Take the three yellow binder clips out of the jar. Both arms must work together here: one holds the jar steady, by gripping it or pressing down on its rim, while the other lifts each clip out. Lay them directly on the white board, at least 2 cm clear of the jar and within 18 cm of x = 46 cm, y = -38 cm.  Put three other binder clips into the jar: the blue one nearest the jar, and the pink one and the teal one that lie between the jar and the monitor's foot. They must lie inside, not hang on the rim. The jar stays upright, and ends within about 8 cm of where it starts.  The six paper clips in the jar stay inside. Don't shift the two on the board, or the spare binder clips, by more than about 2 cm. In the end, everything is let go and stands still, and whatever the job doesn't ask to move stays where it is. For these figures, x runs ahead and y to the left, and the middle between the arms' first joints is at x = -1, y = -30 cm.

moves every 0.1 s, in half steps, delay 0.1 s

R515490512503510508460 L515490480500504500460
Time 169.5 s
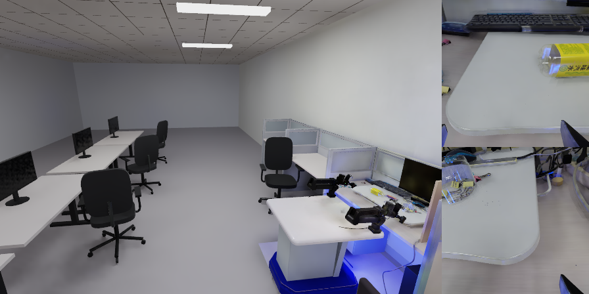C515 R879766670591532526522514404088 L862761818595522520523491403088

R527482526506520517460 L527480459500508500460
R555452543513540526460 L545468429503512494460
R574436554520556535461 L557464406504514488460
R585438563525564540473 L565466385502518486460
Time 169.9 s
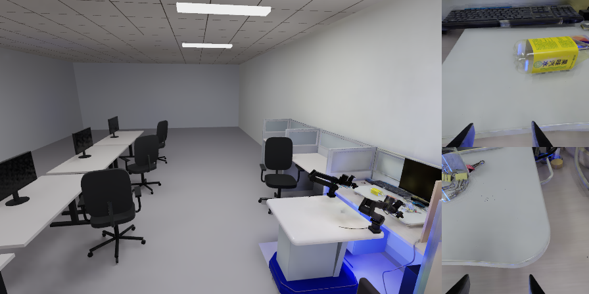C515 R887761680585551513503519402028 L869762803596527509510495401029

R582458565525568544488 L570462378498518484471
R578482569526564546500 L573462370496520483489
R576496570529560544500 L574466368496520485500
R573506574531556540500 L574466366498522488500
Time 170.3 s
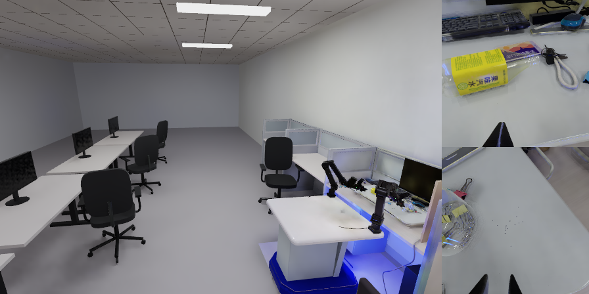C515 R905755696568573493460529413016 L882760777597523494494496400000

R573514578533554539500 L574470366499524492500
R571518574533552539500 L572474364501526492500
R569516574531552538500 L572480362503528494500
R557512562526544534500 L571486370503526494500
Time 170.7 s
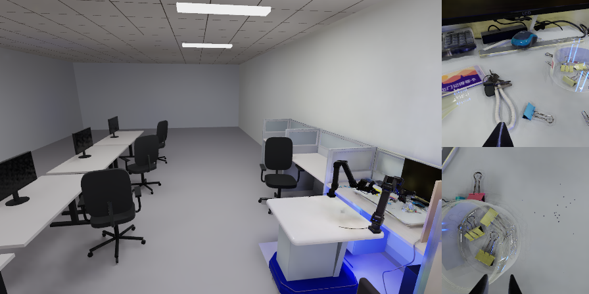C515 R922758713546588492428532438016 L897756751596520479479497402000

R542512550522538531500 L570492378502526496500
R524508529515528524500 L561506403504522499500
R510506515508520519500 L554512424504518499500
R498502504502510512500 L539514451504514499500
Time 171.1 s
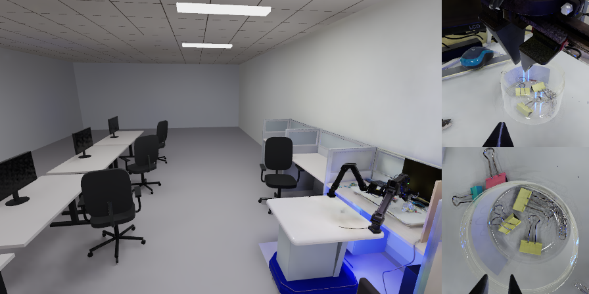C515 R931760722533594496415528456016 L909757731592519465464498407000

R489502493499506508500 L526508467502510498500
R493496491 L514500484
R497494494 L507496493
R495496493 L502494498
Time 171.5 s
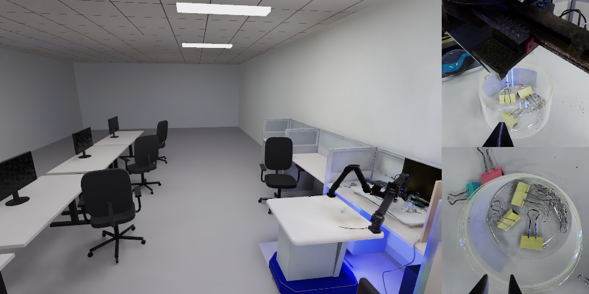C515 R930760723530595496413526458016 L912759726590519461461499408000

R495498493 L502494500
R497498494 L502496500
R499496496 L502496500
R498496498 L502494500
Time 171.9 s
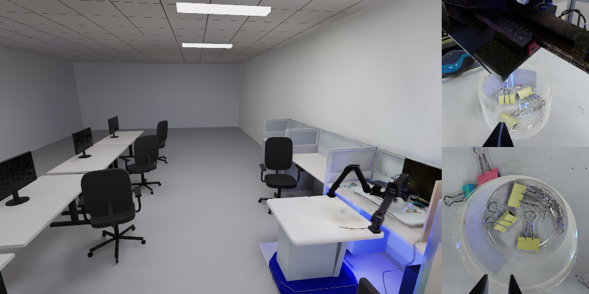C515 R930761722529596495412524458016 L912759726590519461461500408000

R500494500 L502496500
R500494500
hold
hold
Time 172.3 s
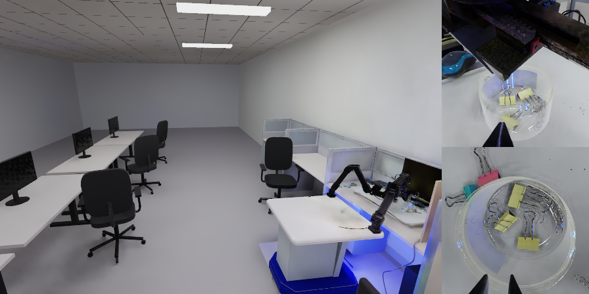C515 R929760722529596495412524458016 L913759726590519461461500408000

hold
hold
R506504483513496510540 L481498488
R509508465528492520540 L465498477
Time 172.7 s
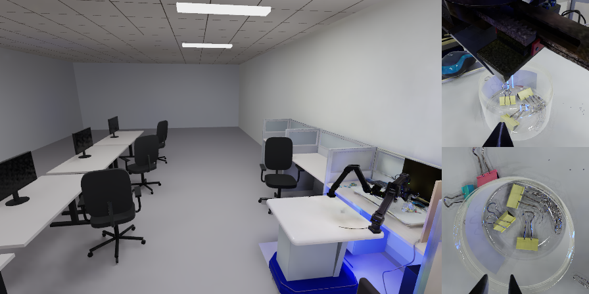C515 R929761721527596497412523458030 L912759726590519461461500408000

R515520466526492519538 L450500469
R514530484518492514519 L446500469
R505538509509492511507 L455498476
R502540514503494508500 L466496483
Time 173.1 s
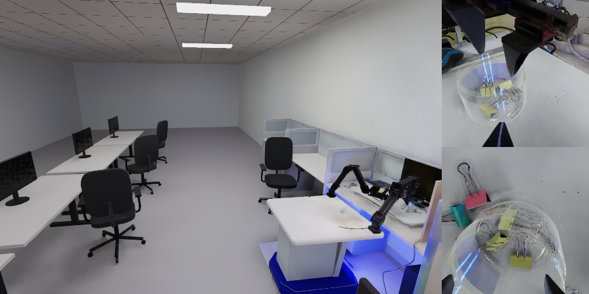C515 R932764715517598509411519459067 L902759719589520460459501409000

R503538508499498506500 L483496494
R503532506 L494496503
R503528506 L499496506
R503520506 L499498504
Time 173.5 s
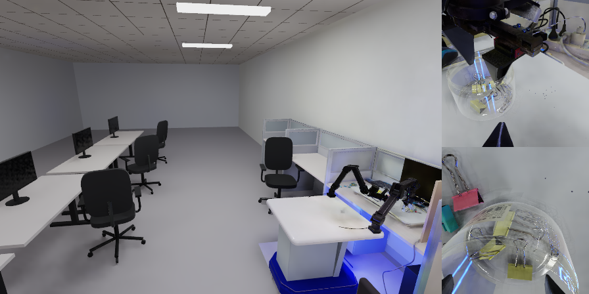C515 R932770715515599508411517459067 L900759718590519460459501409000

R492514499499498504500
R481512491497498508500 L499498504
R470512486494498511500
R460512483494498513500
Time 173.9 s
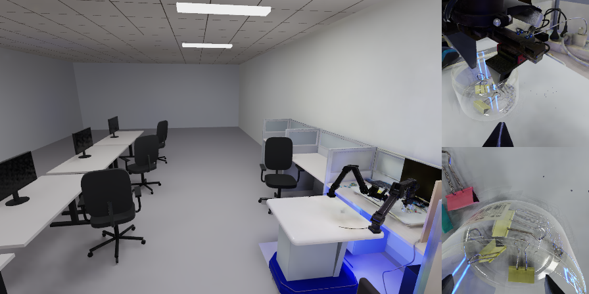C515 R930771715513599508410515458066 L900759718590519461460501408000

R458510480494498515500
R460508481494500513500
R460506481494500513500
R460506481494498513500
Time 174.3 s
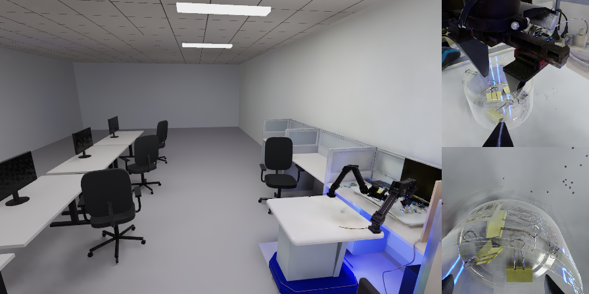C515 R923771711506600504410508458066 L900759718590519461460500408000

R466506483494498513500
R470506486494500511500
R473506488495500509500
R477506491497500510500
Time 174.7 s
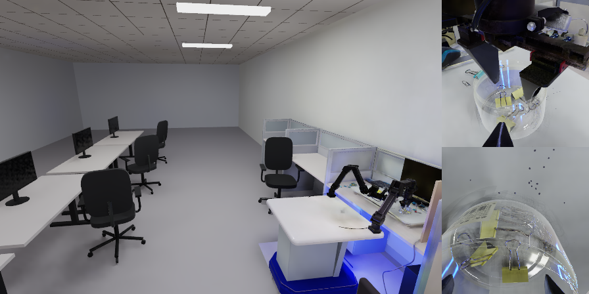C515 R919771709502600501410502457066 L900759718590519461460500408000

R485500492497500506500
R488496496
R492488497
R494480499
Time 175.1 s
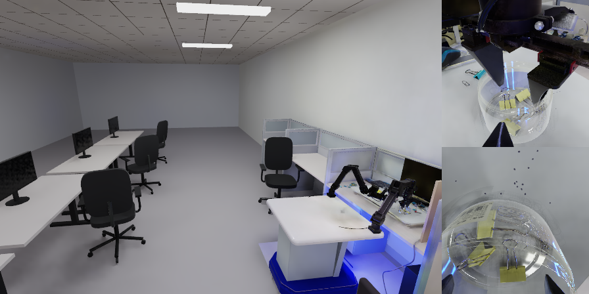C515 R918770708500600501410500457066 L900759718590519461460500408000

R496486499
R494496497
R496504498498500504460
R496508499499500504460
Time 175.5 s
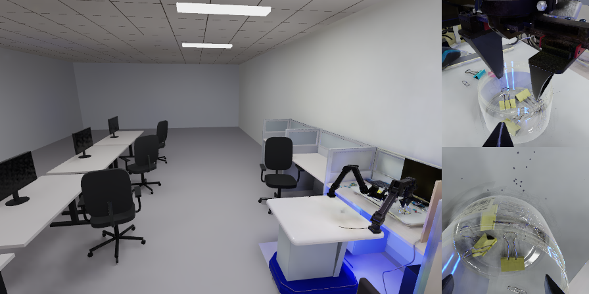C515 R917767708500600501409501457053 L900759718590519461460500408000

R496510499499500504463
R496510499499498504482
R498508502499498504493
R498506502
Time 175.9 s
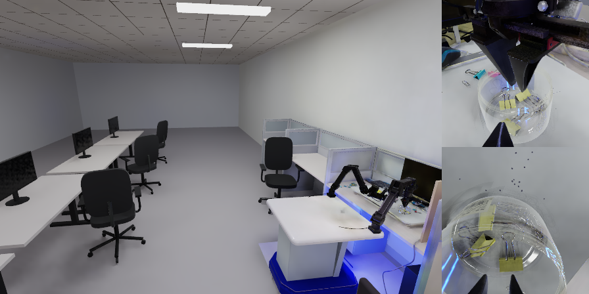C515 R917768708500600500410500457017 L900759718590519461460500408000

R498504502
hold
hold
hold
R508506503500464486506 L515500492500498500500
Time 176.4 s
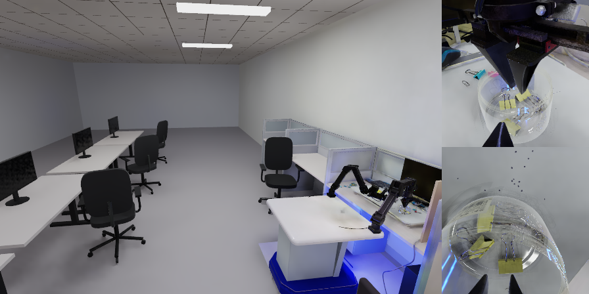C515 R917768708499600500410499457017 L900759718590519461460500408000

R517512506499428474506 L528502484500496500500
R533508510501398458500 L537508479502494500500
R540506515502382450500 L539518481504494502500
R541504513502396456500 L530522486
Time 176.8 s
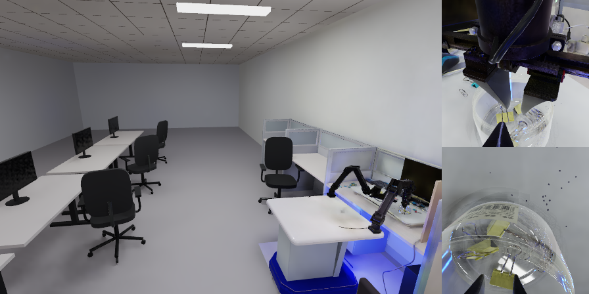C515 R919772708514599505447512416022 L906758714592517464463500407000

R539500513501416462500 L517526492
R523494511501452478500 L508526497
R515490506502480488500 L504522497
R507490505503494494500 L502522496
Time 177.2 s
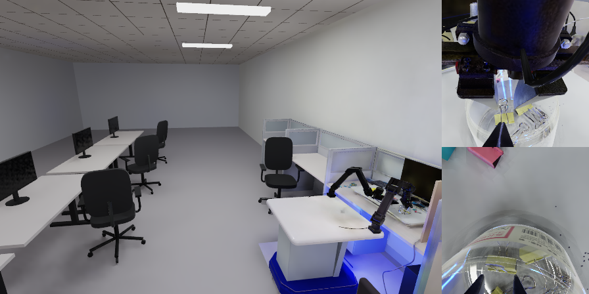C515 R923773710525596512482517403022 L908762714592519465464501407000

R507492505 L502528498
R508492503 L502524500
R506492503 L500522500
R504494501 L500524500505500505500
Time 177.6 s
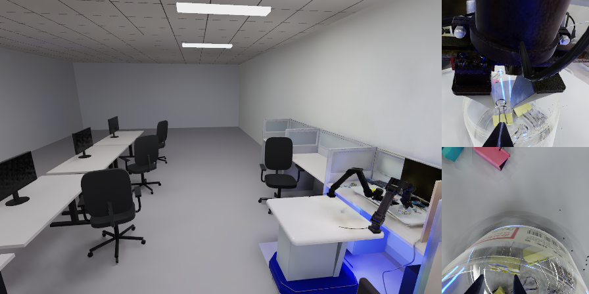C515 R923773711526596513483518403022 L908762713592516464464499407000

R502496502 L498524502505500505500
L498524502505500505500
L498524502505500505500
L498522502505502505500
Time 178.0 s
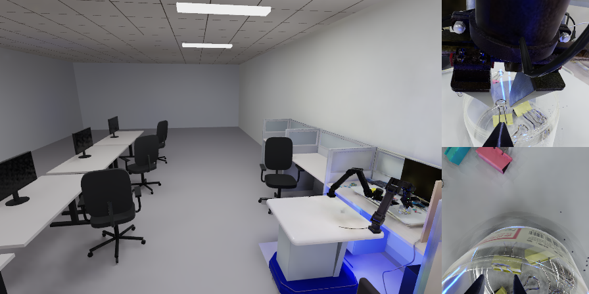C515 R923772711526595514484519403022 L908762713592515464464499407000

L498522502505502505500
L498520502505502505500
L500520502505500505500
L500518502505500505500
L498518502505500505500
L498518504505500505500
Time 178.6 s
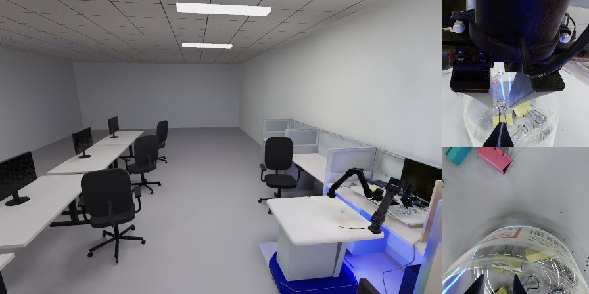C515 R923772711526595514484519403022 L909763713592515464464499407000

L498516502503500504500
L498516502505500505500
L498516502505500505500
L498516502505500505500
L498516502505500505500
L498516502503502504500
L498516502503502504500
L498516502
L498516502505500505500
L498516502505500505500
R504508497495502495500 L498516504505500505500
R509516495489504493500 L498516504505500505500
R511516495489504493500 L498516502505500505500
R508514499494502497500 L498516502505500505500
R504514497 L498516502505500505500
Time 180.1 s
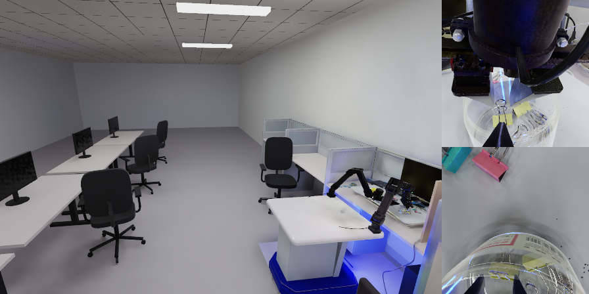C515 R925774711530595510483516403022 L909763713592515464464499407000

R502512496 L498516504505500505500
R502510498498500500478 L498516502505500505500
R502508498498500500478 L498516502
R502508498498500500487 L498516504
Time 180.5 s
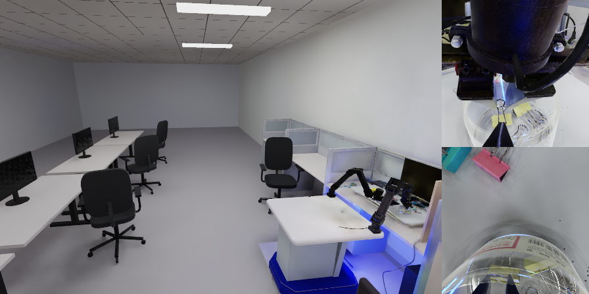C515 R925774711530595510483516403013 L909763713592515464464499407000

R500508498498502502487 L498516502
R497500496498502502487 L498516502
R495490495 L498516504
R493492495 L498516502
R495494495 L498516502
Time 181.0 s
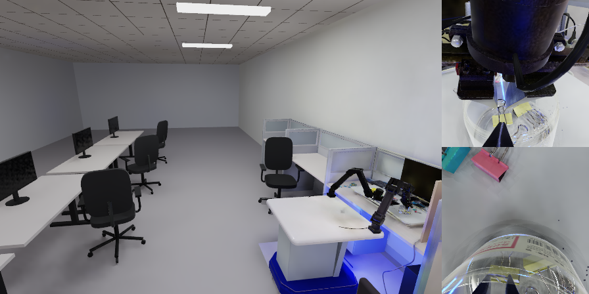C515 R924774710529595509482515403013 L909763713592515464464499407000

R500492498 L498516502
R500492498 L498516504
R498494500 L496516501
R500494500 L498516502
R500494498 L498516502
R500494500 L496516501
R500496500 L496516501
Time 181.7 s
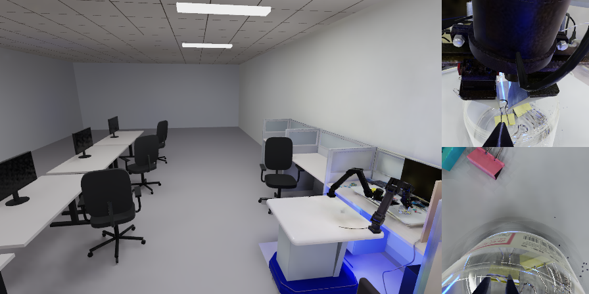C515 R924774710529595509482515403013 L909763713592515465464499407000

L498516502
L496516501
L496516501
L498516502
R490484497494498511490 L498516502
R481468493487498524490 L496516501
R473458492486496530490 L496516501
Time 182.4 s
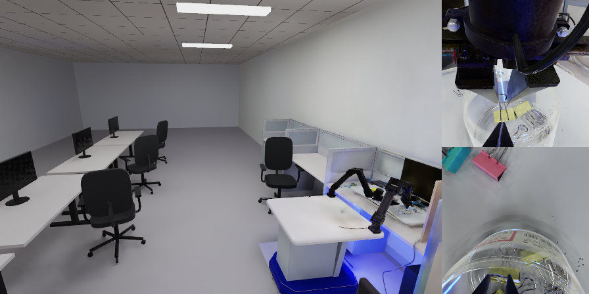C515 R925768710526596507482512402013 L909763713592515465464499407000

R465460487486498532490 L498516502
R477446487494498517490 L498516502
R491434489499498506490 L496516501
R538454475505498495490 L496516501
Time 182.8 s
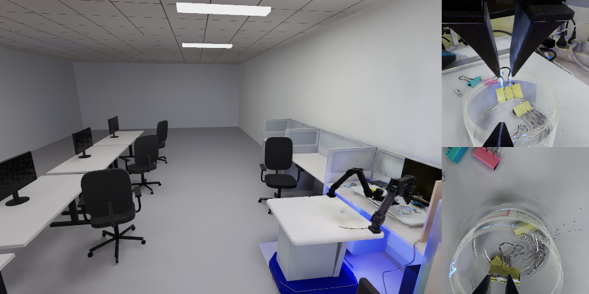C515 R922756709518598503482506402013 L909763713592515465464499407000

R572482455507498489490 L498516502
R599520438506500485490 L498516502
R606536443509500481490 L496516501
R574568471508498487490 L498516502
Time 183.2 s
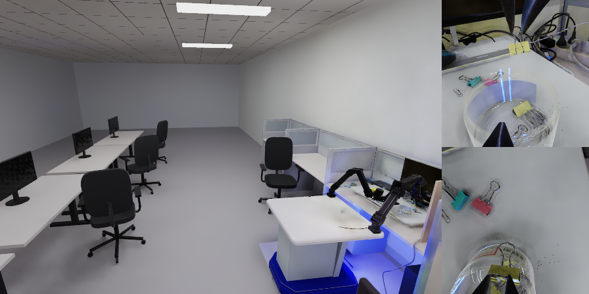C515 R939755698528596506480512403013 L909763713592515465464499407000

R537594493505496495490 L498516502
R515584508504496497490 L496516501
R513554512505496493490 L498516504
R511532509505496493490 L498516502
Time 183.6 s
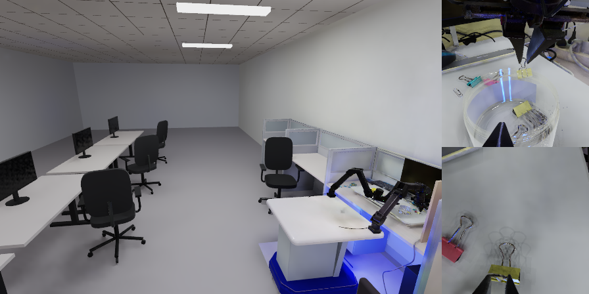C515 R942772695528596507481513403013 L909763713592515465464499407000

R507528507504498497490 L496516501
R503516506 L498516504
R501506506 L498516502
R499506504502498500518 L498516502
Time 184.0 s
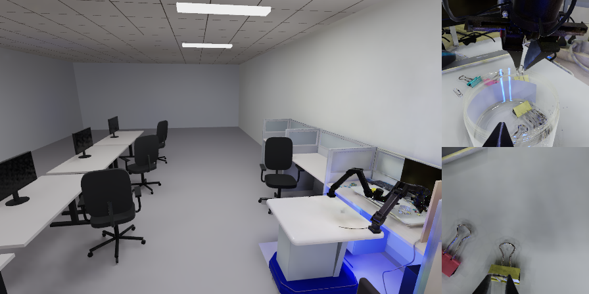C515 R943774696531595508481514403013 L909763713592515465464499407000

R499506504502498502518 L498516504
R498506504502498502514 L496516501
R498506504 L498516502
R498506504 L498516502
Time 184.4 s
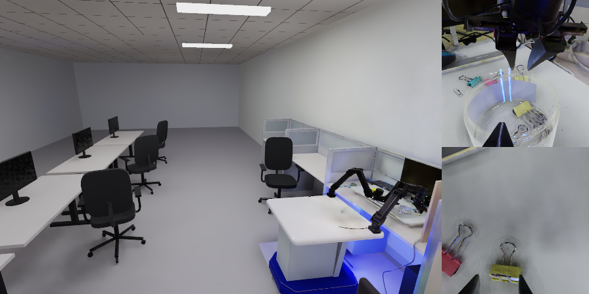C515 R943775696530595509482515403029 L909763713592515465464499407000

R500504502 L496516501
R500504500 L498516502
L498516502
L496516501
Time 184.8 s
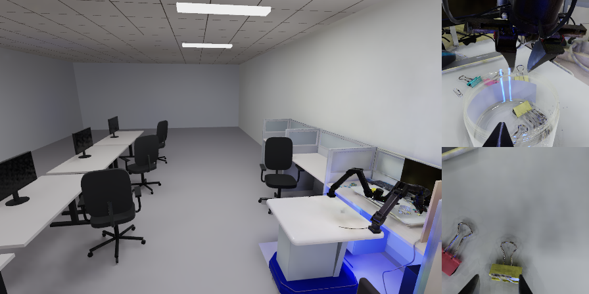C515 R943775696530595509482515403029 L909763713592515465464499407000

L498516504
L498516502
L496516501
L498516504
L498516502
L498516502
R496482499500502500500 L498516504
R492462497500504500500 L498516502
R490428499503534504500 L498516502
R492398503509562509500 L498516504
R451422520514586520471 L498516504
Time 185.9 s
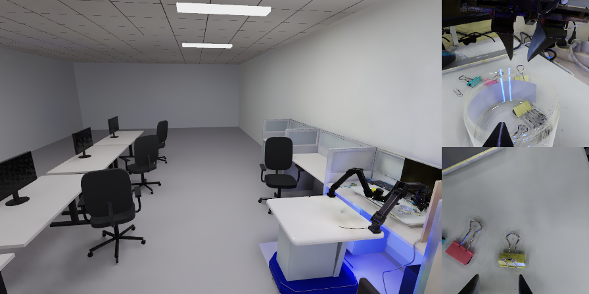C515 R944762698531595508466519408029 L909763713592515465464499407000

R403468530515598536471 L498516504
R384494539515598540484 L496516501
R386498542515594536500 L498516504
R409514531510574532500 L498516502
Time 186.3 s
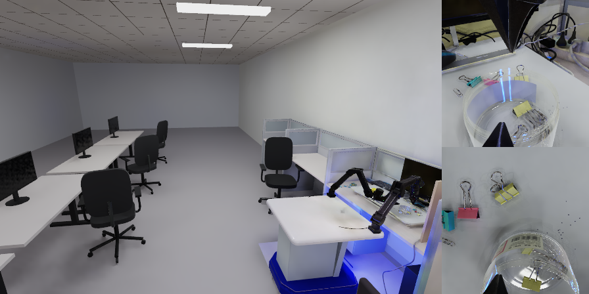C515 R925759705512599504419512443000 L909763713592515465464499407000

R431524521504556529500 L498516502
R457542506496532528500 L498516504
R472554498492516527500 L498516504
R480560495491506525500 L498516502
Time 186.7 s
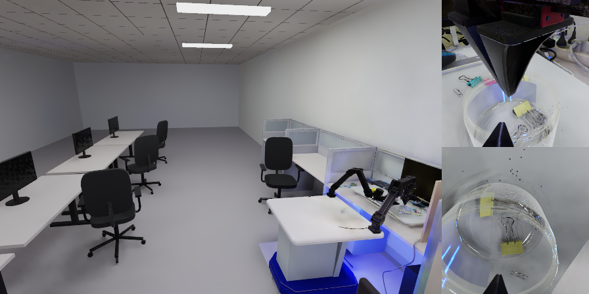C515 R916767709496600503407498463000 L909763713592515465464499407000

R483558494491502523500 L498516504
R487542492491502519500 L498516504
R489532493494502515500 L498516504
R489514493495502509500 L498516504
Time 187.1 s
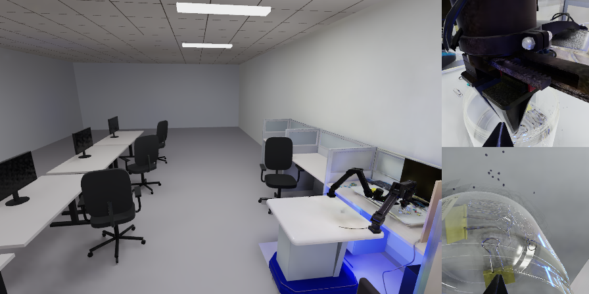C515 R914776709485599499408486464000 L909763713592515465464499407000

R493502493497500506500 L498516504
R493496495 L498516504
R493496495 L498516504
R493498495 L498516502
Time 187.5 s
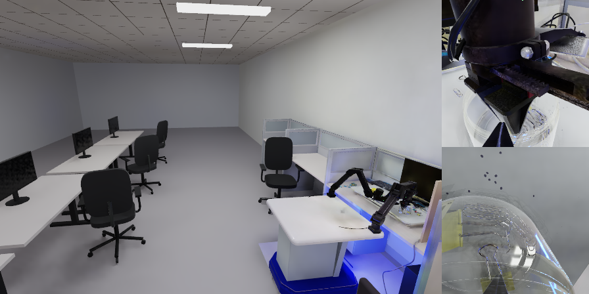C515 R914777709484599499408485464000 L909763713592515465464499407000

R493498495 L498516504
R495500495 L498516504
R495500495 L498516502
R495500495 L498516502
R495500495 L498516504
R495500495 L498516504
R495500495 L498516502
R494500497 L498516504
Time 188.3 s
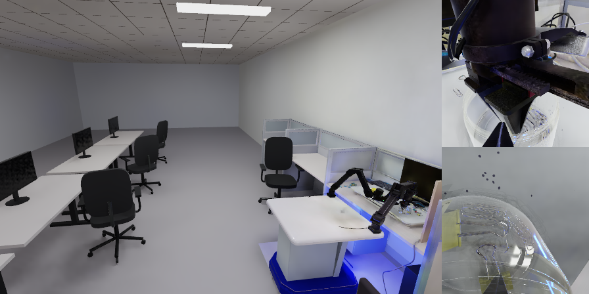C515 R914777708483599499408484465000 L909763713592515465464499407000

R494500497 L498516504
R496498498 L498516504
R497498496 L498516504
R496500498 L498516504
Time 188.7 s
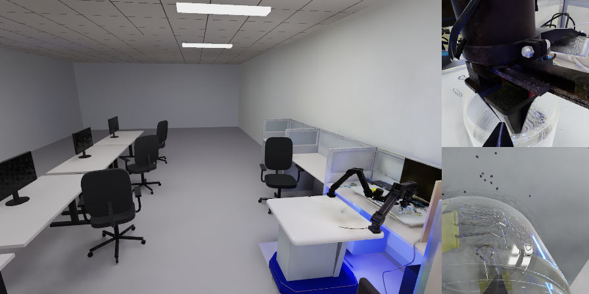C515 R914777708483599498408483465000 L908763713592515464464499407000

R498500498 L499516504
L499516504
L499516504
R494506499507496507500 L499516504
R488512496514494514500 L499516504
R490514499512494514500 L501516506
R501512508507498505500 L501516506
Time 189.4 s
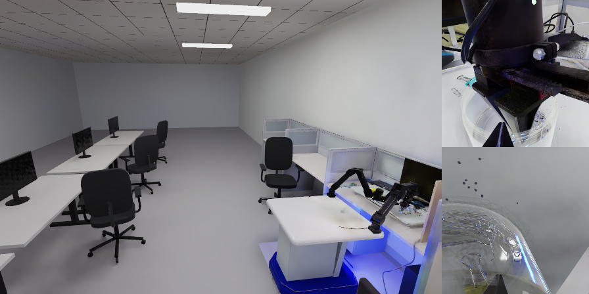C515 R910778705474596500411476462000 L908763713592515464464499407000

R516516514507500495500 L499516506
R517520512505502495500 L499516506
R519520512505502495500 L499516506
R517518512505502495500 L499516506
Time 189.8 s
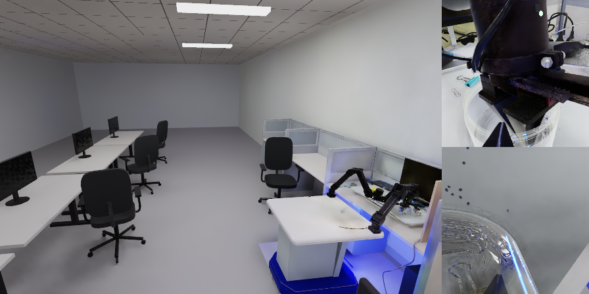C515 R910779706473596501411475461000 L908763713592516464463499407000

R517516512505502495500 L499514506
R517514512505502495500 L497514506
R518512514505502493500 L499516506
R522510515505500491500 L498514504
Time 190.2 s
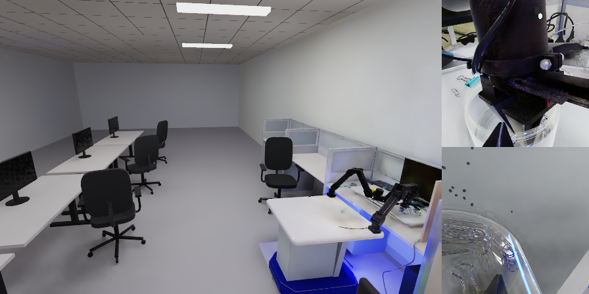C515 R910780706473596501411476461000 L908763713592516464463499407000

R528510518508500485500 L497516506
R530510518509498481500 L499516506
R534508521513494476500 L499516506
R533504522518490472500 L497514506
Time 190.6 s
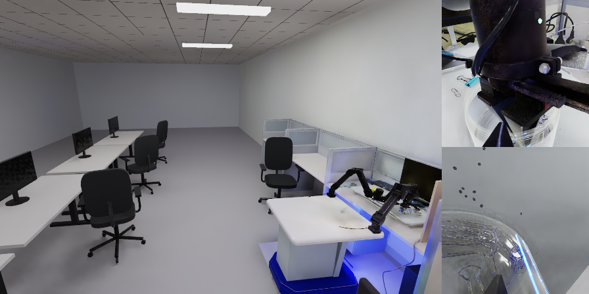C515 R912781706479598502411481459000 L908763713592516464463499407000

R528500518515494478500 L499514504
R521498513510498485500 L499516504
R517486512507500491500 L499516506
R515474512507500493500 L499514506
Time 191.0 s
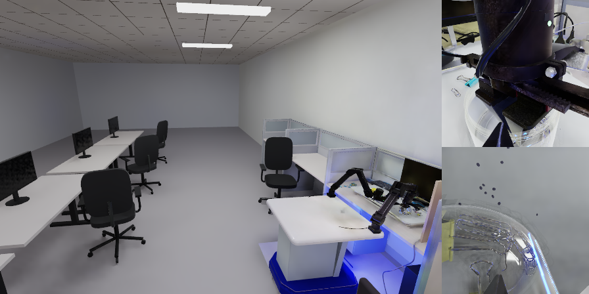C515 R913780707485599506411489456000 L908763713592516464463499407000

R519478512507494491500 L499514506
R524488515509488489500 L497516506
R530492520510474483500 L499516506
R533492522511464479500 L499514504
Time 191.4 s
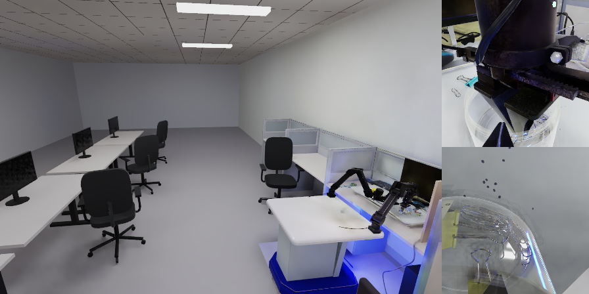C515 R913778707485599506415490448000 L908763713592516464463499407000

R532496520511474481500 L498516504
R528494518510488485500 L499516506
R526494516507498489500 L499514506
R524492515507500489500 L498514504
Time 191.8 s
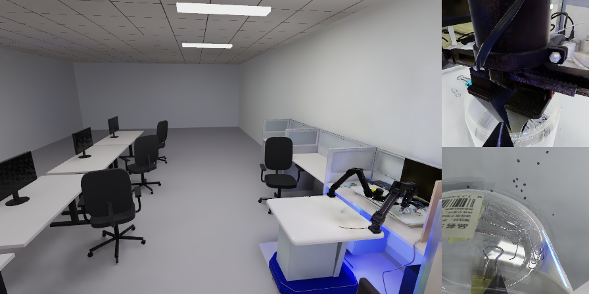C515 R914778708487599506422493438000 L908763713592516464463499407000

R524494515507502489500 L499516506
R523496513507502489500 L499514506
R519496511505502491500 L498516504
R511496507505500495500 L497516506
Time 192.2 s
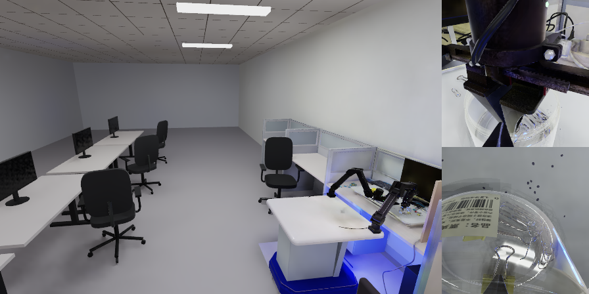C515 R916778709491599507421497438000 L908763713592516464463499407000

R505496505 L499514506
R503496504 L499514504
L498516504
L497516506
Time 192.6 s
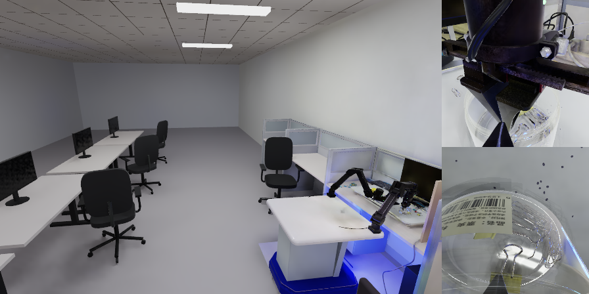C515 R917777710492599508421499438000 L908763713592516464463499407000

L499514506
R496498499497508506500 L499514504
R492496497495516509500 L498516504
R485502492492522515500 L497516506
R481506489491524519500 L499514506
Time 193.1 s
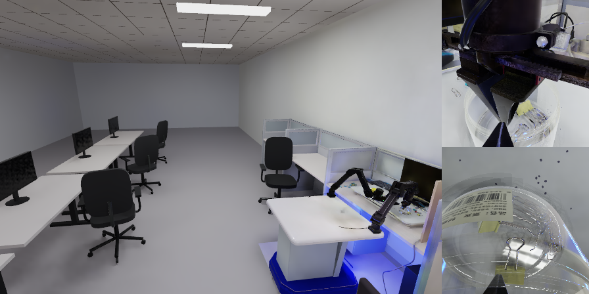C515 R916775710490599508417496444000 L908763713592516464463499407000

R483506490491526519500 L499514504
R483508492491526519500 L499516504
R483510490492524517500 L499516506
R483512490492524517500 L497514506
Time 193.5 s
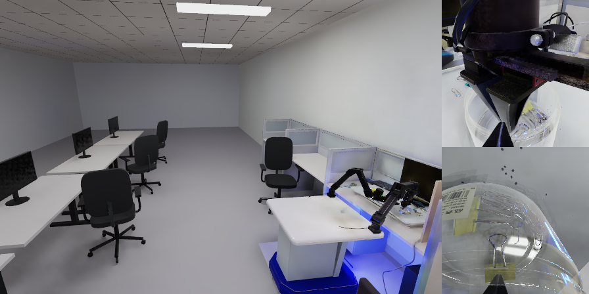C515 R914776709482598506411486457000 L908763713592516464464499407000

R485520492492518515500 L498514504
R485528492492514515500 L499516504
R489528494494508511500 L499514506
R491524495497504508500 L497514506
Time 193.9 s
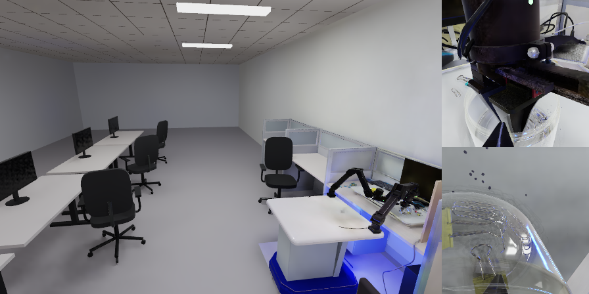C515 R912779708476597505408479466000 L908763713592516464464499407000

R494520497 L499516504
R498516500 L499514504
R498512500 L498514504
R498510500 L498516504
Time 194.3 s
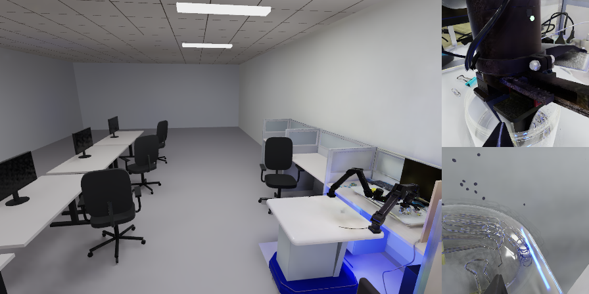C515 R912781708476597504408478466000 L908763713592516464464499407000

R502506502500500500500 L498516504
R505504505502500498500 L499514504
R507506505501498496500 L499514506
R509506505501498492500 L497514506
R510506503503498490500 L498516504
R512506504505498491500 L499514504
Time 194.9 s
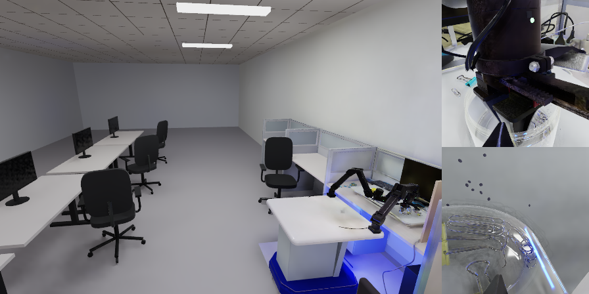C515 R913781708479597506408482466000 L908763713592516464464499407000

R510504503503496490500 L499514504
R510504503501494492500 L498514504
R510506501501492492500 L497514506
R508506501501492492500 L497514506
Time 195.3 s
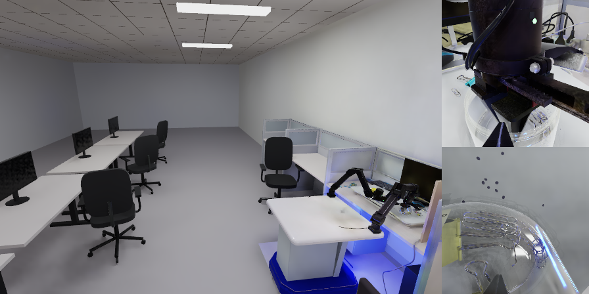C515 R914781709483598508408487463000 L908763713592516464464499407000

R506504501501494494500 L498516504
R504504499 L499516504
R502506498 L499514506
R502506498 L498514504
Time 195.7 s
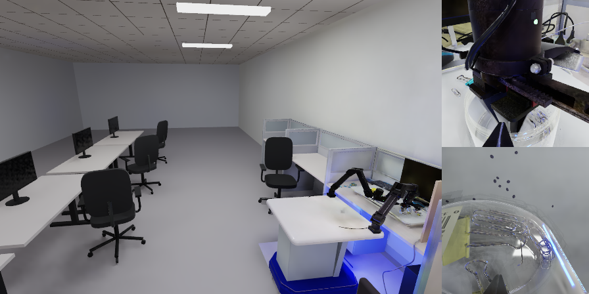C515 R915781709485598509408489461000 L908763713592516464464499407000

R502504496 L498516504
R500504498 L499516504
R500504498 L499514504
R502504498 L497514506
R502504498 L498516504
R500504498 L499514504
R500504498 L498514504
R502504498 L498514504
L497516506
L497516506
R498498498 L499514504
R496492498 L499514504
R498482498 L498516504
R496474498 L498516504
R500476502503488492500 L499514504
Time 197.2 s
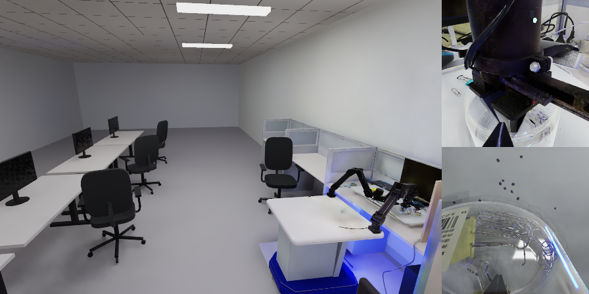C515 R916779709487599507409491461000 L908763713592516464464499407000

R503482506506476487500 L499514504
R509482509508470483500 L498516504
R511482511511470481500 L498514504
R505486509507480489517 L499514504
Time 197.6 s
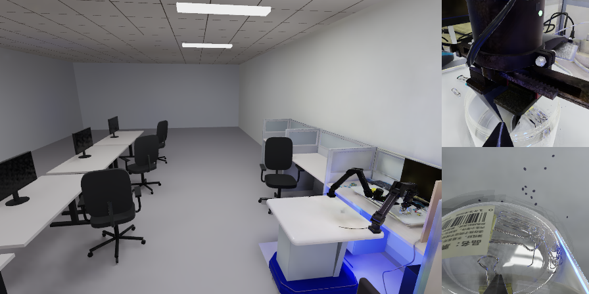C515 R918779709495600507415499447000 L908763713592516464464499407000

R501490508505490495517 L499516504
R495494505504498501512 L498516504
R493494505 L498514504
R495496507 L498514504
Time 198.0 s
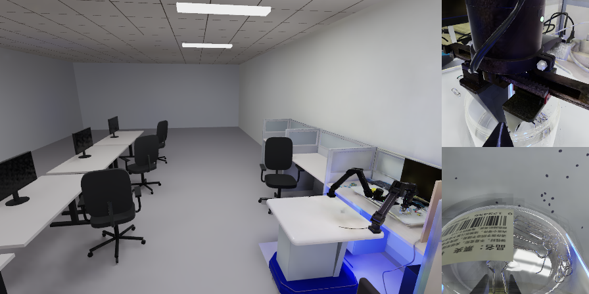C515 R918780709497600507417502444016 L908763713592516464464499407000

R495500507 L498514504
R495504507 L499516504
R495510509 L498516504
R495510509 L498514504
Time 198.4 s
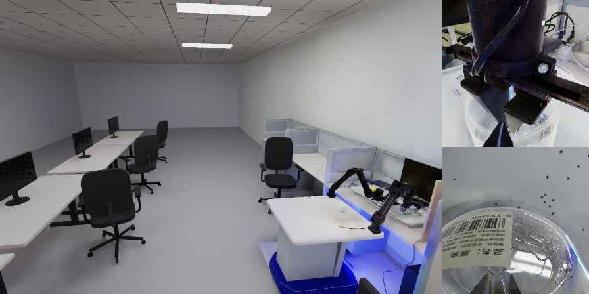C515 R919780709498600508417503444016 L908763713592516464464499407000

R495510509 L498514504
R495510509504498502496 L498514504
R495510509 L498516504
R493510507 L498516504
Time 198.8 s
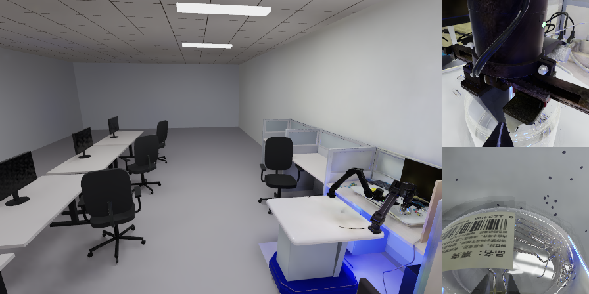C515 R919780709499600508417504444013 L908763713592516464464499407000

R491510507503500504500 L498514504
R491508507503500504487 L498514504
R491508507503500506487 L498516504
R491506507503500506488 L498516504
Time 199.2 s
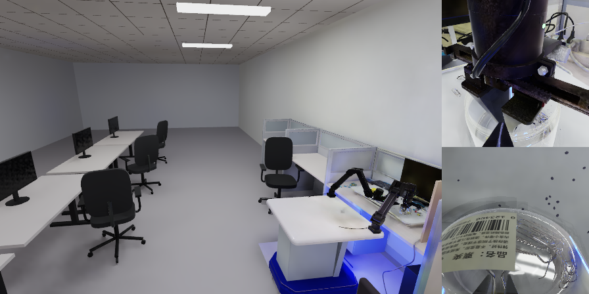C515 R919780709499600508418504444012 L908763713592516464464499407000

R491506507503500506488 L498514504
R491494505503500504488 L498514504
R492480503 L498516504
R491482505503500504490 L498516504
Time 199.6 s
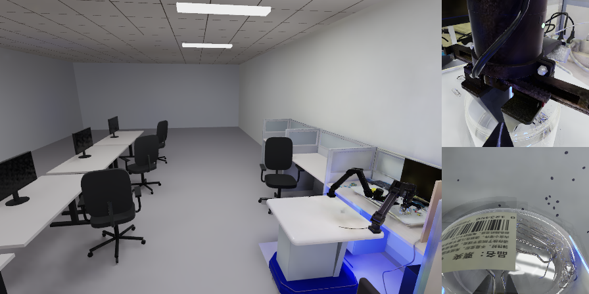C515 R919780709499600508417504444012 L908763713592516464464499407000

R491486505503500504490 L498514504
R491492505 L498514504
R491492505 L498516504
R491492505 L498516504
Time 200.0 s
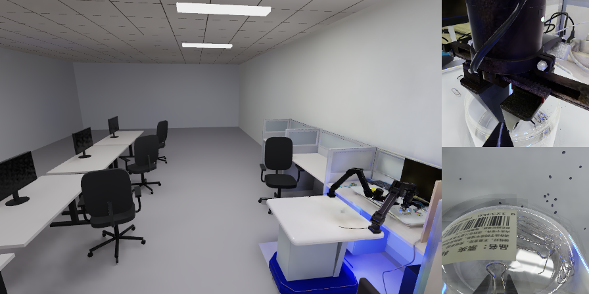C515 R919780709498600508417503444012 L908763713592516464464499407000

R491490505 L498514504
R494492503 L498514504
R498494504 L498516504
R498496502 L498516504
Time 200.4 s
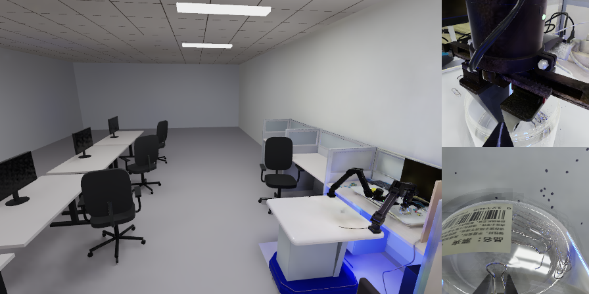C515 R918779710497600509417502444012 L908763713592516464464499407000

L498514504
L498514504
L498516504
L498516504
L498514504
L498514504
R501482494491500495490 L498514504
R504464488483500490490 L498516504
R504444484480500485490 L498514504
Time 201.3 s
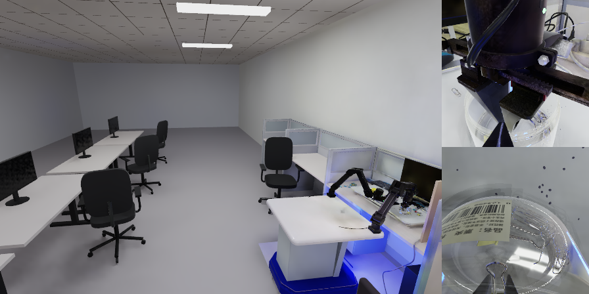C515 R918776709499600506418502443012 L908763713592516464464499407000

R504438484482502486490 L498514504
R505428491490504485490 L498516504
R508420497496504483490 L498514504
R534440531513512479490 L498514504
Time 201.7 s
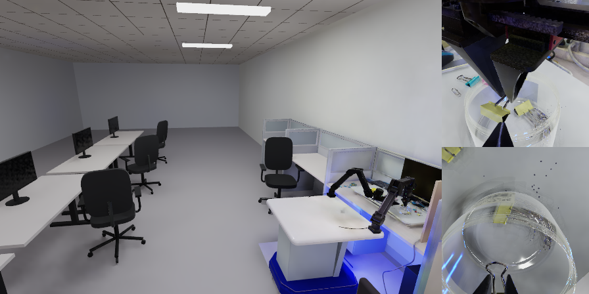C515 R919762709509600500418508444012 L908763713592516464464499407000

R561466560527520477490 L498516504
R583494587541526477490 L498516504
R594508601547528478490 L499514504
R596520603547530480490 L498514504
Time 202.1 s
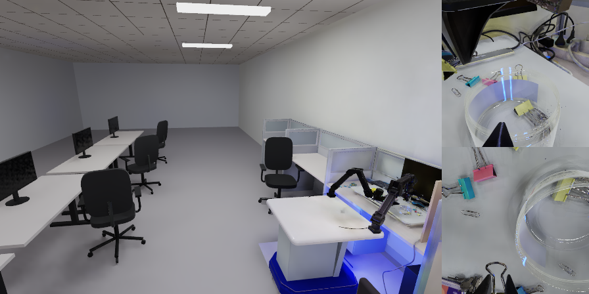C515 R933758722525595519413531461012 L908763713592516464464499407000

R594530603545530482490 L498514504
R564562569525520493490 L498514504
R536584537508510503490 L498514504
R515580512499504508490 L498516504
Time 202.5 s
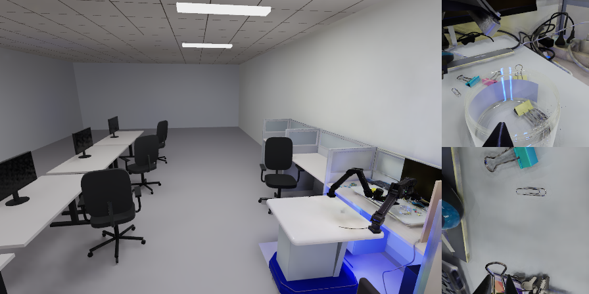C515 R944768735533590530411540478012 L908763713592516464464499407000

R507568505497502508490 L498514504
R507544505 L498514504
R507538505 L498514504
R508522503 L498516504
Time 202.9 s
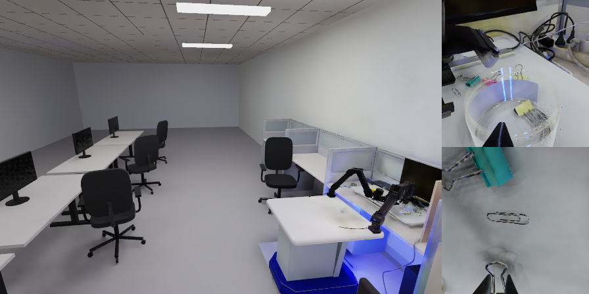C515 R943779736528592528409535478012 L908763713592516464464499407000

R508508503 L498516504
R508500503500500498514 L498514504
R506498503500500498512 L498514504
R504502501500500500509 L498514504
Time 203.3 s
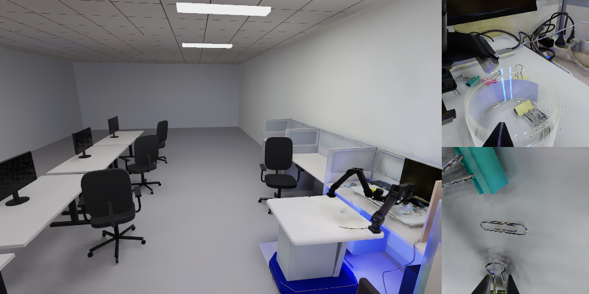C515 R944779736529591529409536478022 L908763713592516464464499407000

R502506500 L498514504
R502506502 L498514504
L498514504
L498516504
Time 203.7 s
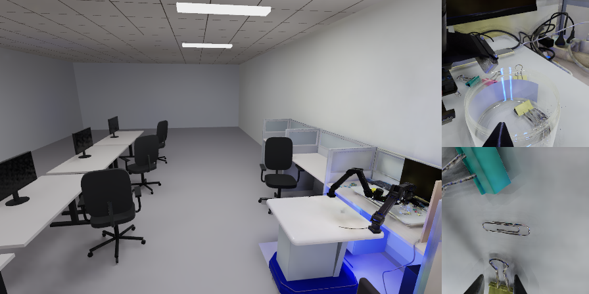C515 R944780736529591529409536478022 L908763713592516464464499407000

L498514504
L498514504
L498516504
L498514504
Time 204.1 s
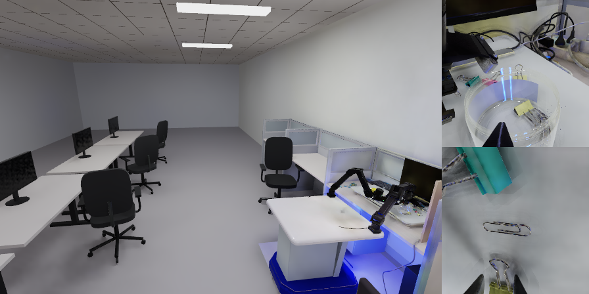C515 R944780736529591529409536478022 L908763713592516464464499407000

L498514504
L498516504
L499514506
L498514504
R495480495 L498516504
R491462491500500498500 L498516504
R495422493498494484500 L498514504
R504386501498488471500 L498514504
R486394470481480477477 L498514504
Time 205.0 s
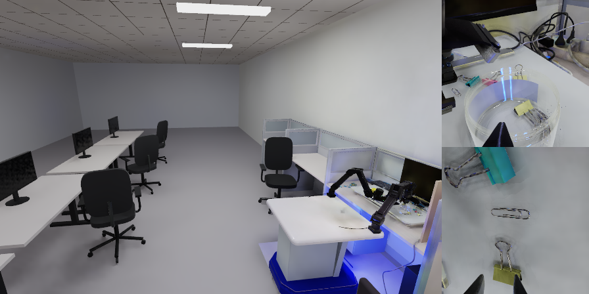C515 R944769735534589529412542476022 L908763713592516464464499407000

R455420440465476491477 L498514504
R429462408452476510489 L498514504
R419484395449478518500 L498514504
R417498392449482524500 L498516504
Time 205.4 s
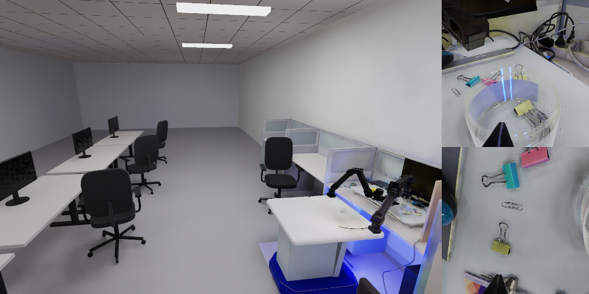C515 R933759723529595512417531454000 L908763713592516464464499407000

R423498395449484522500 L498516504
R441514412455486520500 L498514504
R457526430459488519500 L498514504
R478544451466492516500 L498516504
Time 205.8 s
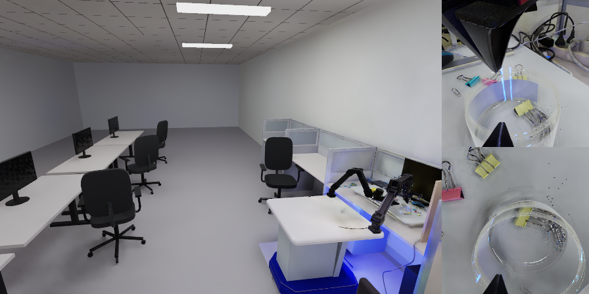C515 R921761707516598487419505441000 L908763713592516464464499407000

R492554465470496512500 L498514504
R499562474472498511500 L498514504
R501560478474500511500 L499514504
R503548480479500509500 L498514504
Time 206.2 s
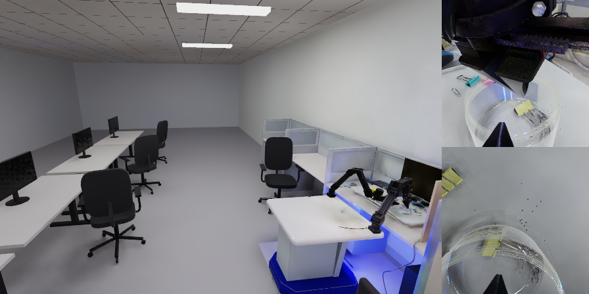C515 R921772702508596472420490440000 L908763713592516464464499407000

R500534482483500506500 L498516504
R500514488490500503500 L498516504
R499502490492500499500 L498514504
R499498492 L498514504
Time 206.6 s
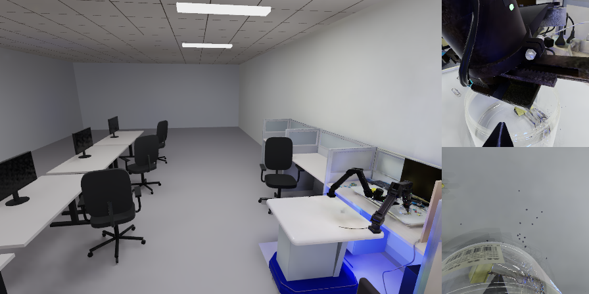C515 R921776701506594467421484441000 L908763713592516464464499407000

R499498492 L498514504
R499496494 L498514504
R499496494 L498514504
R499498496 L498516504
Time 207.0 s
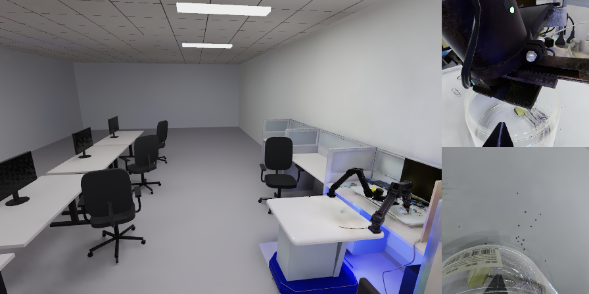C515 R921777700506594465421484442000 L908763713592516464464499407000

R498498498 L498516504
L498514504
L498514504
L498514504
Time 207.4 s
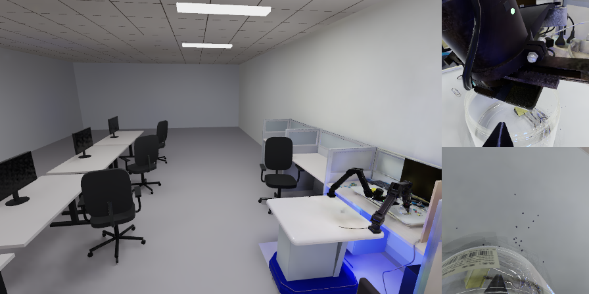C515 R921777700506593464421483442000 L908763713592516464464499407000

L498514504
L498516504
R501504492495502495500 L499516506
R502508484487502490500 L498514504
R506512489491502491500 L498514504
R506512497497502496500 L498514504
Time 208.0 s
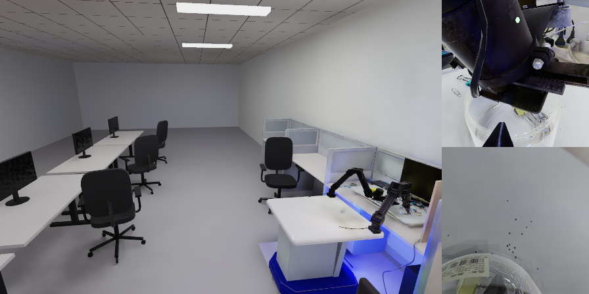C515 R921778698508591459420482443000 L908763713592516464464499407000

R506514501 L498514504
R502518498 L498516504
R502520500 L498514504
R502516502 L498514504
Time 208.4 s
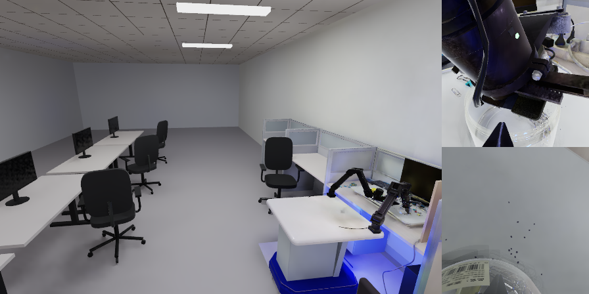C515 R921779698509591459420482443000 L908763713592516464464499407000

R501512504 L499516504
R499512504 L498516504
R497510510509496505500 L498514504
R496510514517492510500 L498514504
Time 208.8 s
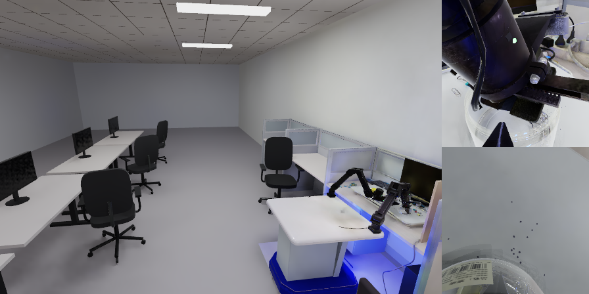C515 R921779698510591459420483443000 L908763713592516464464499407000

R495510520523486513500 L498514504
R496506518522484515500 L498514504
R495506524522474517500 L498514504
R493506525522464517500 L498516504
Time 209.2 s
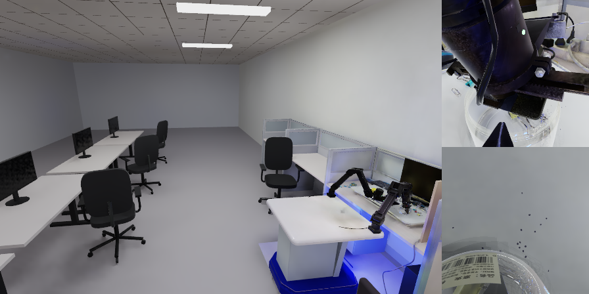C515 R920780700506595470427484433000 L908763713592516464464499407000

R495506524520456517500 L498516504
R497506524520454515500 L498514504
R497506520519454512500 L498514504
R497506520517454512500 L498514504
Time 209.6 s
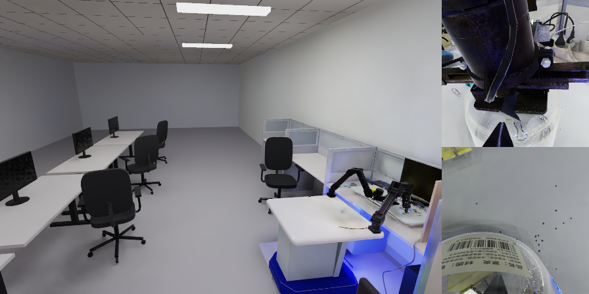C515 R920780703504598481449486415000 L908763713592516464464499407000

R497506520517452512500 L498514504
R496504518517452510500 L498514504
R499502510513470508500 L498516504
R501498504508486503500 L498514504
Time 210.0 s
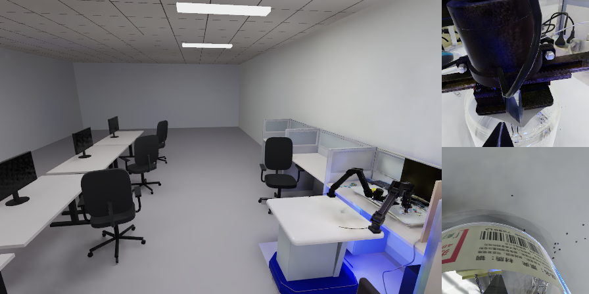C515 R919780705501599489473490404000 L908763713592516464464499407000

R502486502506496501500 L498514504
R501476504 L498516504
R501480508506488501500 L498514504
R499492510508478499500 L498514504
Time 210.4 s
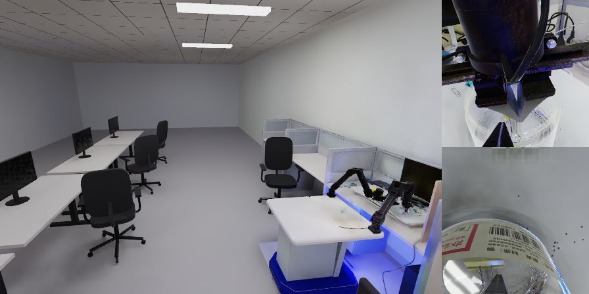C515 R920777705502599490476491403000 L908763713592516464464499407000

R500498518512460498500 L498514504
R505498527517446494500 L499516504
R507498523513460496500 L498516504
R506500515508482497500 L498514504
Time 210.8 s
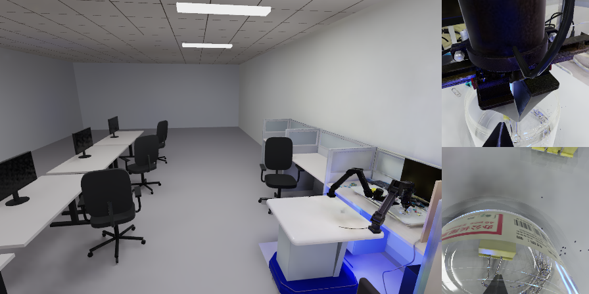C515 R920777707506600497500497400000 L908763713592516464464499407000

R503502508506494499500 L498514504
R503502508 L498514504
R503500508 L498514504
R501500508 L498516504
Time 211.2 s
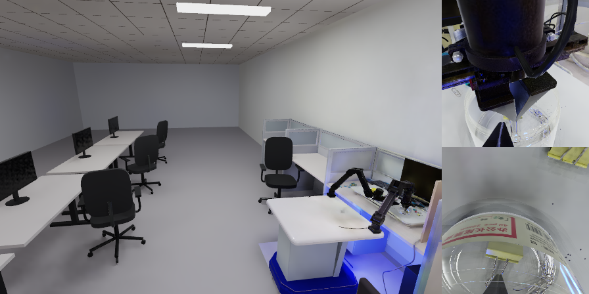C515 R920777708506600498502498400000 L908763713592516464464499407000

R501500506 L498516504
L498514504
L498514504
L498516504
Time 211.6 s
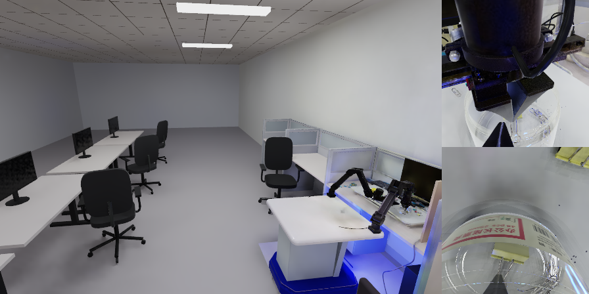C515 R920777709506600499503499400000 L908763713592516464464499407000

L498514504
L498514504
L498516504
R498500498500516502517 L498516504
R497502496499532506517 L498514504
R497502494501542508512 L498514504
R493508491501546510500 L498516504
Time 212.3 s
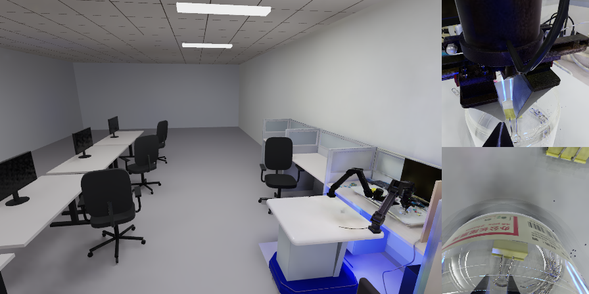C515 R920776708505600500488500401015 L908763713592516464464499407000

R493514493499530506500 L498514504
R494516497498514504500 L498514504
R498518500 L498516504
R502518498 L498514504
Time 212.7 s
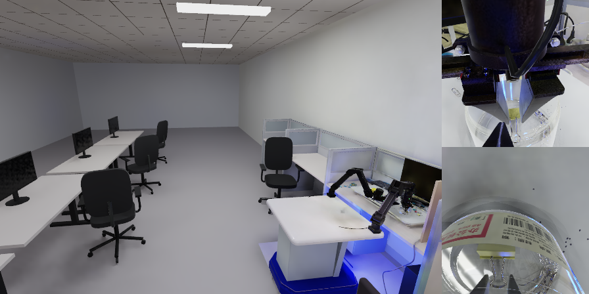C515 R919777707502600499476500403015 L908763713592516464464499407000

R500522498 L498514504
R500524500 L498514504
R500520500 L498516504
R500518500 L498516504
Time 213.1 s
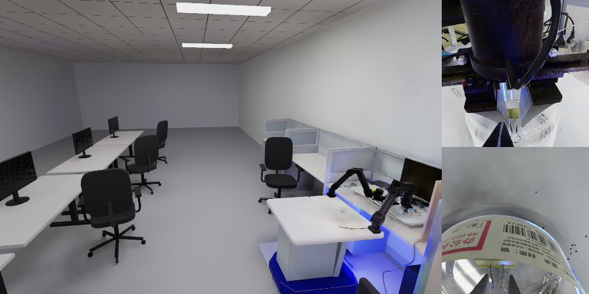C515 R919780707502600499476500403015 L908763713592516464464499407000

R500514498 L498514504
R500510498 L497514506
R500508498500502502484 L498514504
R500510500500502502484 L498516504
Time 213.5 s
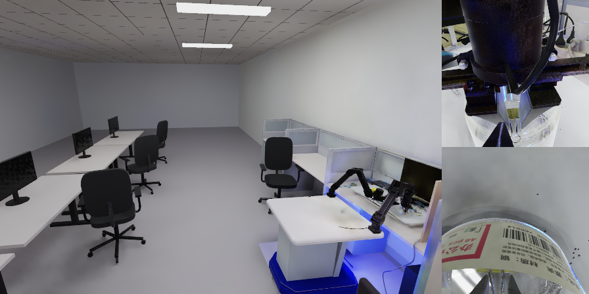C515 R919781708503600500476500403011 L908763713592516464464499407000

R498508498498502502490 L498516504
R499506496498502502490 L498514504
R498494498498500502490 L498514504
R496480498 L498516504
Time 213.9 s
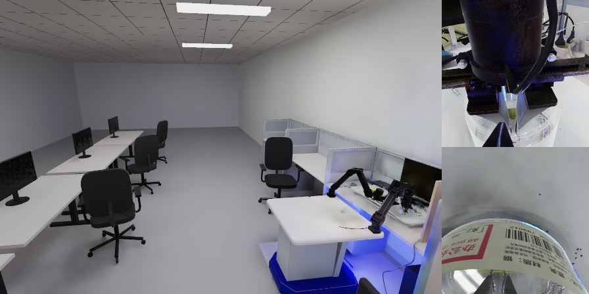C515 R919781708502600500475500403011 L908763713592516464464499407000

R496466498 L498516504
R496456498 L498514504
R496452498 L498516504
R494452497 L498516504
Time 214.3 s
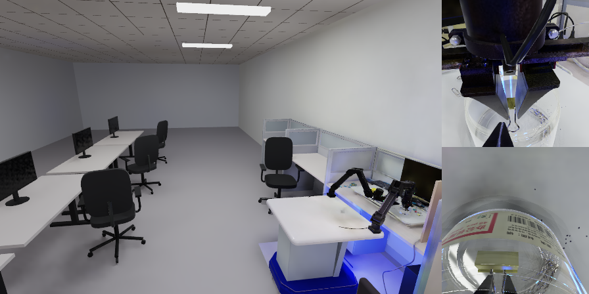C515 R920773708503600500475501403011 L908763713592516464464499407000

R494472497 L498514504
R492492497 L498514504
R496502498 L498514504
L498516504
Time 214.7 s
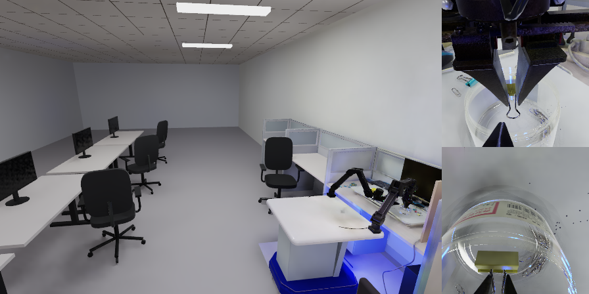C515 R919769708502600500475500403011 L908763713592516464464499407000

L498516504
L499514504
L498514504
L498514504
L498516504
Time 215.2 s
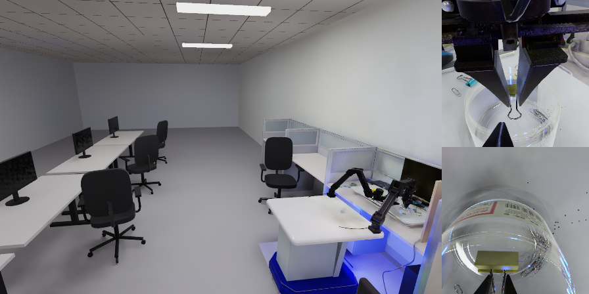C515 R919770707502600499475499403011 L908763713592516464464499407000

L498516504
L498514504
L498514504
L498516504
R500480500499500494490 L498516504
R500462498497500490490 L498514504
R504442515504500484490 L498514504
R508430533509500481490 L498514504
R518456575517498480490 L498516504
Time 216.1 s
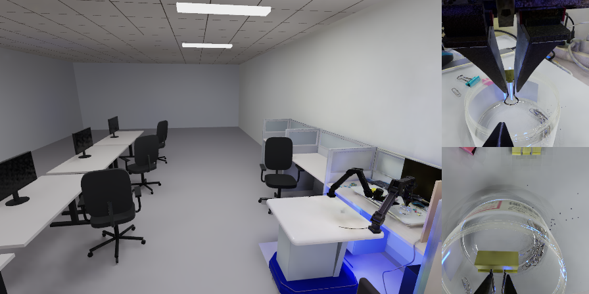C515 R921761710510599500475503403011 L908763713592516464464499407000

R527484606521496479490 L498514504
R533518621521494481490 L498514504
R534532623520496482490 L499516504
R526556580511498495490 L498514504
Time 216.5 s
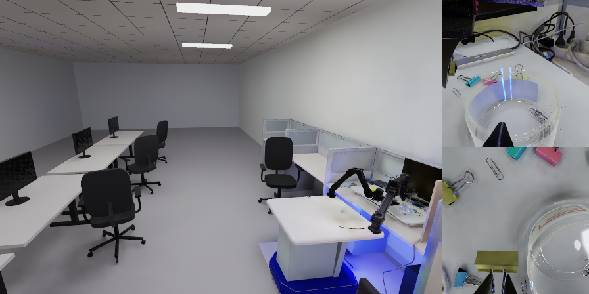C515 R926762730522597511479516403011 L908763713592516464464499407000

R513580540501500506490 L498514504
R504576513495500509490 L498516504
R505558505495500507490 L498516504
R506538503 L498514504
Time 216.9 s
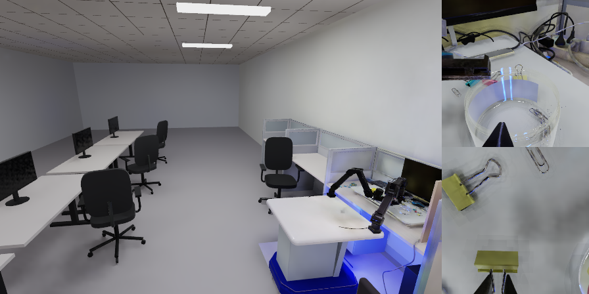C515 R926777736517598509479513403011 L908763713592516464464499407000

R504528502 L498514504
R506514503 L498516504
R507498505 L498516504
R506496503502500498514 L498514504
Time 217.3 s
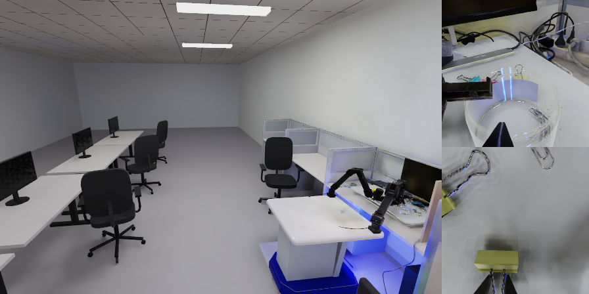C515 R926781736516598508479512403011 L908763713592516464464499407000

R504496502502500498513 L498514504
R504496502502500498510 L498516504
R502498500 L499516504
R502496502 L498514504
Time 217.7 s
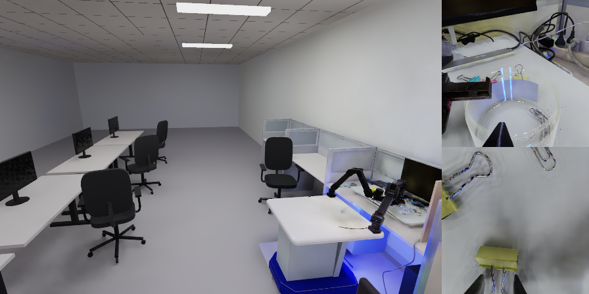C515 R926781736516598509479512403022 L908763713592516464464499407000

R504496502 L498514504
R502496500 L498516504
L498516504
L498514504
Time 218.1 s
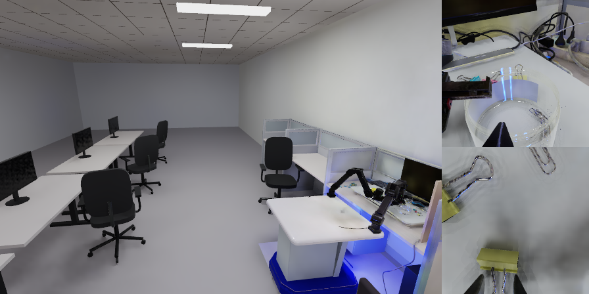C515 R927781736516598509479512403022 L908763713592516464464499407000

L498514504
L498514504
L498516504
L498516504
L498514504
L498514504
R498476500500492498500 L498498504
R496454499501486494500 L498480504
R519438476498460486517 L499462504
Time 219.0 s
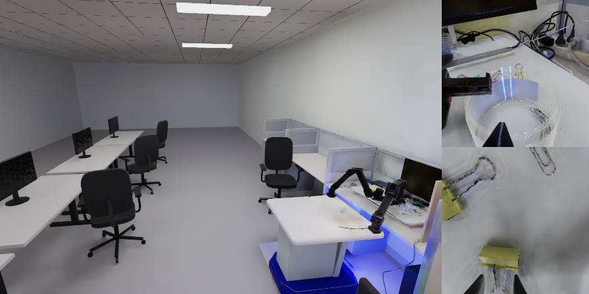C515 R927777736518598510483513402022 L908763713591519464464500407000

R544434455495436477517 L500444502
R578462427490416470510 L493430511495500495500
R600488412488406468500 L486416518489500491500
R594510426487412472500 L462416541486500486500
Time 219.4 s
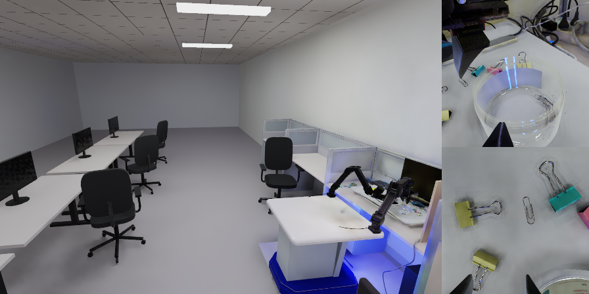C515 R939768724527595518529509405039 L906761717590527466464505407000

R578518444489420474500 L439424563486498486500
R543532477494444485500 L429432594483494488540
R518538504497466492500 L428432616482490486540
R504530513500484498500 L433438626484488486540
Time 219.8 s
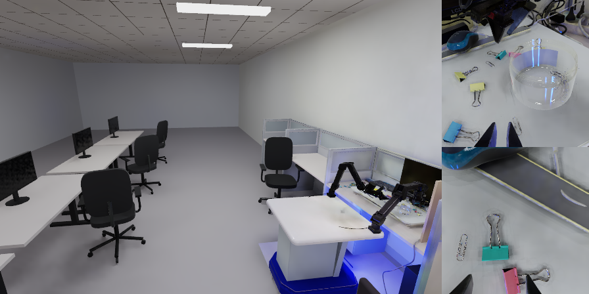C515 R949771715530592523560500420039 L891758735590528468465505406029

R503514510500492498500 L438444633483486488540
R503504506 L440452633485484490540
R501506504 L439460631487486492531
R499504504 L444462618489488493515
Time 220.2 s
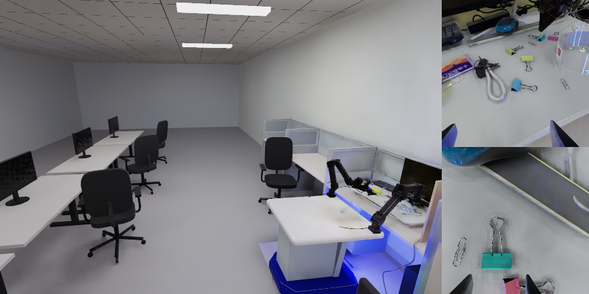C515 R950773716530592524563500422039 L877756764593528477475504403082

R501504504 L450466602489490491505
R499504504 L461468582491492491500
L469470565493496491500
L480468542493498491500
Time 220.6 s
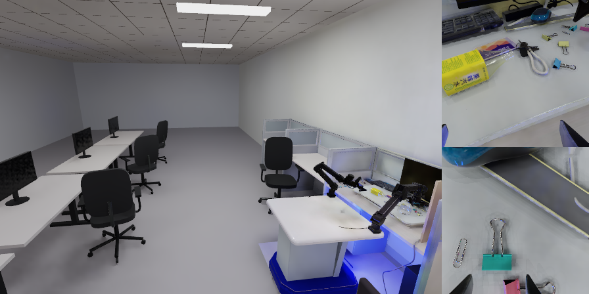C515 R950773716531592524563499422039 L868756783594529484483501402086

L486468526493500489500
L497462510494502487500
L504458499494502485500
L507456493492502485500
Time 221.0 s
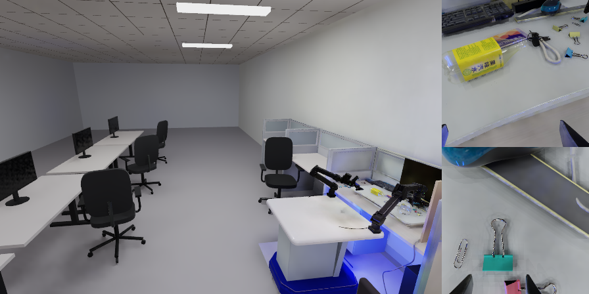C515 R950773717530592524563500422039 L866758787593532484483502402086

L507452493492502483500
L509452493492500483500
L509450493492500483500
L508456497492500485500
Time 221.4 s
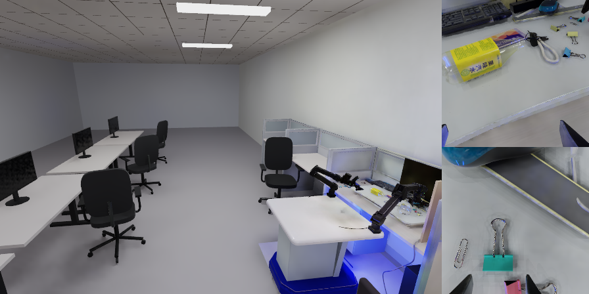C515 R950773717530592524563500422039 L866755786594529483482501402086

L504472499495500489500
L502486498497500494500
L500492498
hold
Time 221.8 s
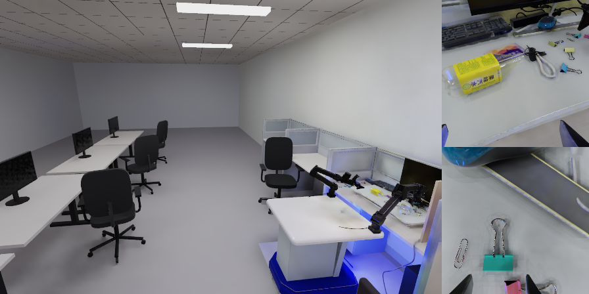C515 R950773717530592524563500422039 L867752786595524482482499402086

hold
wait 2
R500516502
R498534504
R499534506
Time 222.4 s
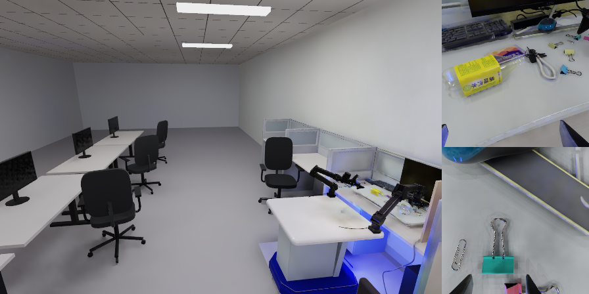C515 R949778717529593524563500423039 L867752786596524483482499402086

R505522507
R509504505
hold
R500500498500502502476
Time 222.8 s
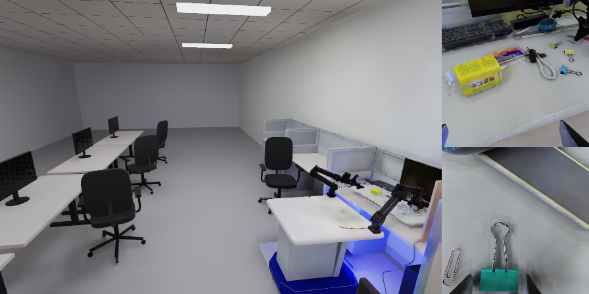C515 R950780718530592525564500423039 L867752786596524483482499402086

R500500498500502502476
R498502498500502502486
R496502498500502502490
R498502498500500502490
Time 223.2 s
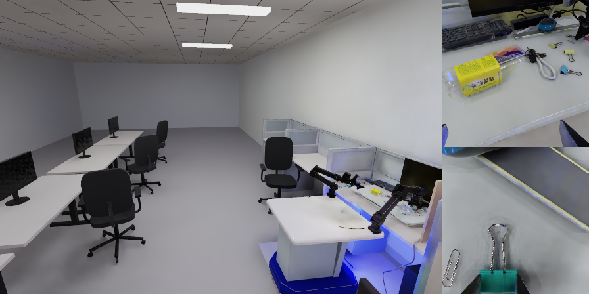C515 R950780718531592525563500423025 L867752786596524483482499402086

R498502498500500502490
hold
hold
hold
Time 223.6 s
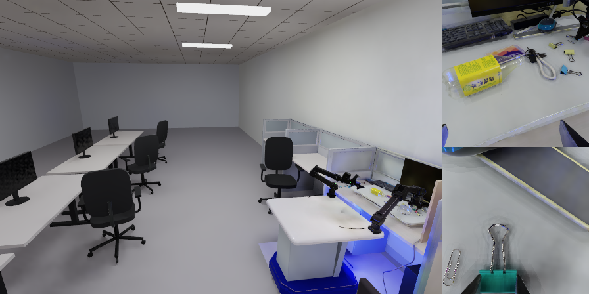C515 R950780718530592525563500423025 L867752786596524483482499402086

R496482498
R495464495500500498490
R493432495503500494490
R495402493503500490490
R489388491503500490490
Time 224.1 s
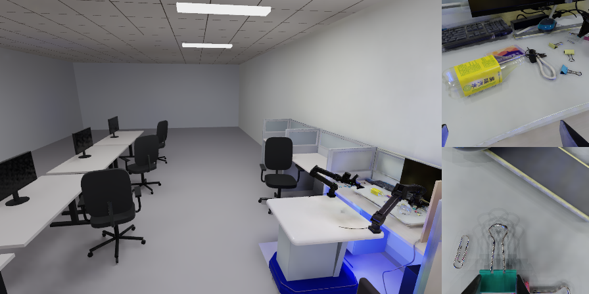C515 R948772717530592525563500423025 L867752786596524483482499402086

R481392488501500494490
R443426476493500507490
R410454466486500516490
R392476462481500522490
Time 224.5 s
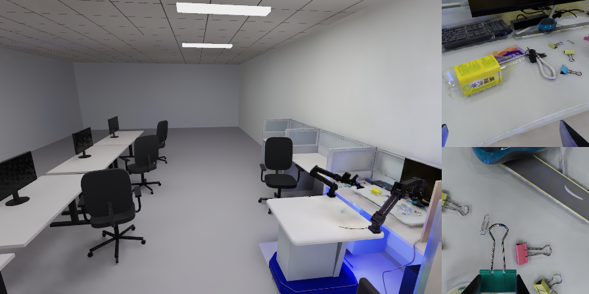C515 R938758713526594522563501423025 L867752786596524483482499402086

R390486464481500522490
R409492468484502518490
R427494472484502514490
R456500480489502509490
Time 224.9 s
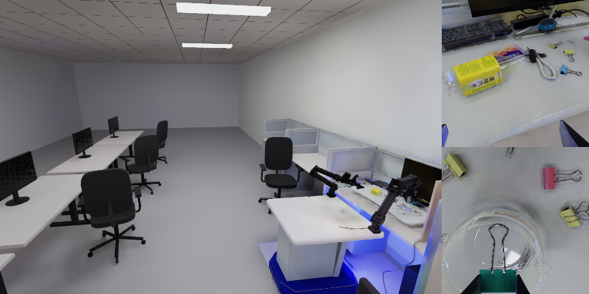C515 R919757707512599512564502423025 L867752786596524483482499402086

R476506487491502505490
R493504493
R499496496
R502492496
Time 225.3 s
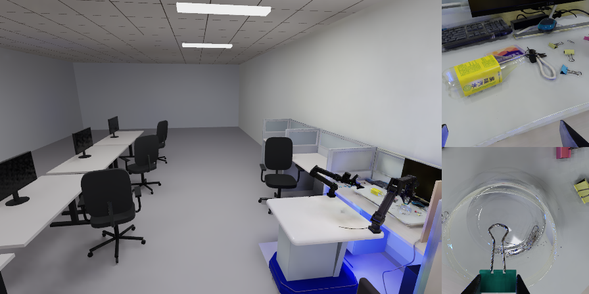C515 R916759706508599508563501423026 L867752786596524483482499402086

R504492497
R504492497
R504492497
R502494498
R502496500
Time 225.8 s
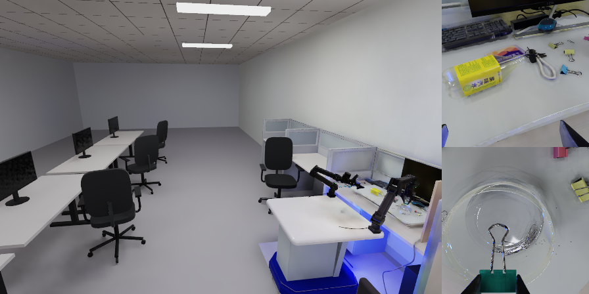C515 R916758706509599508563500422026 L867752786596524483482499402086

hold
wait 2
R500516502495500507490
R496534503490500515490
R495552505488500519490
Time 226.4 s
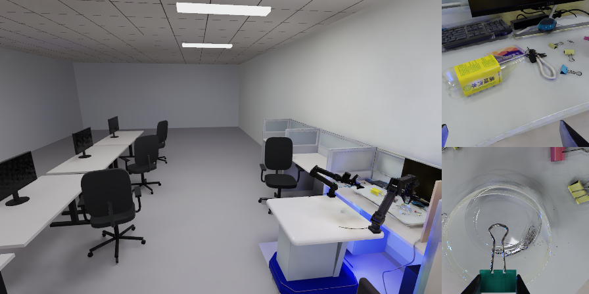C515 R917760706507600506563500422026 L867752786596524483482499402086

R499556504488500517490
R505554505490500513490
R507552505490500513490
R503544504490500513490
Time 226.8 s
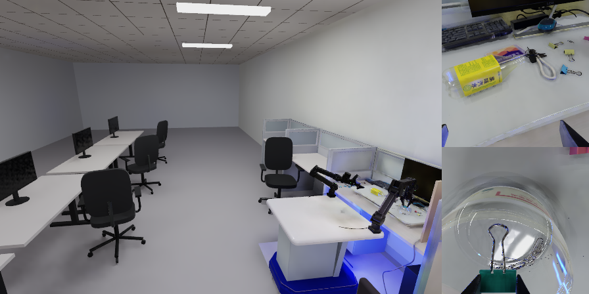C515 R918770708499600499563501422026 L867752786596524483482499402086

R500536502493500511490
R498520500495500507514
R498510498498500504507
R496504498
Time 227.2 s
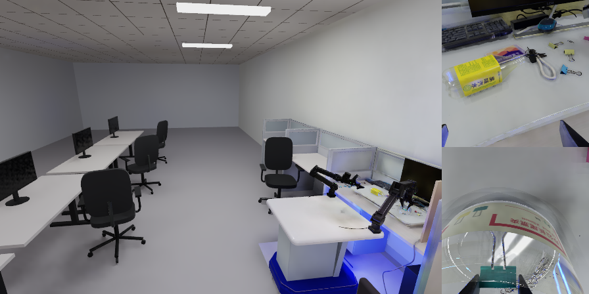C515 R918774708495600497563501422034 L867752786596524483482499402086

R494504497
R494504497
R496502498
hold
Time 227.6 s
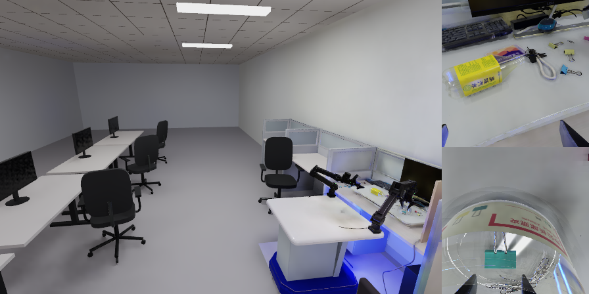C515 R918774708494600496563501422033 L867752786596524483482499402086

hold
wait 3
R500478500503506494500
R502456500505514491500
R514424502513534479489
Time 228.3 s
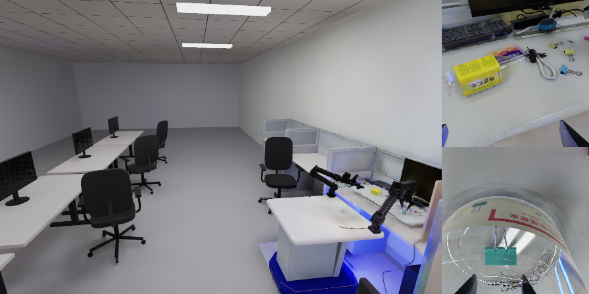C515 R918772708496600497560500420033 L867752786596524483482499402086

R524408503517550474489
R554430503522574471494
R581464500524592471500
R601490497526604471500
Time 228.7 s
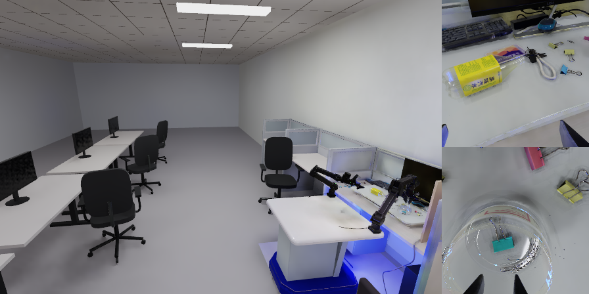C515 R926758708514599506524503403023 L867752786596524483482499402086

R609498498526608469500
R601520499521600477500
R593540496518592482500
R561566496509562495500
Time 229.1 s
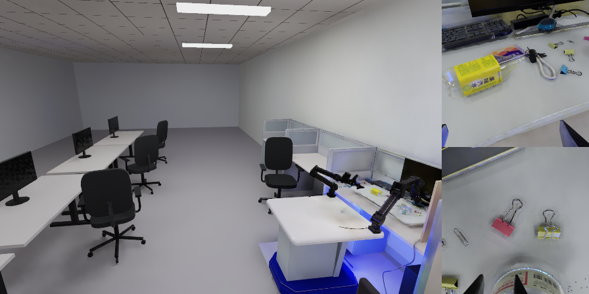C515 R944762708531595504464515408023 L867752786596524483482499402086

R535576494499534504500
R519558496497516506500
R509540495497508506500
R506516497
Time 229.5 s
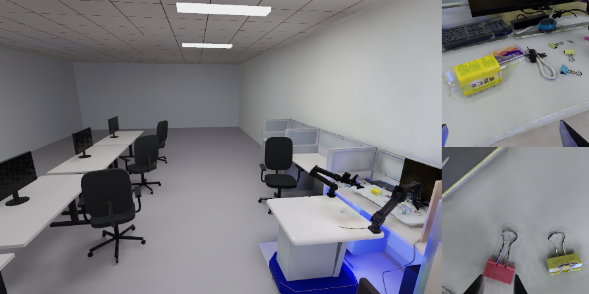C515 R948775707527596498450513414023 L867752786596524483482499402086

R506504497
R504498497
R504498497
R504500497
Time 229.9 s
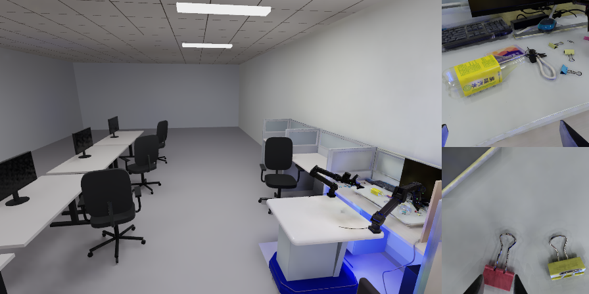C515 R948775707527596498449513415023 L867752786596524483482499402086

R504500497
R504500499
R502500498
R502500500
hold
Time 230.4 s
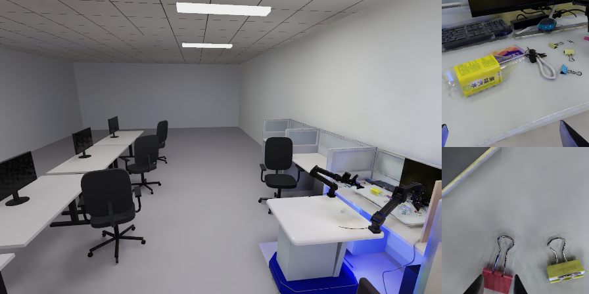C515 R948776707527596497449512415023 L867752786596524483482499402086

R502492500
R500496500
hold
R504510499
R508522499500500498500
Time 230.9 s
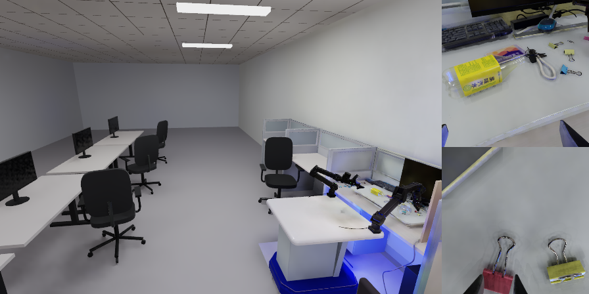C515 R948776707527596498449512415023 L867752786596524483482499402086

R510526499
R510522501500500500500
R506512501
R500516500
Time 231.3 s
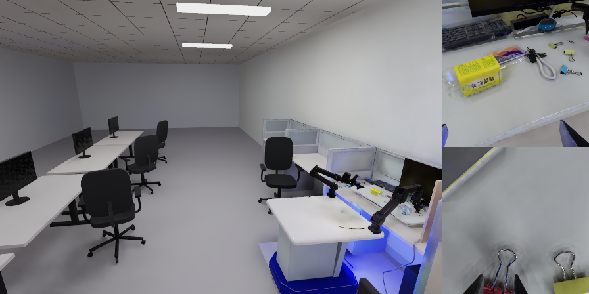C515 R950779707529596498449514415023 L867752786596524483482499402086

R496518498
R498514500
R498510500500500502477
R498510500500500502477
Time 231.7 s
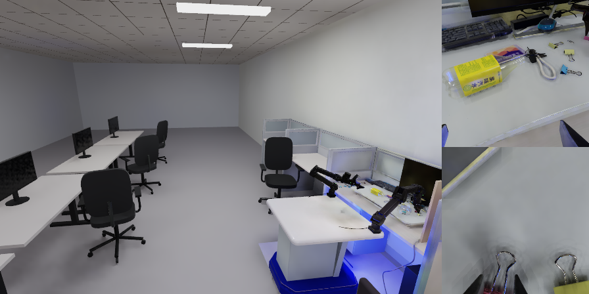C515 R950780706528596498449513415011 L867752786596524483482499402086

R498508500500500502490
R496508499499500504490
R496508499499500504490
R496508499
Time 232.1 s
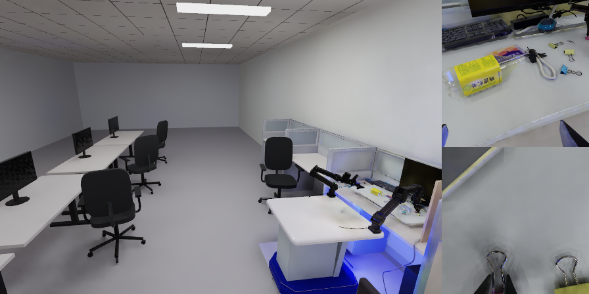C515 R950780706528596497449513415011 L867752786596524483482499402086

R496508499
R496508499
R496506499
R496506499
R496506499
R498506500
R498506500
R498504500
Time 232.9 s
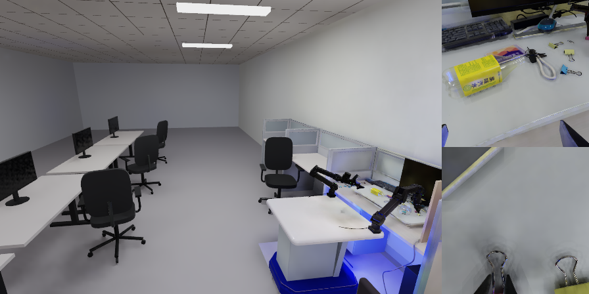C515 R950780706528596497449513415011 L867752786596524483482499402086

R498504500
R498504500
R498504500
R498504500
R498504500
R498504500
hold
R496482499502500498490
R494458501503500494490
R490422501506498489490
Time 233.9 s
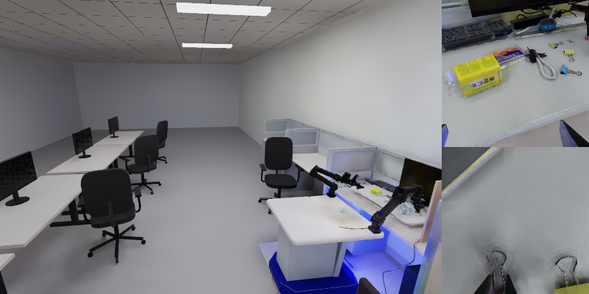C515 R949780706527596497448512415011 L867752786596524483482499402086

R492386503509498481490
R483368508507500479490
R462376509504500484490
R419422506495498505490
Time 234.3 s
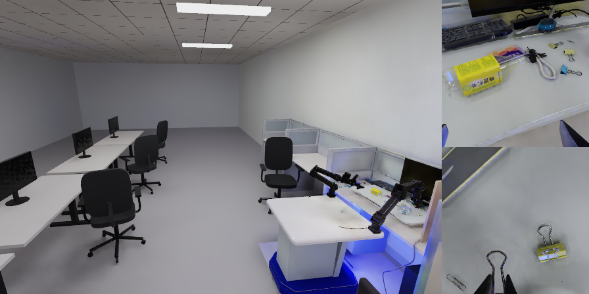C515 R943764705530595500448517416011 L867752786596524483482499402086

R388452506491498519490
R393470502491500521490
R409474502494500517490
R447480503497500510490
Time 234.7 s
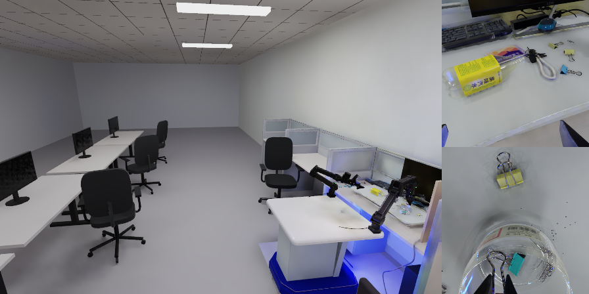C515 R922762706512599494448501414011 L867752786596524483482499402086

R471488502498500504490
R494486501
R503480504501500492490
R509474505503500490490
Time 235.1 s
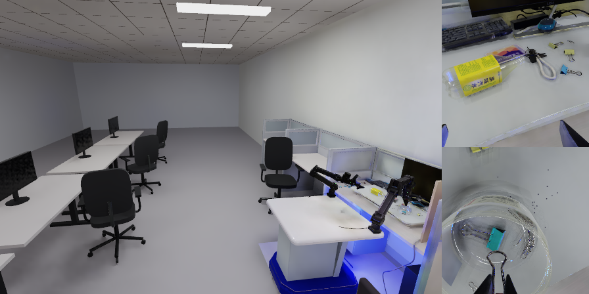C515 R917763706506599492448496415011 L867752786596524483482499402086

R510474503503498490490
R510476503503498490490
R509478505503498490490
R510480503501498492490
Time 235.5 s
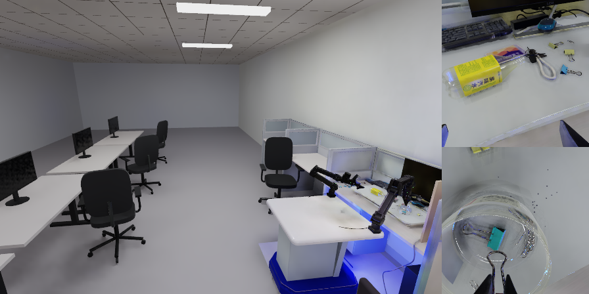C515 R918762706508599492447498415011 L867752786596524483482499402086

R508486501501500494490
R502494498
hold
hold
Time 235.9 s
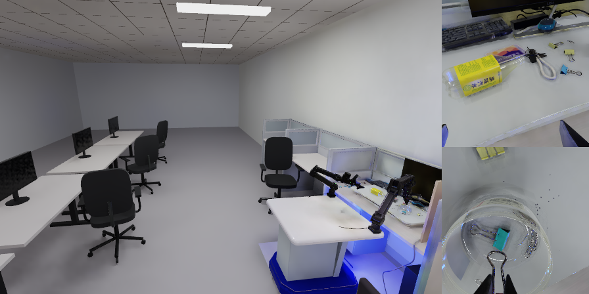C515 R919760706510599493447499415011 L867752786596524483482499402086

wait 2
R502516502503500504490
R503534504505500511490
R501548506508498515490
R501558504508500517490
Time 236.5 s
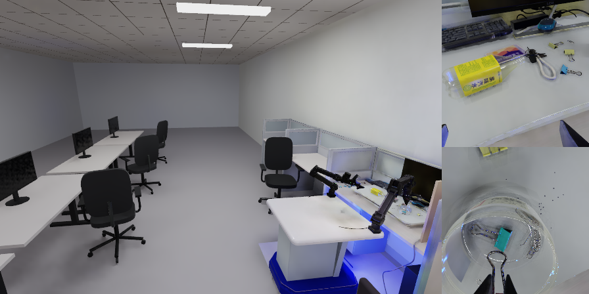C515 R919764707506600495448499414011 L867752786596524483482499402086

R502556502508500515490
R499556504506500515490
R497546506507498511490
R498538504505500509490
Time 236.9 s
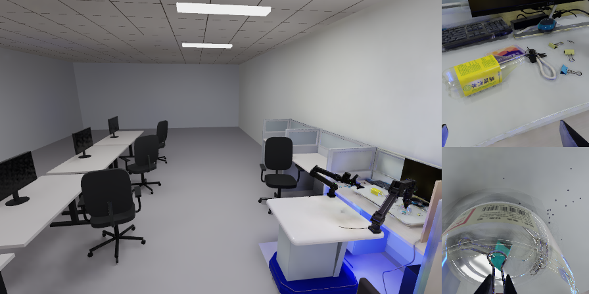C515 R919774707498600498448497415011 L867752786596524483482499402086

R499522504503500506514
R500512502503500504514
R496508501501500504511
R496506501
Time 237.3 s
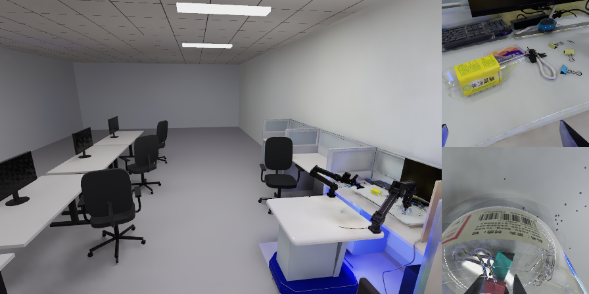C515 R919776707497600499448498414023 L867752786596524483482499402086

R498504502
R498504502
R496504499
R496504499
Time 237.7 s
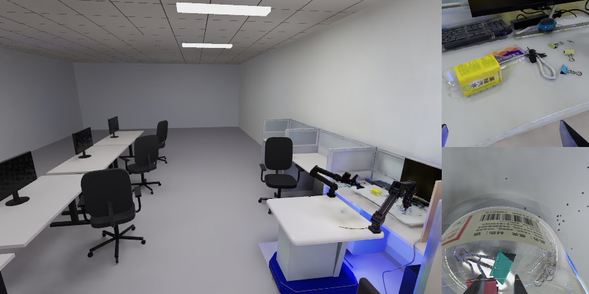C515 R919776708497600499448498414023 L867752786596524483482499402086

hold
hold
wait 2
R500480500502492496500
R500458502503484492500
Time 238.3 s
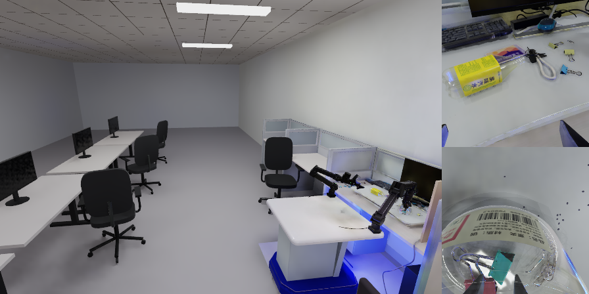C515 R919776708496600500449498414023 L867752786596524483482499402086

R499424506506468485500
R500400512507458479500
R497418540507434477517
R489448567503416476517
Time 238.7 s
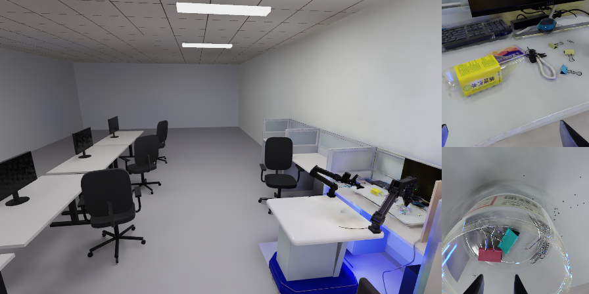C515 R919761710506600505472506404030 L867752786596524483482499402086

R484476595499400476509
R490484606501394474500
R494490610502392472500
R492498610499392474500
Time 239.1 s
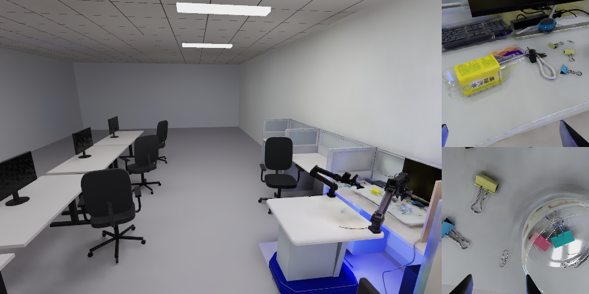C515 R915758730514598512537506407039 L867752786596524483482499402086

R493518600499400480500
R492534592498408486500
R498558558495438495500
R502570529494464501500
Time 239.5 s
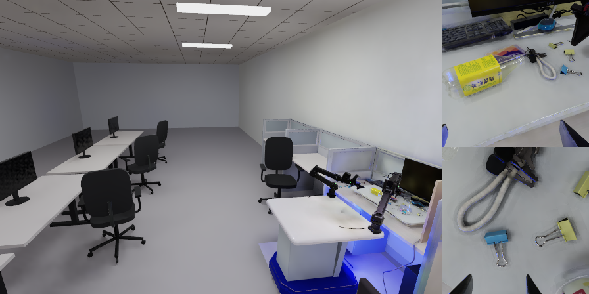C515 R912766747513598518581500441039 L867752786596524483482499402086

R507554511496484501500
R507536511500490500500
R505514511
R505504509
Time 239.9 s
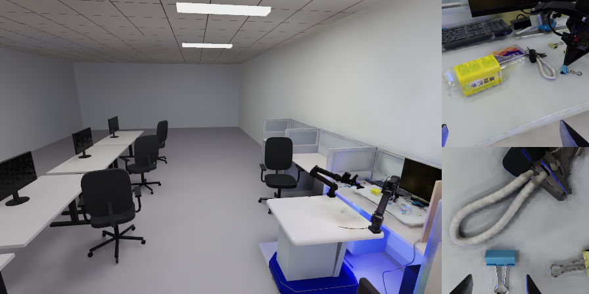C515 R913774747510598515585500447039 L867752786596524483482499402086

R503498506
R503498506
R503498506
R501498506
R501498506
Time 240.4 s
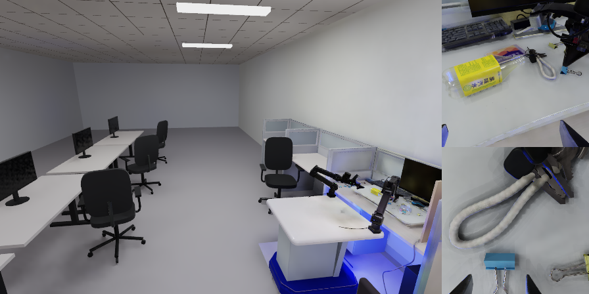C515 R913774748510598516585500448039 L867752786596524483482499402086

hold
hold
hold
hold
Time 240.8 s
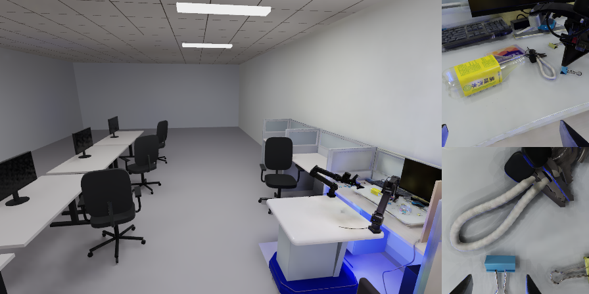C515 R913774748510598517585500448039 L867752786596524483482499402086

R498516498500502500500
R497532496
R498532498
R504520502
R505508505
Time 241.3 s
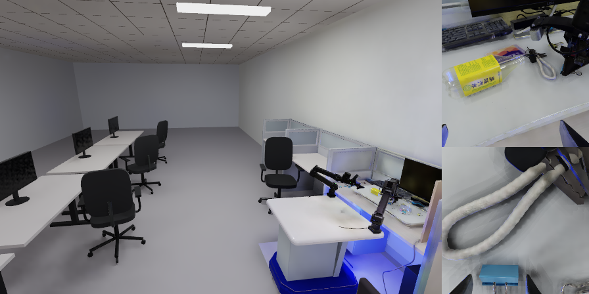C515 R912781747509598516585501448039 L867752786596524483482499402086

R504500502
R500500500500502500476
R498500498500502500476
R498500498500502500486
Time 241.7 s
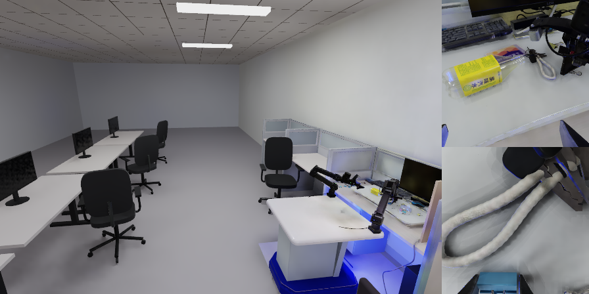C515 R913781748510598517585500448025 L867752786596524483482499402086

R498500498500502500490
R498500498498502502490
R498500498498502502490
hold
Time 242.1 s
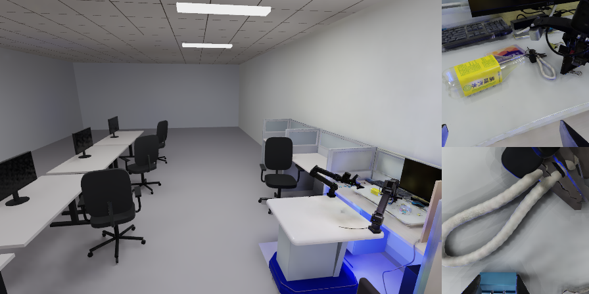C515 R912781748510598517585501447025 L867752786596524483482499402086

hold
hold
R500484498500500498490
R501462496502500496490
R499430496505500493490
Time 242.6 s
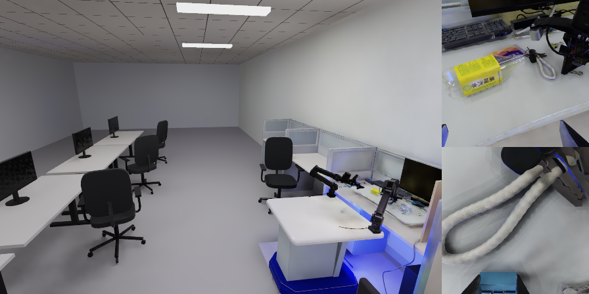C515 R912780747509598516584501446025 L867752786596524483482499402086

R499402496507500491490
R502396484507500493490
R502404470505500495490
R511438429498500502490
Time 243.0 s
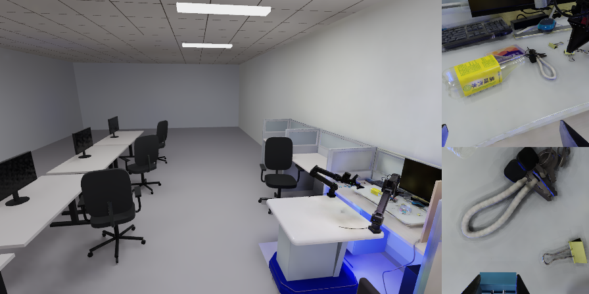C515 R913762745514597520584499446025 L867752786596524483482499402086

R522466396493498505490
R528486381491498509490
R527492387491496509490
R518494410493496507490
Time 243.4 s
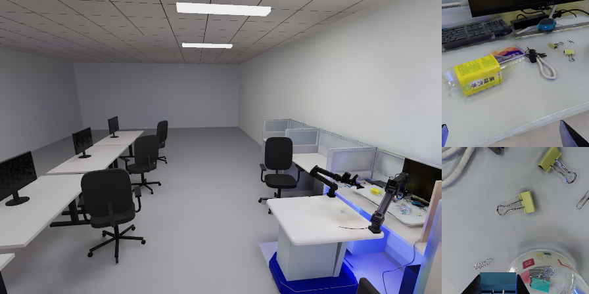C515 R919759723510598514583499444025 L867752786596524483482499402086

R512496427493496507490
R505500458495496505490
R501508478498496504490
R501510492
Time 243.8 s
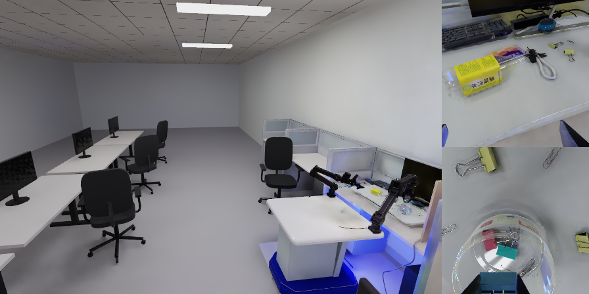C515 R921759713506599510583500445025 L867752786596524483482499402086

hold
R501496504
R501496504
R502496502
hold
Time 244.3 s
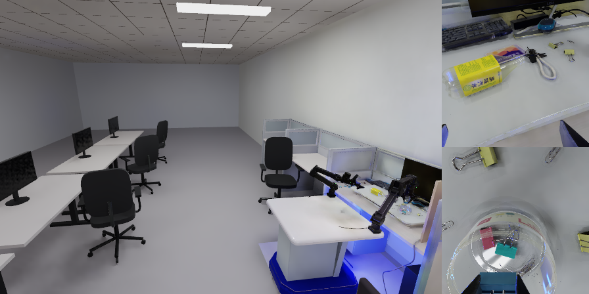C515 R921760713506599510584501446025 L867752786596524483482499402086

hold
hold
R500520500
R500540498
R501554496502500498490
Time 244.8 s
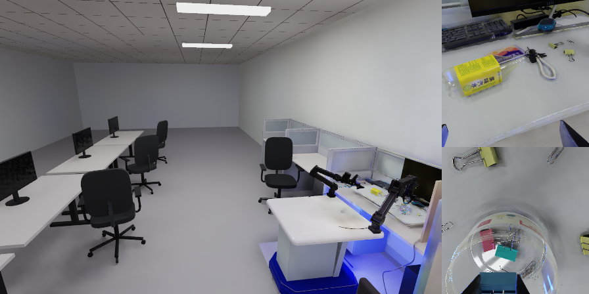C515 R920764713505599510584501446025 L867752786596524483482499402087

R501552496
R502542496505500495490
R502534496
R504516499502500496514
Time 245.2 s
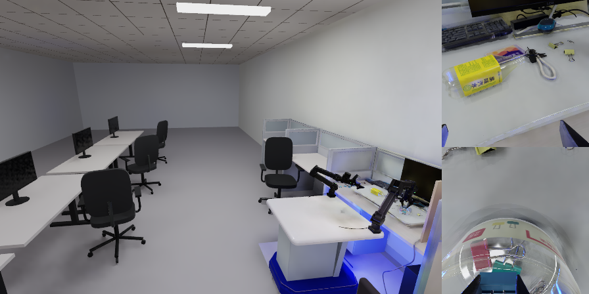C515 R919774712506599511584501446025 L867752786596524483482499402087

R504504501502500498507
hold
hold
hold
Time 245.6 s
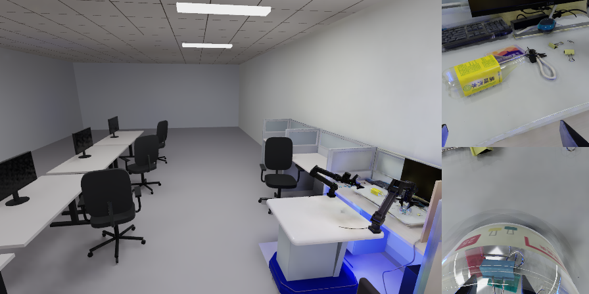C515 R920775712506599512585501447033 L867752786596524483482499402087

hold
R497480494
R495462491502500498500
R488436484504500497500
R485424478
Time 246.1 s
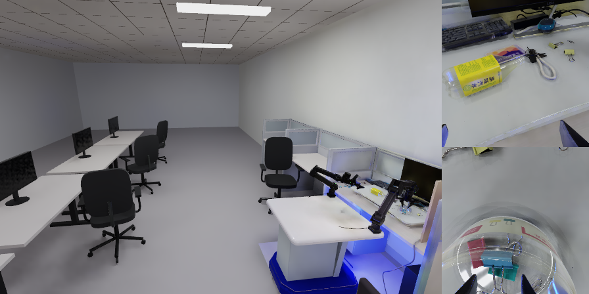C515 R919768711508599514584501446033 L867752786596524483482499402087

R480428471504500499500
R474438466
R477456473502500500500
R482472482
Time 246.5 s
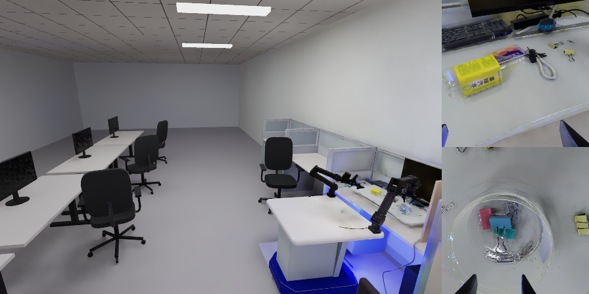C515 R916755705510598516584500446033 L867752786596524483482499402087

R489488491
R493500495
R496502498
hold
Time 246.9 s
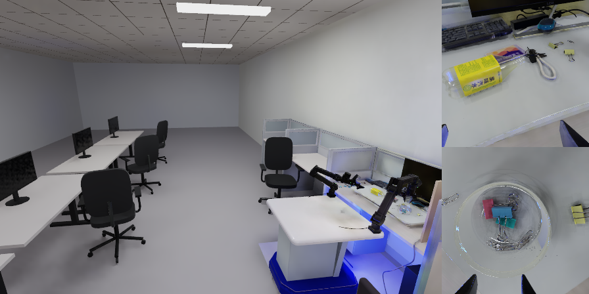C515 R915754704510598517584500446033 L867752786596524483482499402087

hold
hold
hold
hold
hold
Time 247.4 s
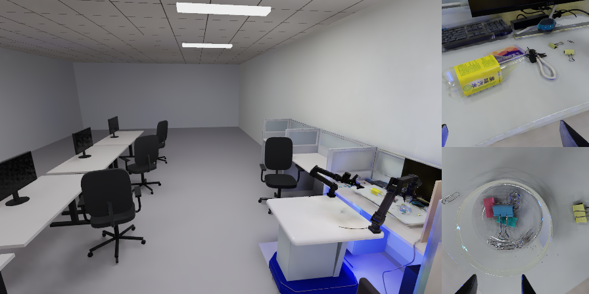C515 R915754704510598516584501446033 L867752786596524483482499402087

hold
hold
hold
hold
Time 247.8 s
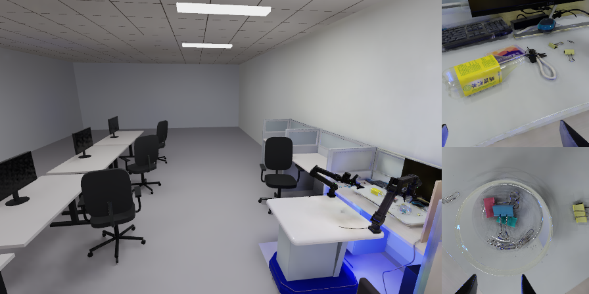C515 R915754704510598517584501446033 L867752786596524483482499402087

hold
hold
hold
hold
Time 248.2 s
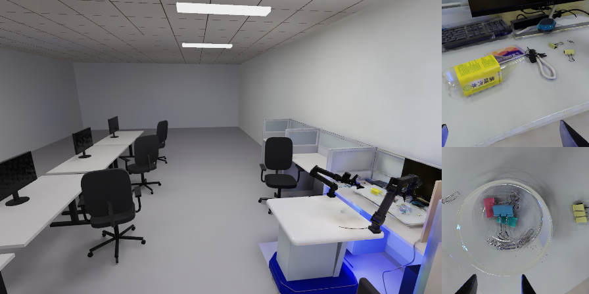C515 R915754704510598517584501446033 L867752786596524483482499402087

hold
hold
hold
hold
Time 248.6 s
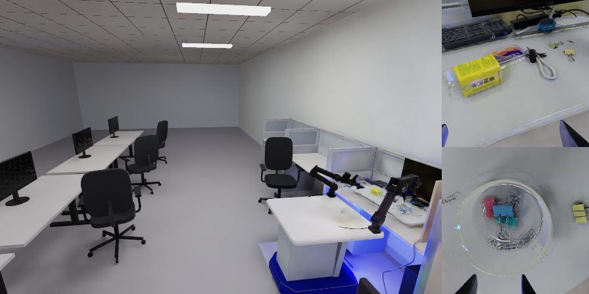C515 R915754704510598517584501446033 L867752786596524483482499402087

done
